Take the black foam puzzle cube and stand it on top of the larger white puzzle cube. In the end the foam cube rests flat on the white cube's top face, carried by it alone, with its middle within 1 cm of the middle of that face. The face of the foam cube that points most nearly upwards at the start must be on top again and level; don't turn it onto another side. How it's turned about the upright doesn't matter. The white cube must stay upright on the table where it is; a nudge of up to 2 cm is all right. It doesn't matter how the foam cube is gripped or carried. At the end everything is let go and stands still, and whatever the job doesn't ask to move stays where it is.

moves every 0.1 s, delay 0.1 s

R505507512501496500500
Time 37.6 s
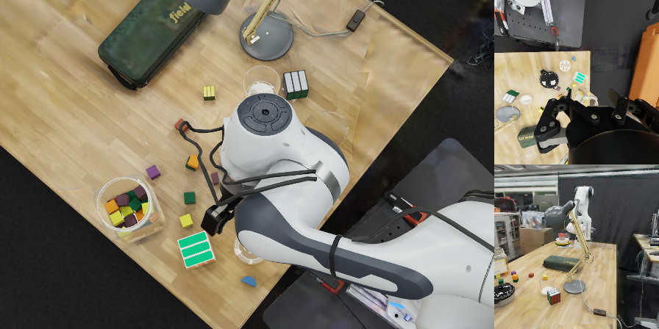C575 R491767301485596476434472430088e602678258

R510514525503492500500
R511516528503491500500
R513520536504490500500
R513522540504490500500
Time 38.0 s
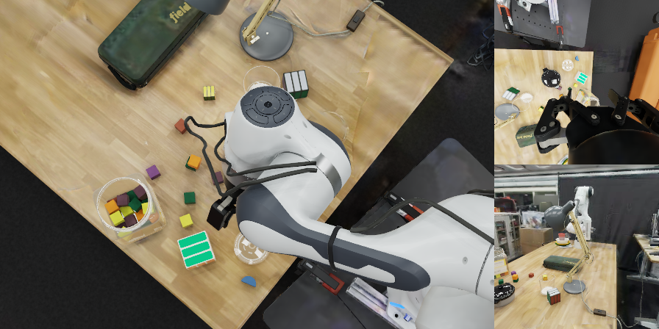C575 R493770305487596476438473426088e601678259

R514524545505489500500
R512520538504491500500
R512521538504491500500
R512521540505490500500
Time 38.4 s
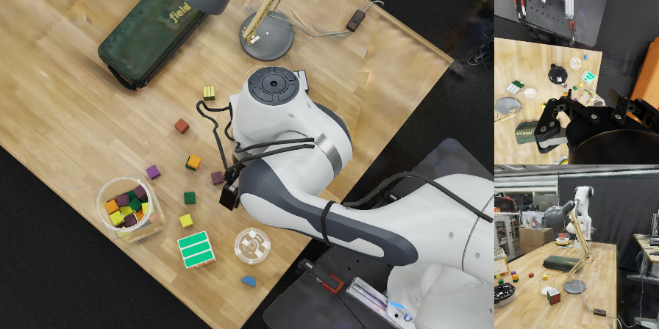C575 R497776315489597477444475421088e597677263

R514523544505490500500
R512519537505491500500
R513521538504491500500
R513521540505490500500
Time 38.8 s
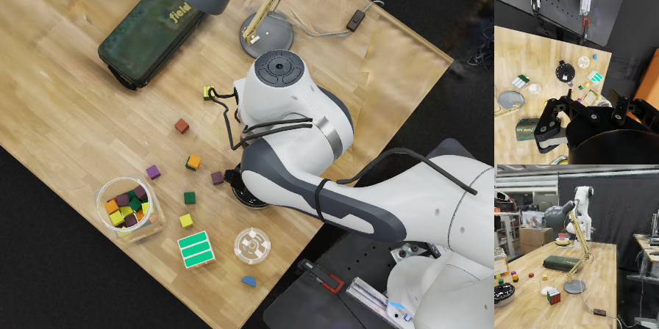C575 R501782325491597479451477416088e594677267

R514523544505489500500
R512519538504491500500
R512520539504491500500
R511521541505490499500
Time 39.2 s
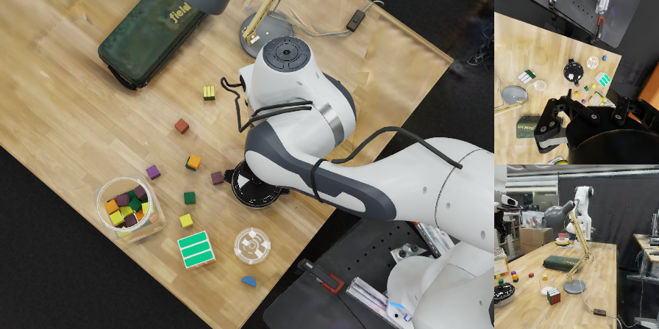C575 R505788335492598481458479412088e590677271

R512522545505489499500
R509518539504491499500
R509519541504491500500
R510521543504490500500
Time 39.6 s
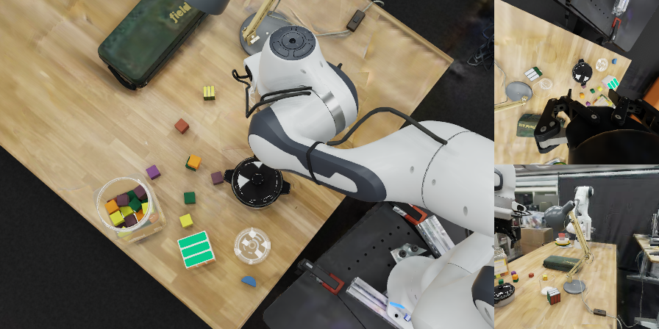C575 R509795344494598483465482408088e586677276

R512523547505489500500
R510519541504491499500
R510520542504490499500
R509521543504490499500
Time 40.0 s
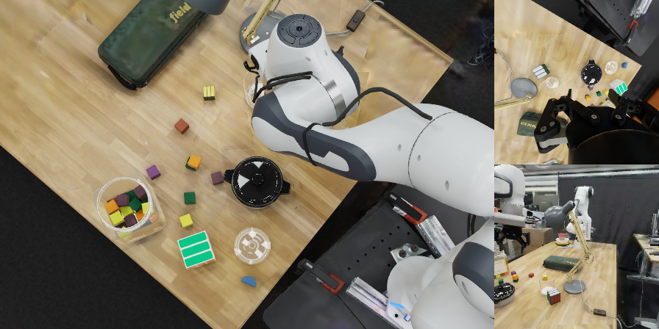C575 R513801354495599485472485405088e582678281

R511524547505489500500
R509521541504491499500
R510523541504490499500
R510524542504489499500
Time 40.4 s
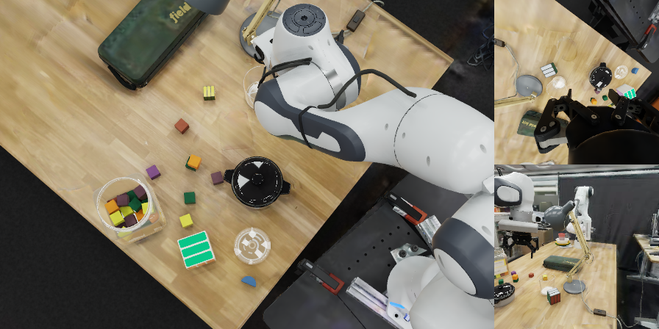C575 R517808363496599488480487403088e578680288

R511526546505489499500
R510521540504491499500
R510524541504490499500
R510525542505489500500
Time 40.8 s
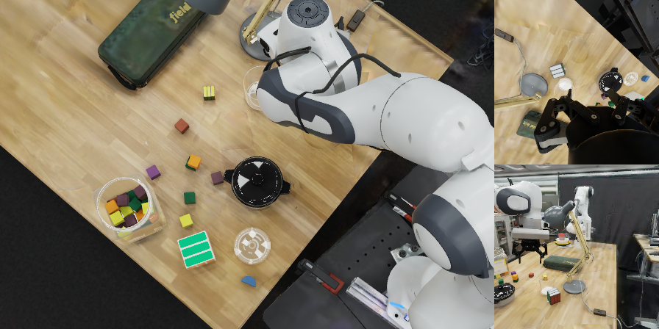C575 R521815372498599490488490401088e573683294

R511528545505489500500
R509524539504491500500
R509527538504491499500
R508530538504490500500
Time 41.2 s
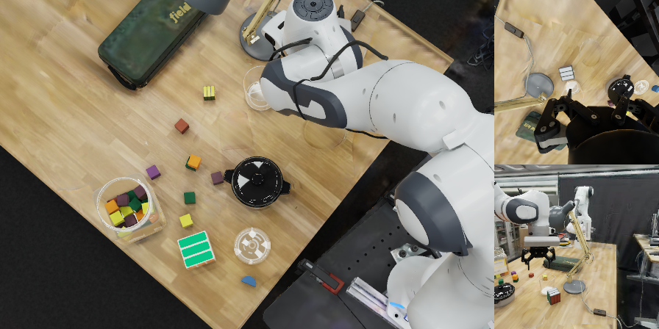C575 R524823381499600493497493400088e570687301

R508534540504489500500
R507529535504491500500
R504531531504490500500
R501530526504489500500
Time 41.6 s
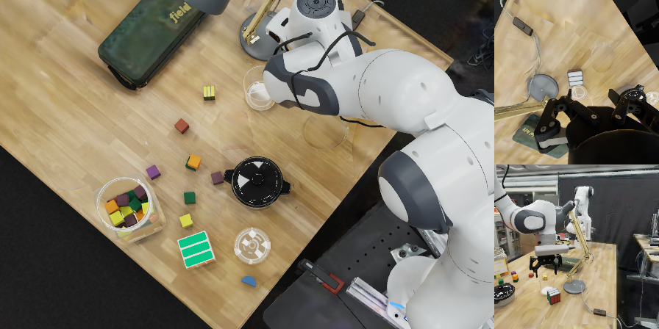C575 R528831389500600496505496400088e566692308

R499529522504489501500
R498523519504491501500
R498520515503494501500
R497517513502496501500
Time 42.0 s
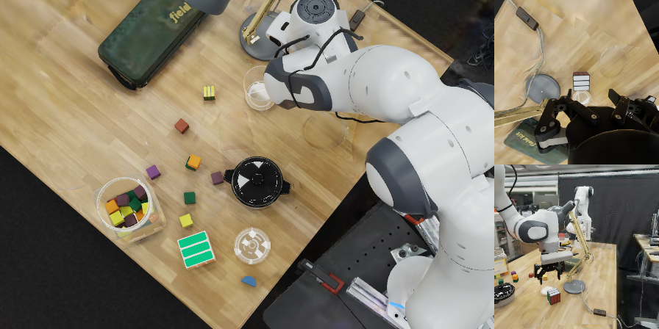C575 R529840392501600498513498401088e563696314

R497514511502497501500
R496512510
R496511510
R496507510
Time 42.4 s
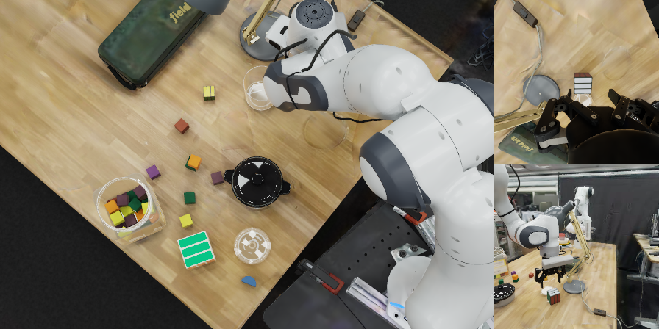C575 R529844393501600499515499401088e562699316

R497507510
R497507510
R497508509
R497506509
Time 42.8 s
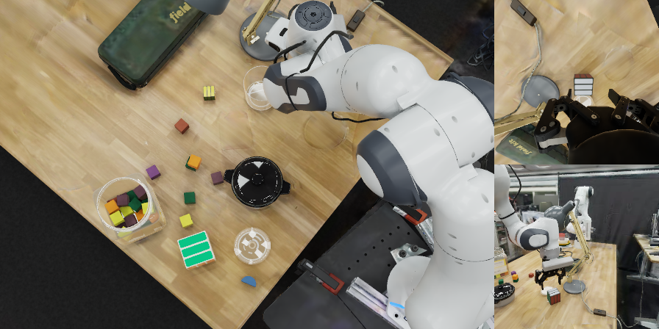C575 R529847393501600499515499401088e561700317

R496504509
R496502509
R496500509
R496500509
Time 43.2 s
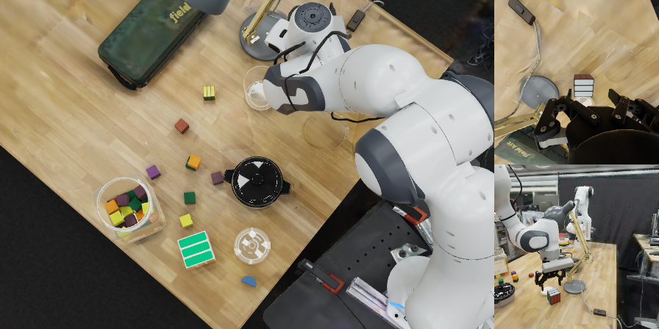C575 R529848393501600499515499401088e561701318

R496500509
R497500509
R497500509
R497500508
R496500508
R496500508
R496500508
R497500508
R497500509
R498500507
R498500506
R497500505
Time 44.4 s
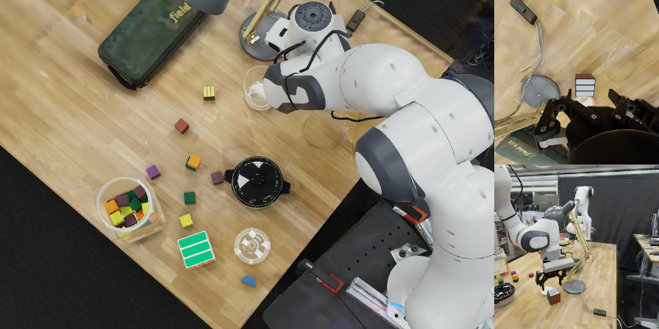C575 R529848394501600499515499401088e561701319

R497500505
R497510506
R497517507
R496523508
R496524508
R496521509
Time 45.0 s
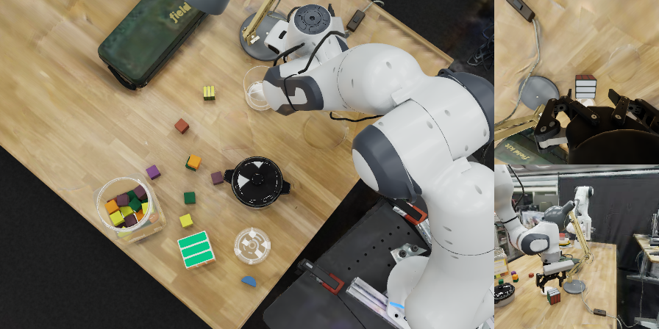C575 R529852394501600500516499401088e560703320

R496517509
R496513509
R496511508
R495510507
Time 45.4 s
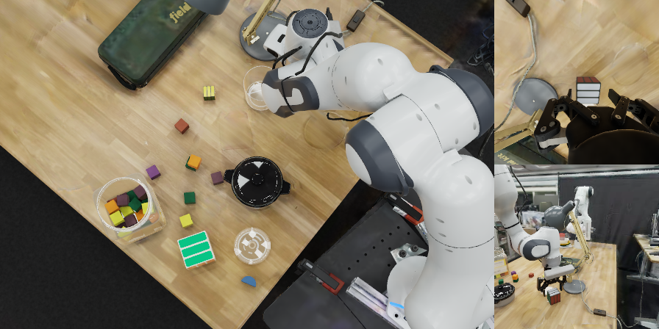C575 R529857395501600500516499401088e558707323

R495510507
R496508506
R496505506
R497503506
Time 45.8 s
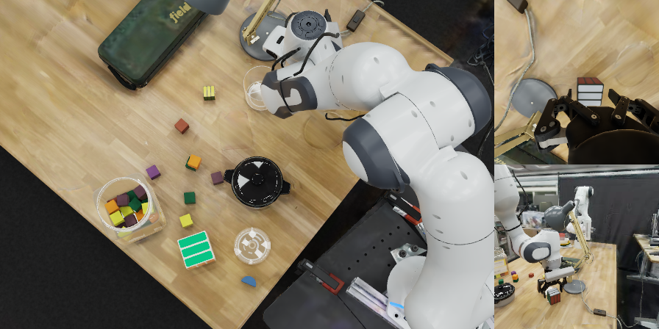C575 R528860395501600500516499401088e558709324

R496501506
R496500506
R497500505
R497500505
R497500504
R497500504
R497500504
R497500504
R497500505
R497500504
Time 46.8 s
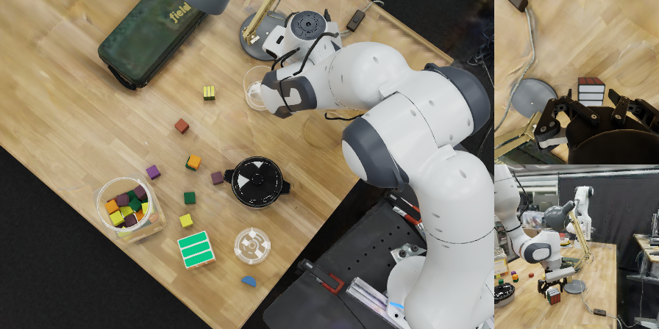C575 R528860396501600500516500401088e558709325

R498500503
R498500502
R498500501
R498500501
hold
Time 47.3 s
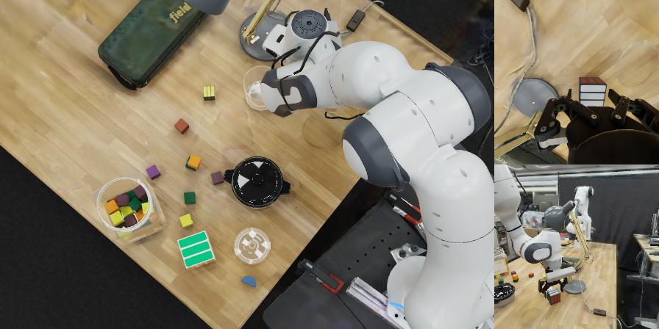C575 R528860396500600500516500401088e558710325

hold
hold
R500501501500499500460
R500501501500499500460
R500501501500500500460
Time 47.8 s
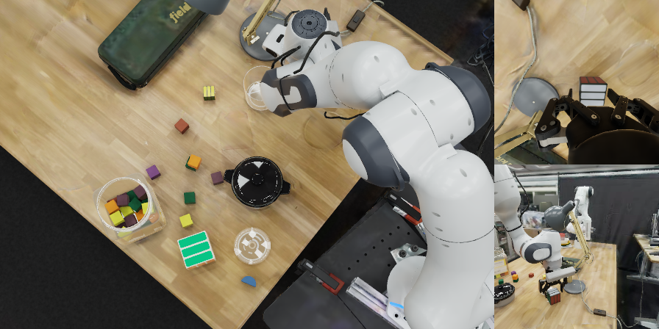C575 R528860397500600500516500401080e558710325

R500500500500500500460
R500500500500500500460
R500500500500500500460
R500500500500500500460
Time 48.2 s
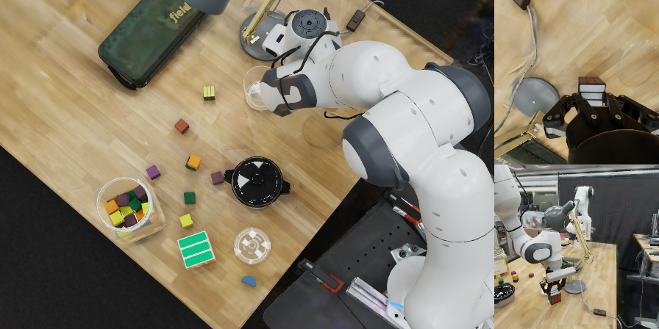C575 R528860397500600500517500401047e558710325

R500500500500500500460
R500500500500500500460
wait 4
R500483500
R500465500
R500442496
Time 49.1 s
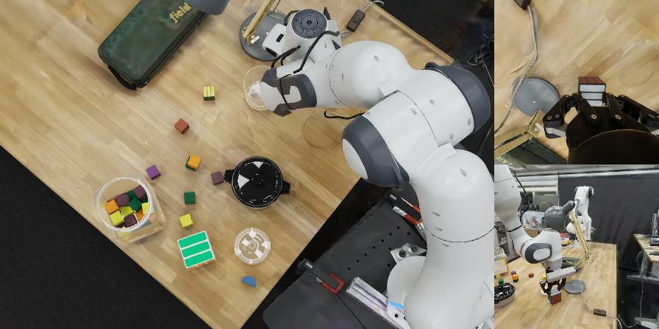C575 R527860397500600501517501401047e558709325

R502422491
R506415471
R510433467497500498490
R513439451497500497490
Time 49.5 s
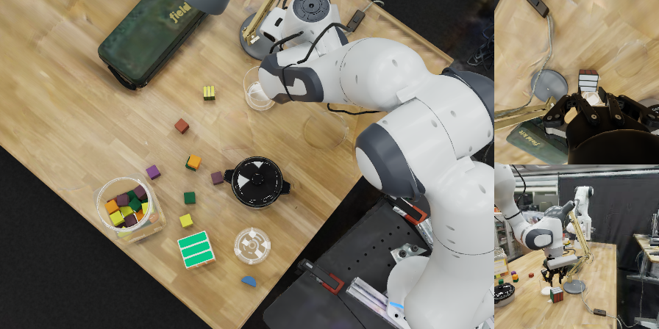C575 R524843399497600502517503401043e562701319

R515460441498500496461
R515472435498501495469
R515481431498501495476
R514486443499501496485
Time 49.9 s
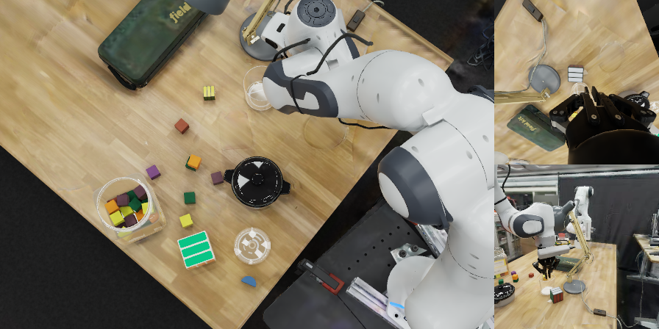C575 R525832388497600500518501402010e567691308

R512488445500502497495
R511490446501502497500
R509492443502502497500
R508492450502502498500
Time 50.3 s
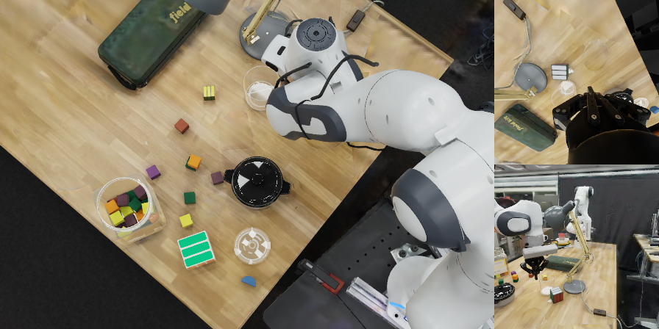C575 R525831374498600498518499402000e569687301

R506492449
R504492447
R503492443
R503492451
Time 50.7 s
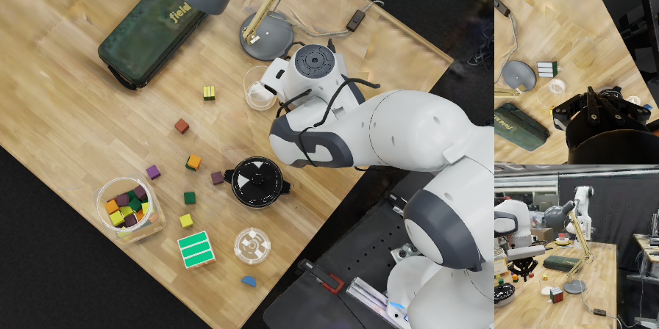C575 R525831362498600499518499402000e572684295

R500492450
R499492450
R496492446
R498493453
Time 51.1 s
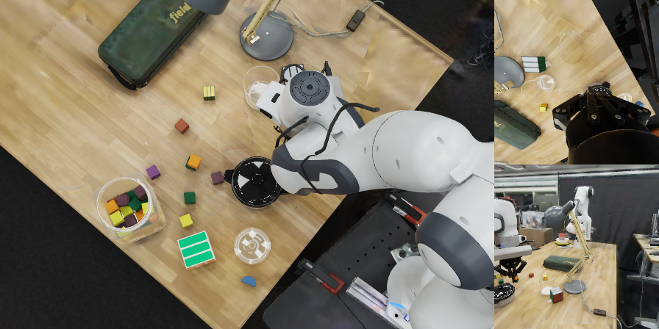C575 R522831350499600498517499402000e574682290

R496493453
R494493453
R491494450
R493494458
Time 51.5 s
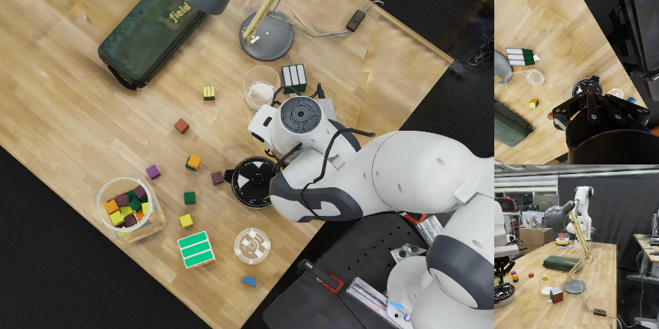C575 R518830338499600498517499402000e575680285

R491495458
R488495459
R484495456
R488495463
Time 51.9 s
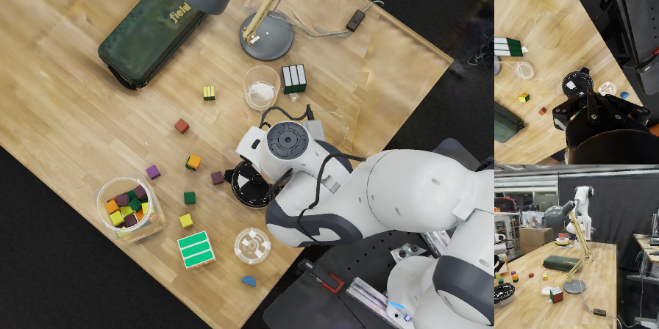C575 R512830327499600498518499402000e575680281

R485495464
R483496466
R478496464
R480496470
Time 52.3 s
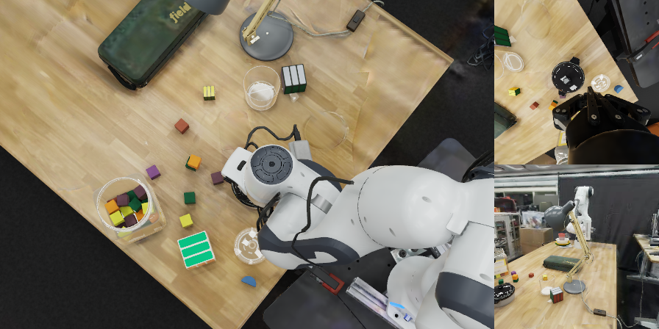C575 R505830316499600498518499402000e573680279

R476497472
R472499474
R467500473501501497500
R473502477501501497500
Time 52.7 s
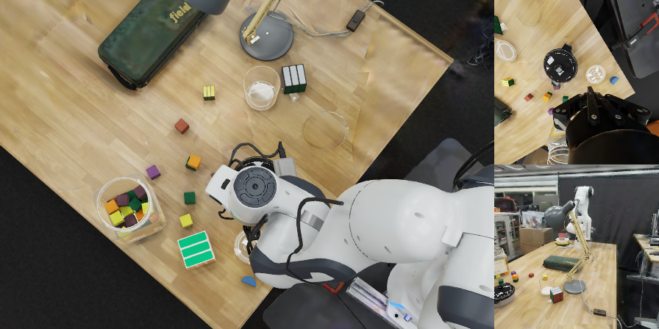C575 R496828308497600500518500402000e571680278

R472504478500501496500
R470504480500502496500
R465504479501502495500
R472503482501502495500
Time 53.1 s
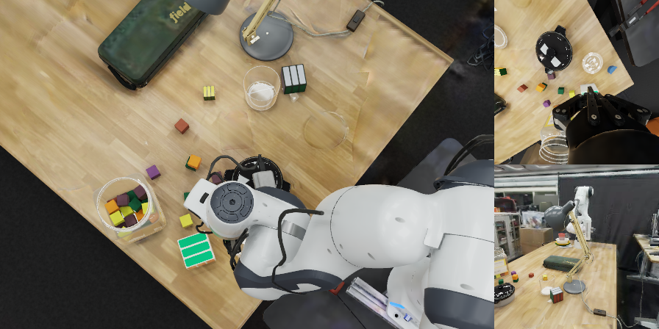C575 R485828302496600499518500402000e566682279

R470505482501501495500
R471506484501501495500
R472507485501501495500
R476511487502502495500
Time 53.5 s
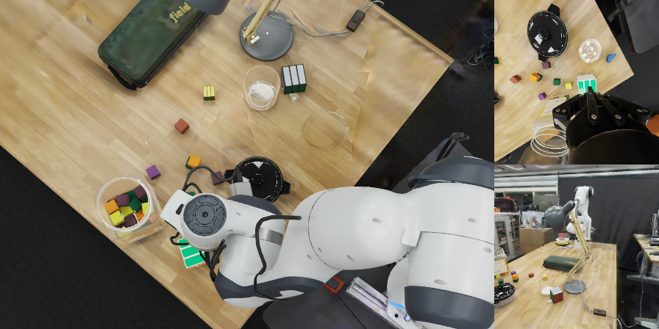C575 R475828296496600498518499402000e560684280

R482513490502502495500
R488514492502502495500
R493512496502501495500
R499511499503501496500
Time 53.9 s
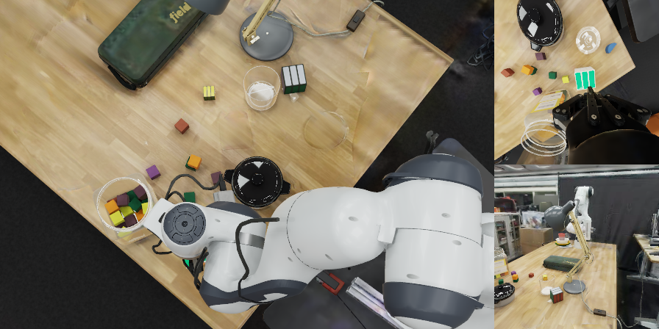C575 R467831293496600498518498402000e554687282

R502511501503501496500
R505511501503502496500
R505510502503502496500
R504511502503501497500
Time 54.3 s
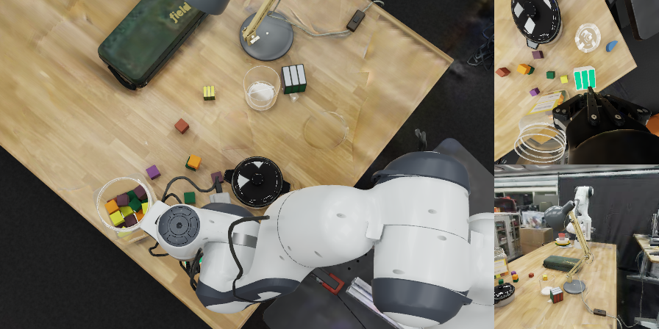C575 R466834292497600497518498402000e551689283

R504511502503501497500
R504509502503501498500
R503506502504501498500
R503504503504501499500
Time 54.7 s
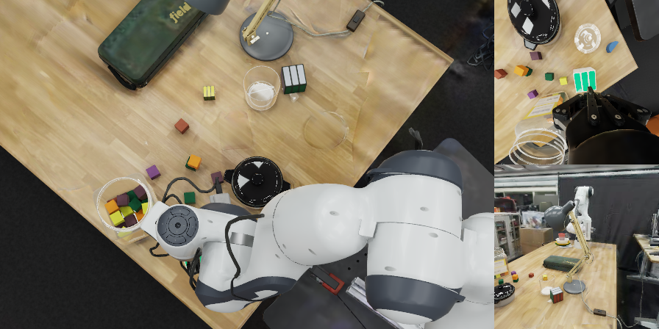C575 R467837292499600497518497402000e550690284

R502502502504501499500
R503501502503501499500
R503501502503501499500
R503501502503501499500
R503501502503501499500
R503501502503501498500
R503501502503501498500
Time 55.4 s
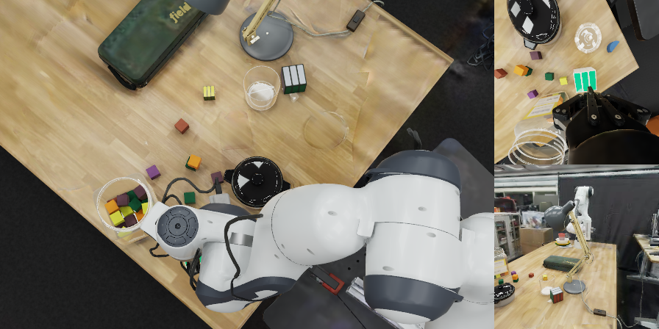C575 R467837292499600497518497402000e549690284

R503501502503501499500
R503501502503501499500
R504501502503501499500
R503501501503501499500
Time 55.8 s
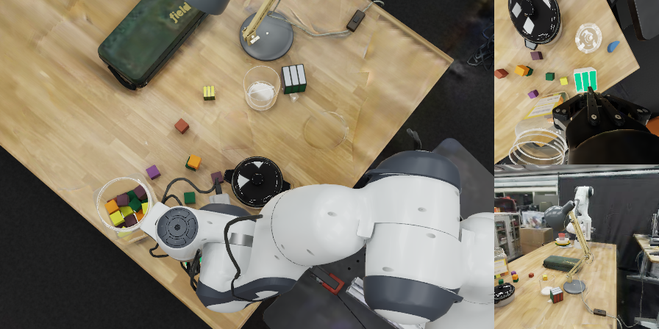C575 R467837292499600498518498402000e549690284

R510499514502501499540
R518497527502501499540
R519496530502501499540
R525494536502500499540
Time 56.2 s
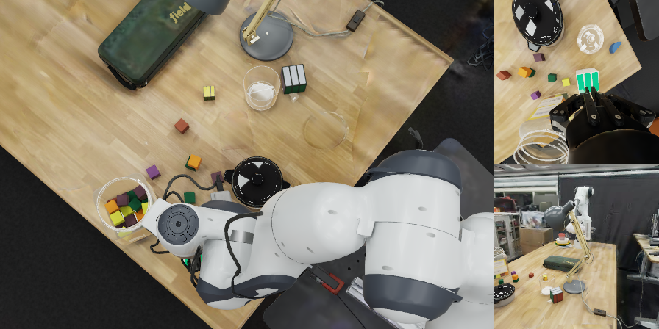C575 R467837296499600499516499401017e550690284

R530492539502500499540
R533490541501499499540
R530489533501499499540
R531488533501499500538
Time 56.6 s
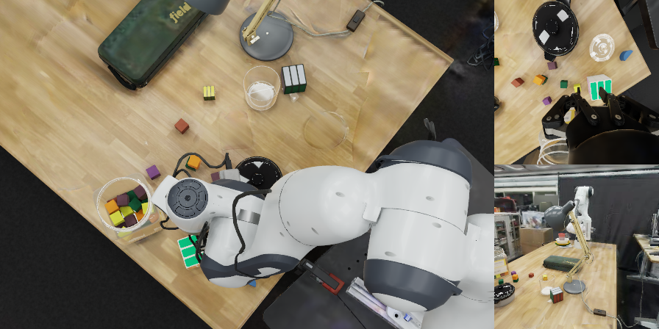C575 R472837307500600499516499401055e552690287

R532487532501499500528
R535487535500500500519
R531488529500500500509
R531488530
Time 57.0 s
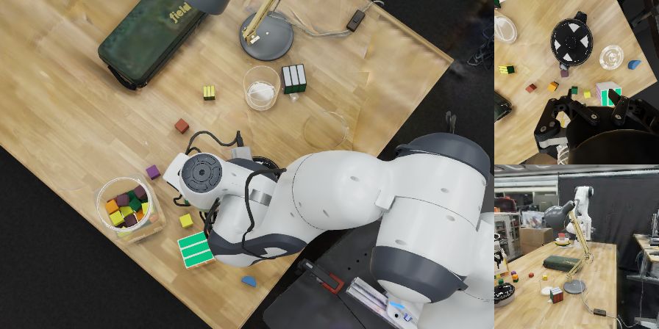C575 R478836319500600500516500401088e555688290

R531489531
R533489534
R530490527
R531490528
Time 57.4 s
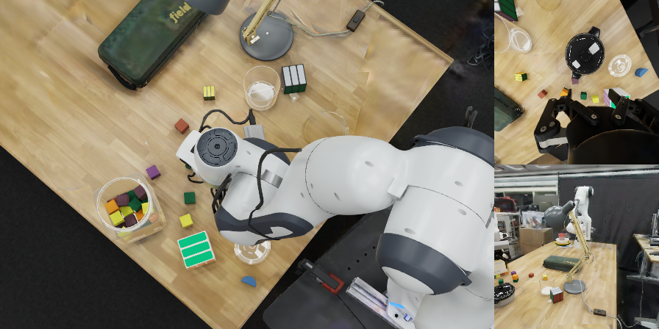C575 R484834330499600500516500401088e558688292

R531490529
R533489532
R530490526
R530490527
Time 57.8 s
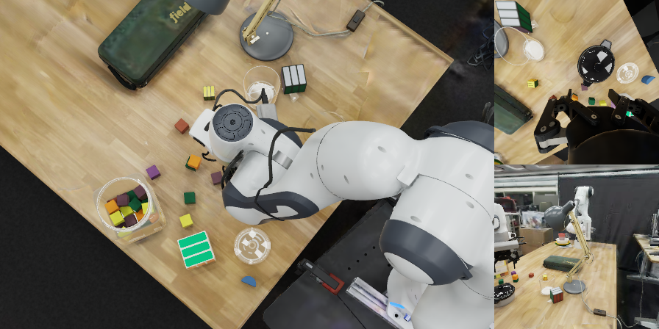C575 R491833340499600501516501401088e561687294

R529490528
R531490532
R526490527
R526490529
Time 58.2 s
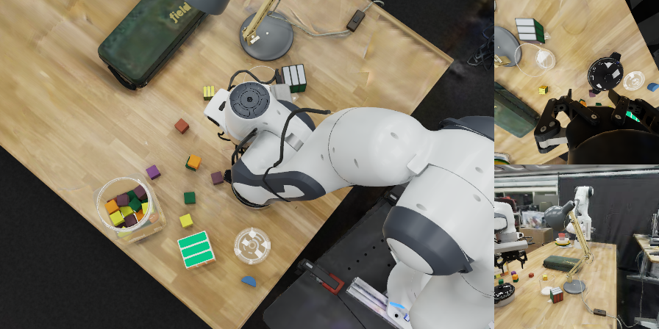C575 R498832351498600502516502401088e563687296

R525491529
R527492533498501498500
R523494527497501498500
R524496529497500498500
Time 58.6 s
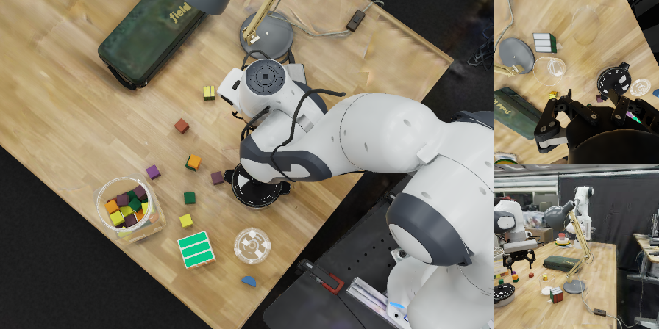C575 R504830361498600503515503401088e566687299

R523498530497500498500
R525500535497500498500
R521501529497500498500
R521503530496500498500
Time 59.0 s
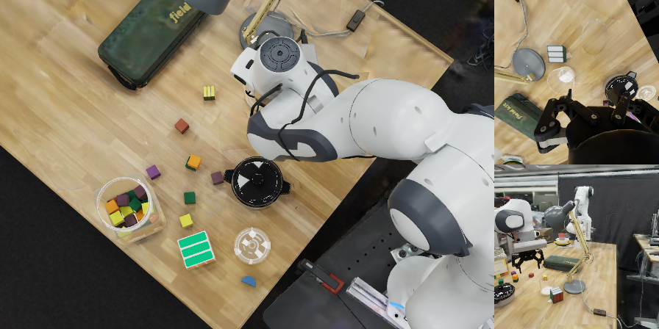C575 R511829372498600503515503401088e567688301

R521504531496500498500
R522505535496500499500
R519504529497500499500
R520507530497500499500
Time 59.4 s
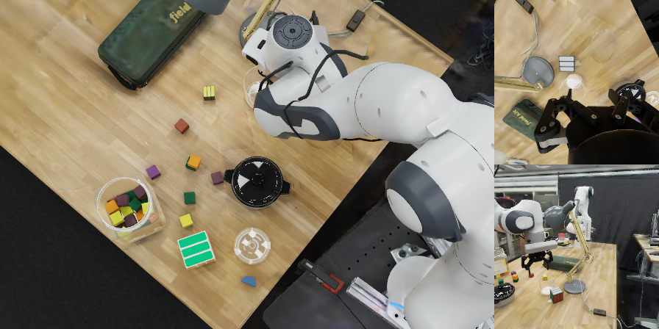C575 R517830382499600503514503401088e568690306

R520510531497500499500
R521512534496500499500
R518511528496500499500
R515518524496500499500
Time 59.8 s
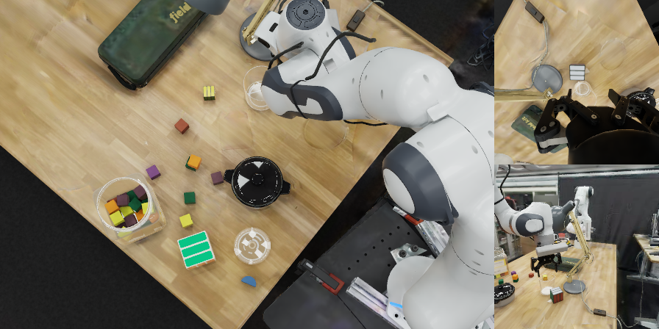C575 R523832392499600503514503401088e568693311

R511523519496499499500
R509525514496499499500
R506521510497500499500
R503519506
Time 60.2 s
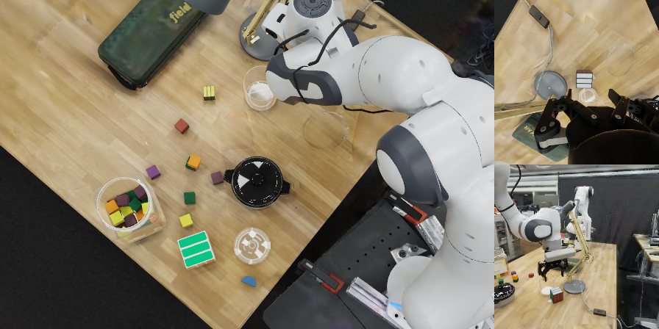C575 R527838398500600502514502401088e567697317

R501516504
R500514502
R500513502
R500512501
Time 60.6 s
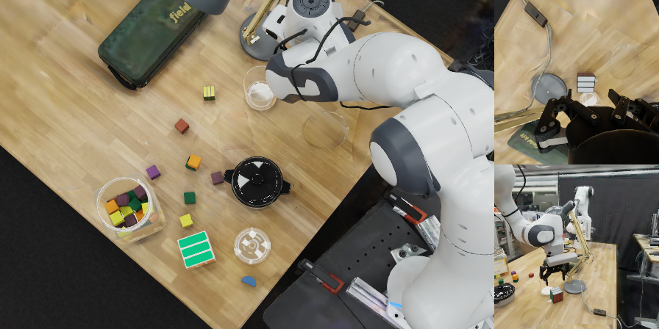C575 R527843399501600500514500401088e566700321

R500508501
R500508501
R500508501
R500509501
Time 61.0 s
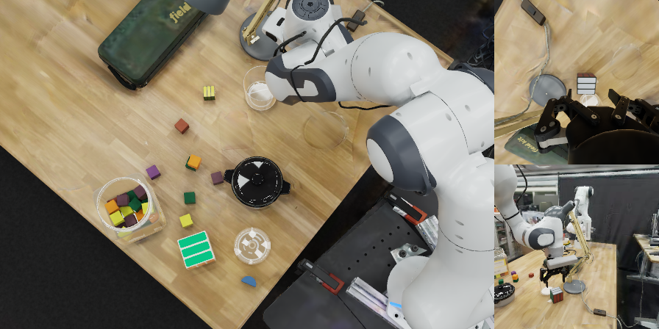C575 R527846399501600500514500401088e565702322

R500507501
R500505501
R500502501
hold
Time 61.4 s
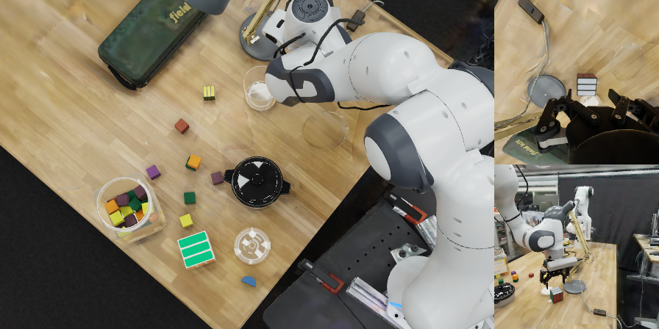C575 R527848399501600500514500401088e565703323

hold
hold
hold
hold
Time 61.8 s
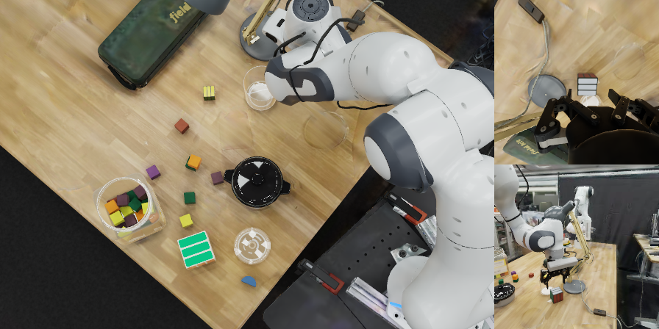C575 R527848399500600500514500401088e565703323

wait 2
R499510500
R499518501
R499523502500499500500
R498524503
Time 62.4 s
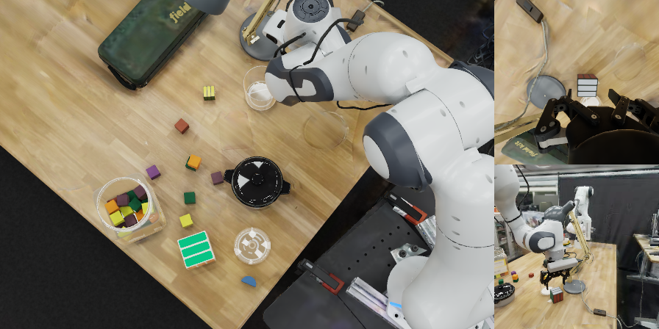C575 R527850399500600500514500401088e564704324

R498521504
R497517504
R497513504
R497511503
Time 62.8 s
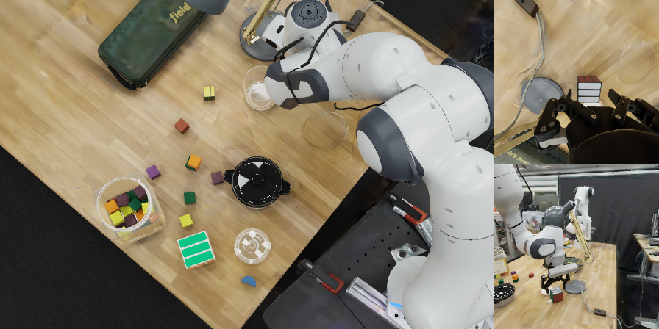C575 R527856400500600500515499401088e563708327

R498510503
R498510503
R498508502
R498505502
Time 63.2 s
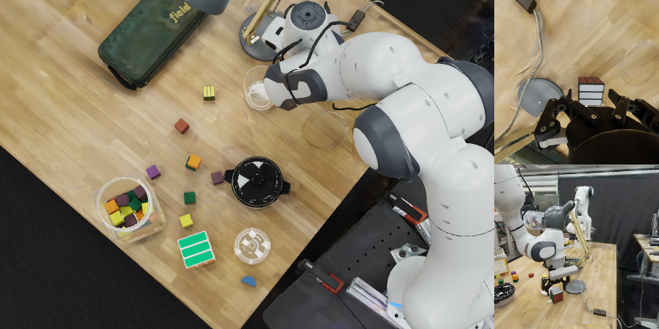C575 R527859400500600500515500401088e562710328

R498503502
R498501502
R498500501
hold
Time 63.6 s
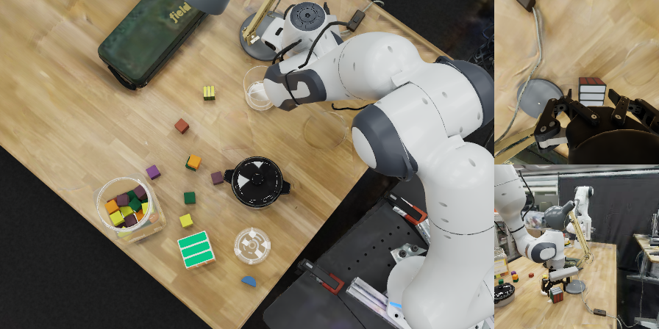C575 R527860400500600500515500401088e562711329

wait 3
R499500501500499500460
R499500500500499500460
R499500500500499500460
R499500500500500500460
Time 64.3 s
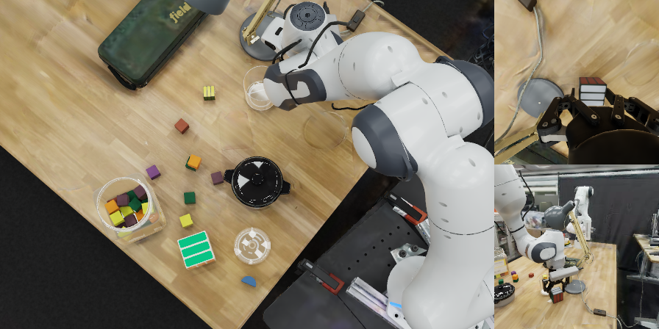C575 R527860400500600500515500401070e562711329

R499500500500500500460
R499500500500500500460
R499501500500500500460
R499501500500500500460
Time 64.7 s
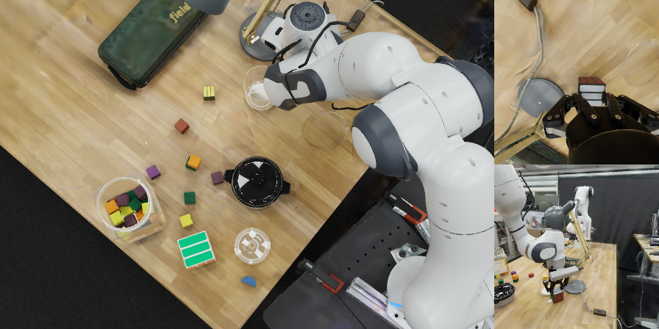C575 R527860401500600500515500401047e562711329

R499501500500500500460
R499500500
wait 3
R501487500
R503474500
R506452498
R511433496
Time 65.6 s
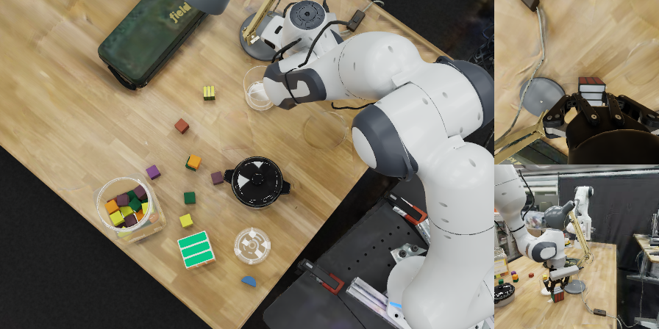C575 R526859402500600501515501401047e562710328

R514420484
R517414472
R517435469497500499490
R516458471497500499490
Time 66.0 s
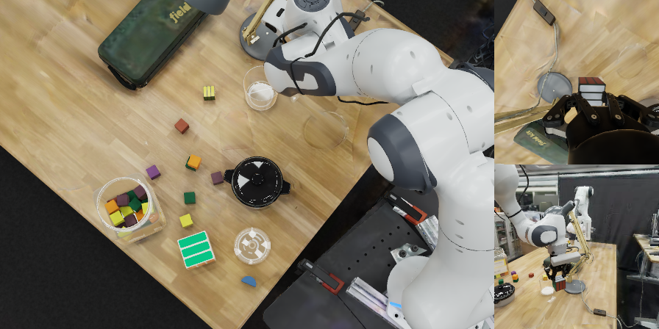C575 R526840403499600502515503401047e566701321

R514480475497500499490
R512494479497500498490
R510498483497500498490
R508497486497500499490
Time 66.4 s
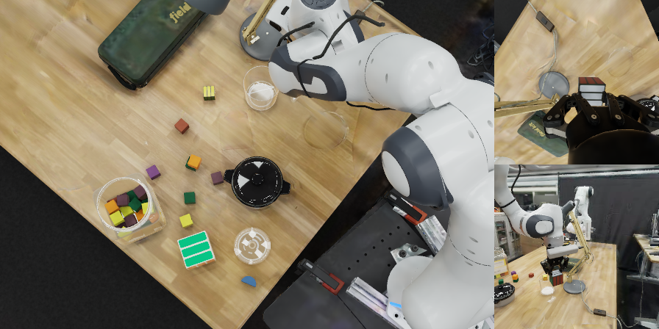C575 R528833400499600502515502401047e569695316

R507495488
R507495489
R507495489
R507495489
R507495489
R507495489
R506494490
R505493492
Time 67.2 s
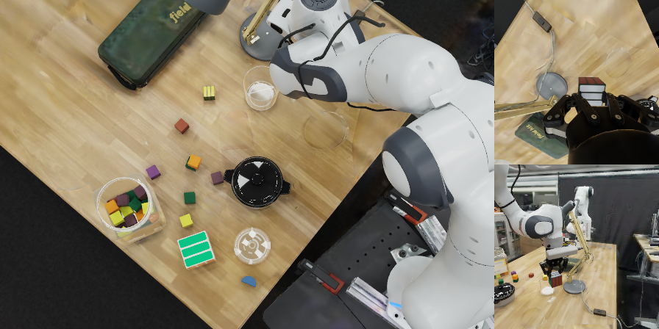C575 R529834398499600501515501401047e569695315

R503494495
R502496496
R501497497
R501498497
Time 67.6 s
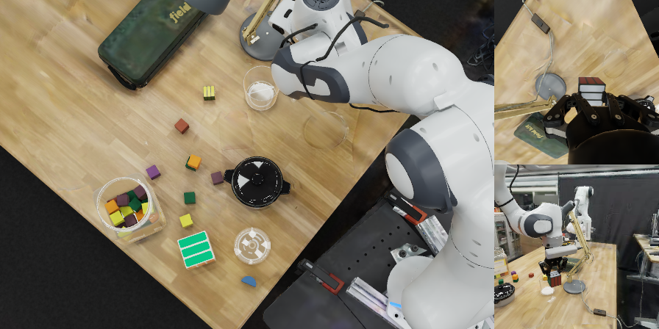C575 R530833397499600500515500401047e570694314

R501498498
R501498498
R501498498
R501498498
R501498498
R501498498
R500498499
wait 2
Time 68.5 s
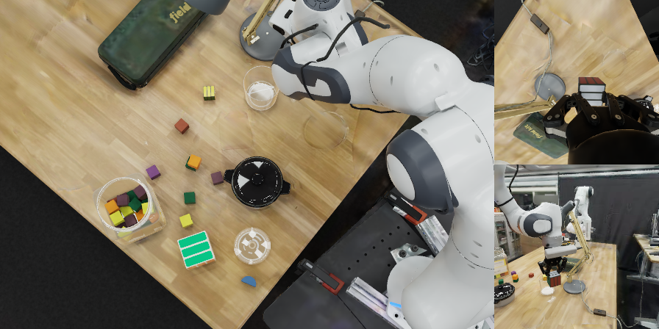C575 R530832397500600500515500401047e570694314

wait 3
R499491487
R498481474
R496480460
R494482451
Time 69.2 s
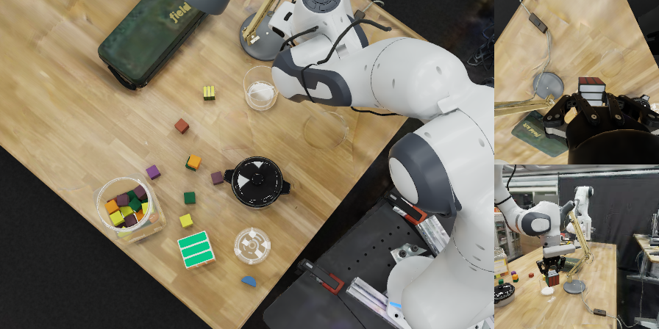C575 R530831394499600499516499401047e571692312

R493486446
R494491457
R492495459502502500490
R491497460503502500490
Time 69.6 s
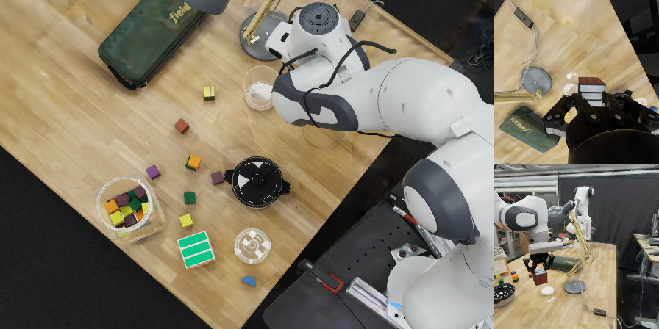C575 R528827379500600497517497402047e573687303

R488499457503503500490
R489499466504503501490
R487498466504503501490
R486498465504503501490
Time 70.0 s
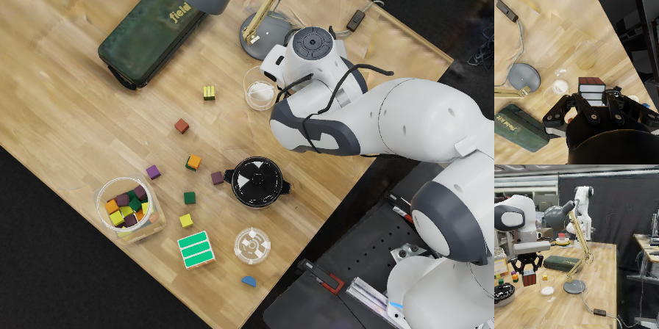C575 R525827367501600496517496402047e574684297

R483498461504502501490
R485498468504502501490
R483497467504502501490
R481497466504503502490
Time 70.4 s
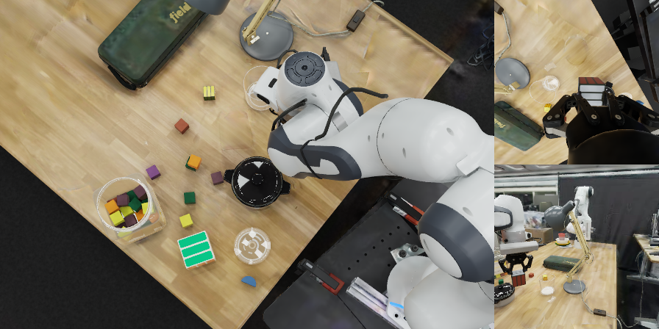C575 R522827356501600496517496402047e575682292

R479497462504503502490
R481497470504502502490
R479497469504502502490
R476497468504503502490
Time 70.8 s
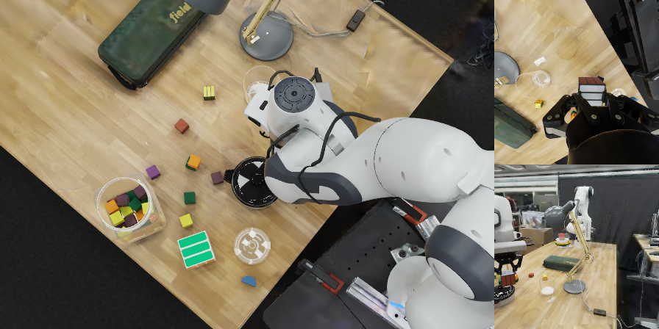C575 R518827345502600497518496402047e575681287

R473497463504503502490
R476498470503503502490
R474498470503502502490
R472498470503502503490
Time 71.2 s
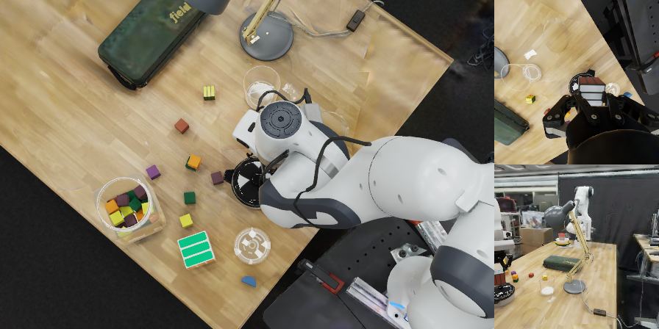C575 R512827334502600497517497402047e575680283

R468498466503503503490
R472498472503503503490
R470498471503503503490
R468498471503503503490
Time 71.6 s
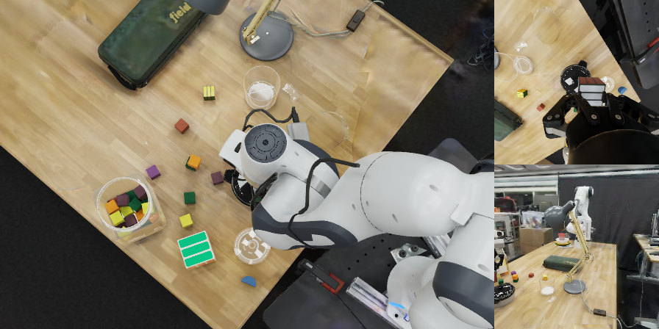C575 R506827324502600498517497402047e574680281

R464498468503503503490
R467498474502502503490
R463498475502502503490
R459499476502502502490
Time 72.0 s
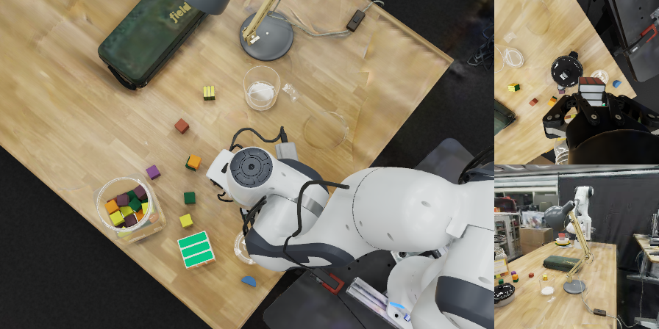C575 R500827315502600498517498401047e573680279

R454500473502502502490
R459502478
R457504477
R456506477
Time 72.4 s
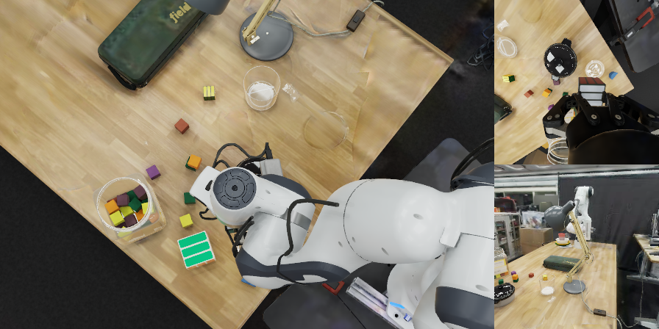C575 R491825307500600499517499401047e570680278

R451506475
R458507479
R457510478
R458513480
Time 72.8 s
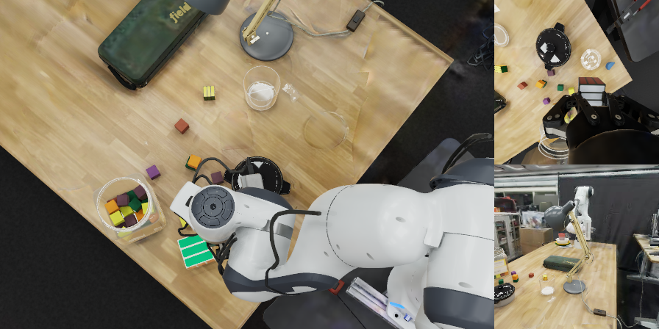C575 R481825300499600500517500401047e566682279

R459514480
R464519483
R470522487
R475523492
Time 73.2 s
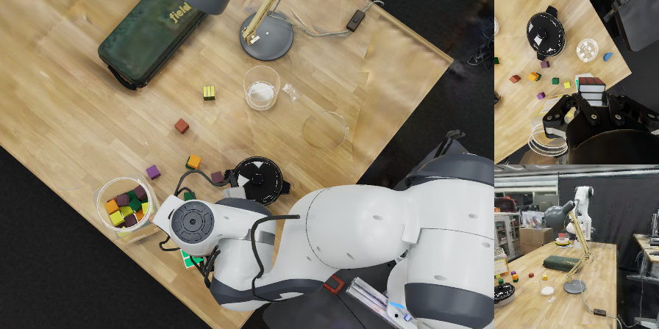C575 R474827294499600499517499401047e560684281

R479520496
R482519499
R484517501
R485517502
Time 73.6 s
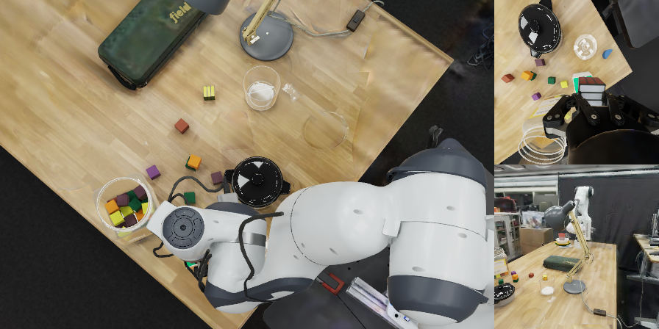C575 R472832292501600498517498401047e556687283

R485516502
R484517501502502502490
R484517501502502503490
R484515500502501503490
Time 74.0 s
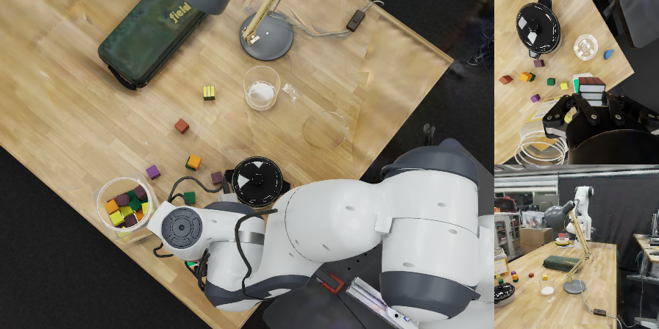C575 R472834292502600499516498401047e554688284

R485512500502501503490
R485510501502501502490
R485508501502502502490
R485507501502502502490
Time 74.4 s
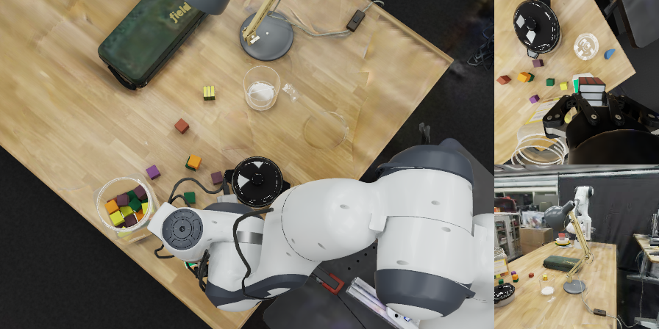C575 R472836292502600499517498401047e553689285

R485507501501502502490
R486507501
R486508501
R486508501
R486508501
R486507501
R487507501
R488507500
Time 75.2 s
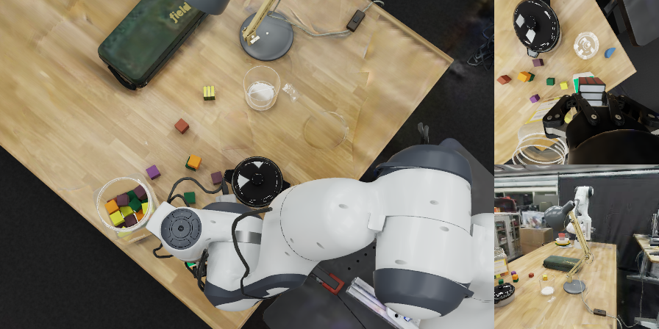C575 R471836292502600499516498401047e552689285

R490507500
R490506500
R490505500
R490505501
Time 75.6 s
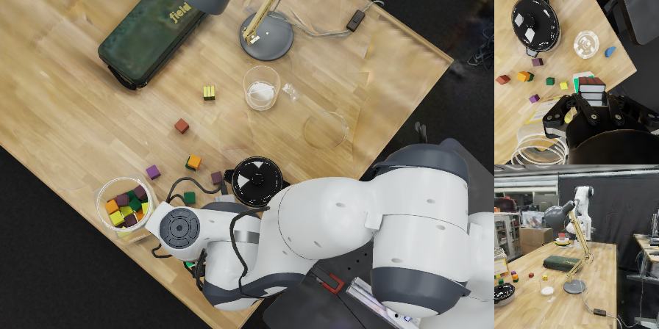C575 R470836292502600498515498401047e551689286

R491505501
R491505501
R491505500
R491505500
R491505500
R491505500
R491505501
R492504500
R494503500
R496502501
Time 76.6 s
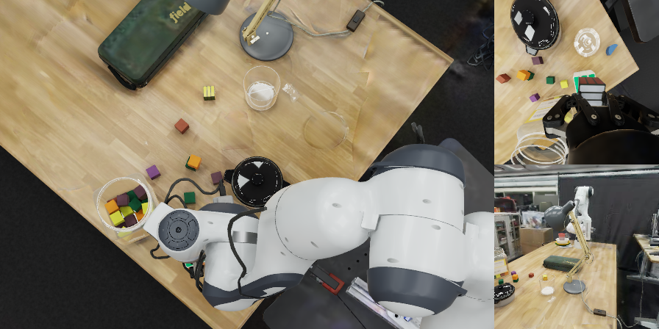C575 R469837292501600499515499401047e551690286

R497501501
R497501501
R497501501
R497501500
R497501500
R497501500
R497501501
R497501501
R498501501
R498501500
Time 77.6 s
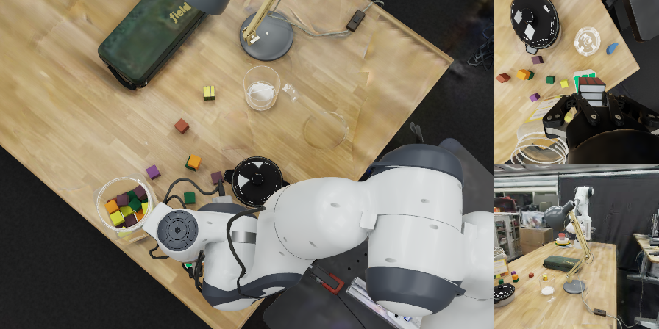C575 R468837292500600499515499401047e550690286

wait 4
R498504501
R499507501
R499510501
R499511501
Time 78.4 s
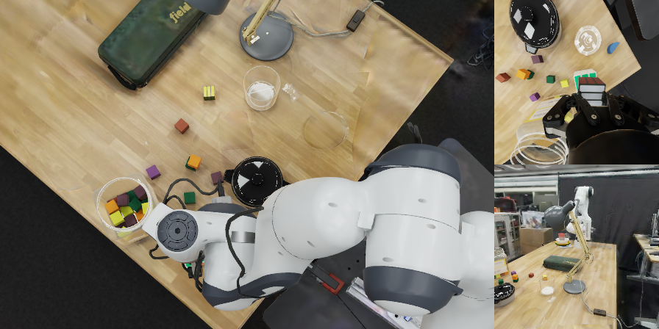C575 R468838293500600500515500401047e549691286

R499511501
R498510501
R498507501
R498504501
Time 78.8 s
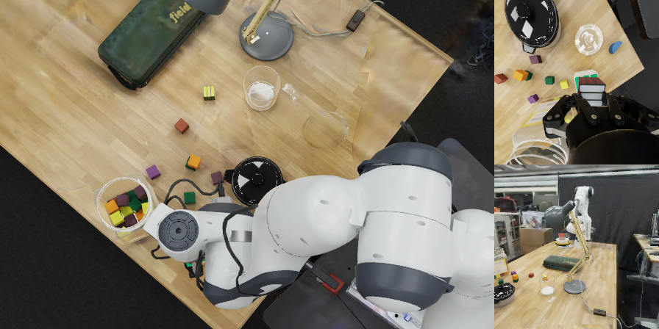C575 R468841293500600500515499401047e547692287

hold
hold
hold
hold
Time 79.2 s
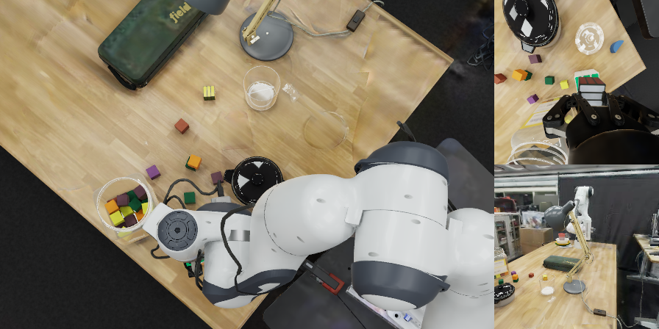C575 R467842293500600499515499401047e546693287

hold
hold
R501500500501500500540
R501500500501500500540
R501500500500500500540
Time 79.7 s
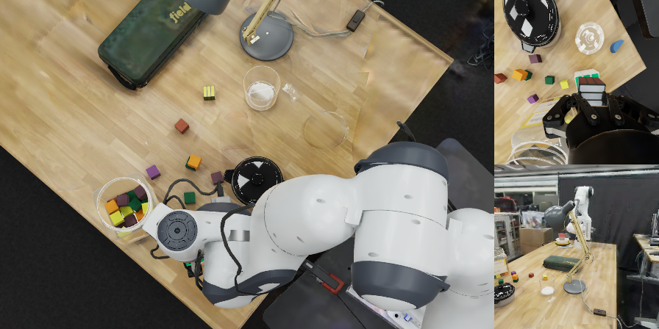C575 R467842293500600500515500401051e546693287

R501499499500500500533
R501499500500500500524
R501499500500500500514
R501499500500500500505
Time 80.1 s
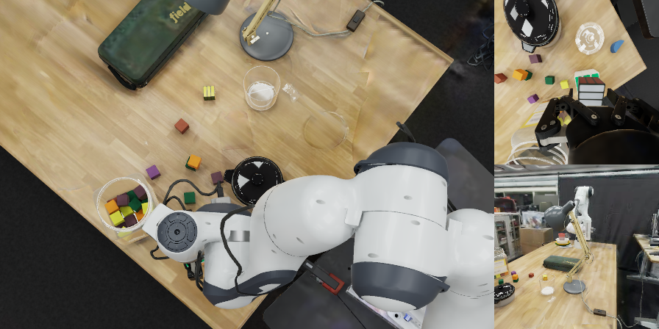C575 R467842293500600500515500401086e546693287

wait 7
R501485500
R501471500
R501451500
R504435499
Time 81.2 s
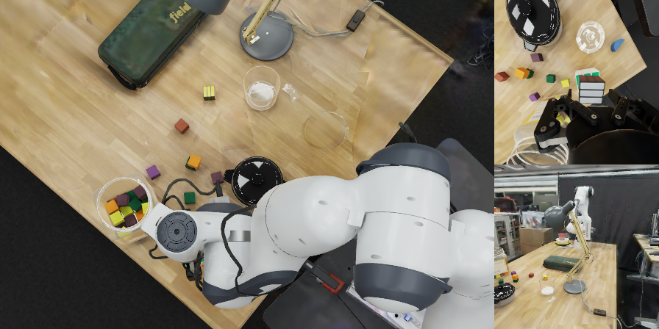C575 R466840293499600501515501401088e548692286

R508445498
R510462499
R512482498498498498500
R513496497497498497500
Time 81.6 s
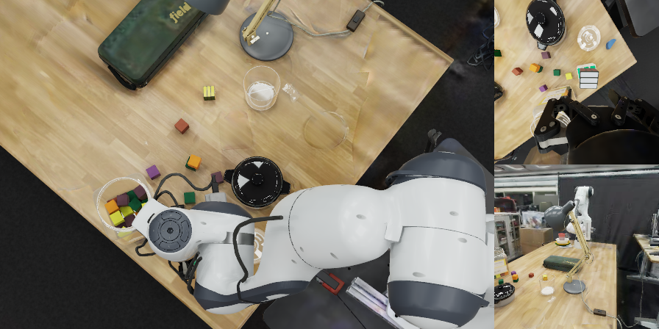C575 R464825294497600503514503401088e556686282

R513501497497498497500
R511501498497499497500
R510500497497499498500
R509499497497499498500
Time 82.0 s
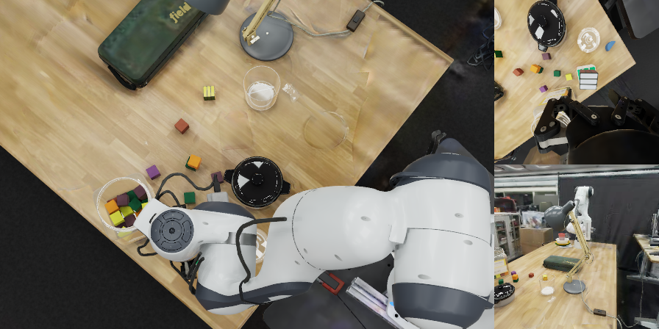C575 R465825294498600502514503401088e557686281

R508499497497499498500
R508499497497498498500
R508499497497498498500
R508499497497499498500
R508499497497499498500
R508499497497499498500
R508499497497499498500
R508499497497499498500
R508499497497499498500
R507498498498499498500
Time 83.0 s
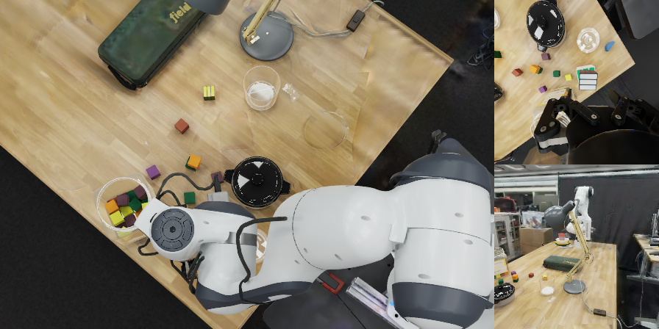C575 R466825293498600501514502401088e557686282

R506498499
R504497500
R503497499
R502497499
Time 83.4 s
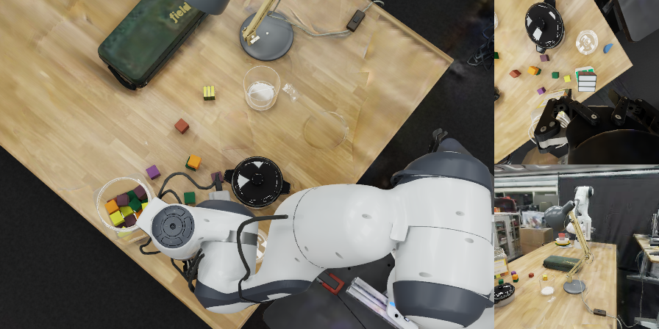C575 R467825293500600500515500401088e557686282

R502497500
R502497500
R502497500
R502497500
R502498500
R502498500
R502498500
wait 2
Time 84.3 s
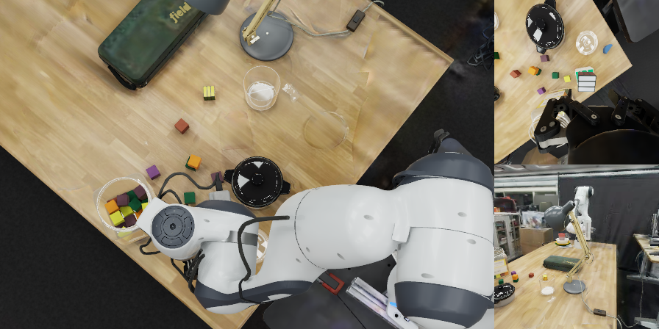C575 R467825293500600500515500401088e558685282

hold
hold
hold
hold
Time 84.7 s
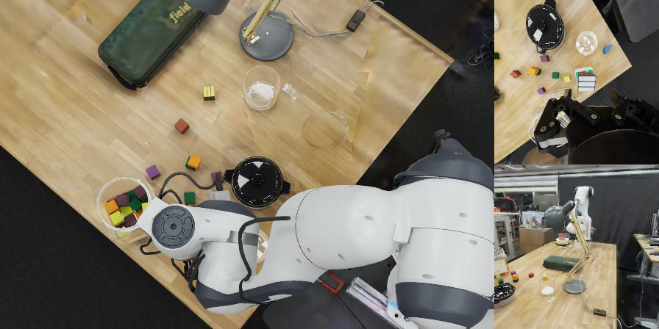C575 R468825293500600500515500401088e558685281

hold
hold
hold
hold
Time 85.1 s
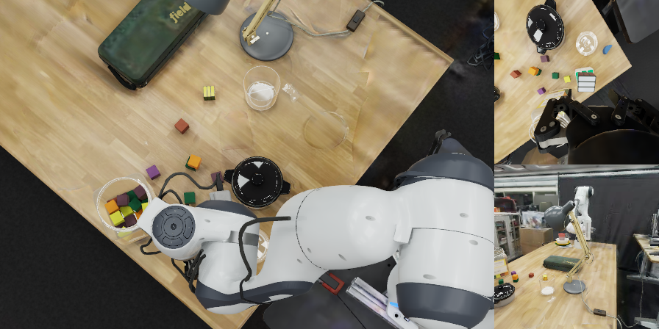C575 R468824293500600500515500401088e558685281

hold
hold
hold
hold
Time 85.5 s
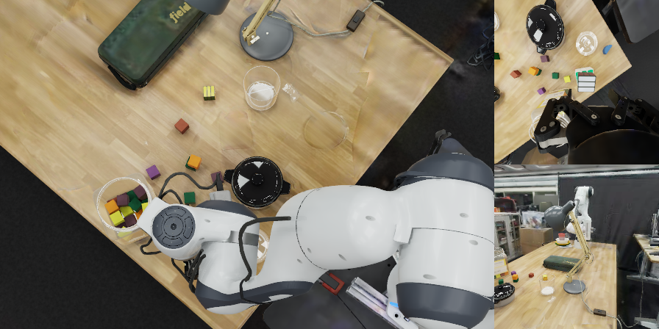C575 R468824293500600500515500401088e558685281

done
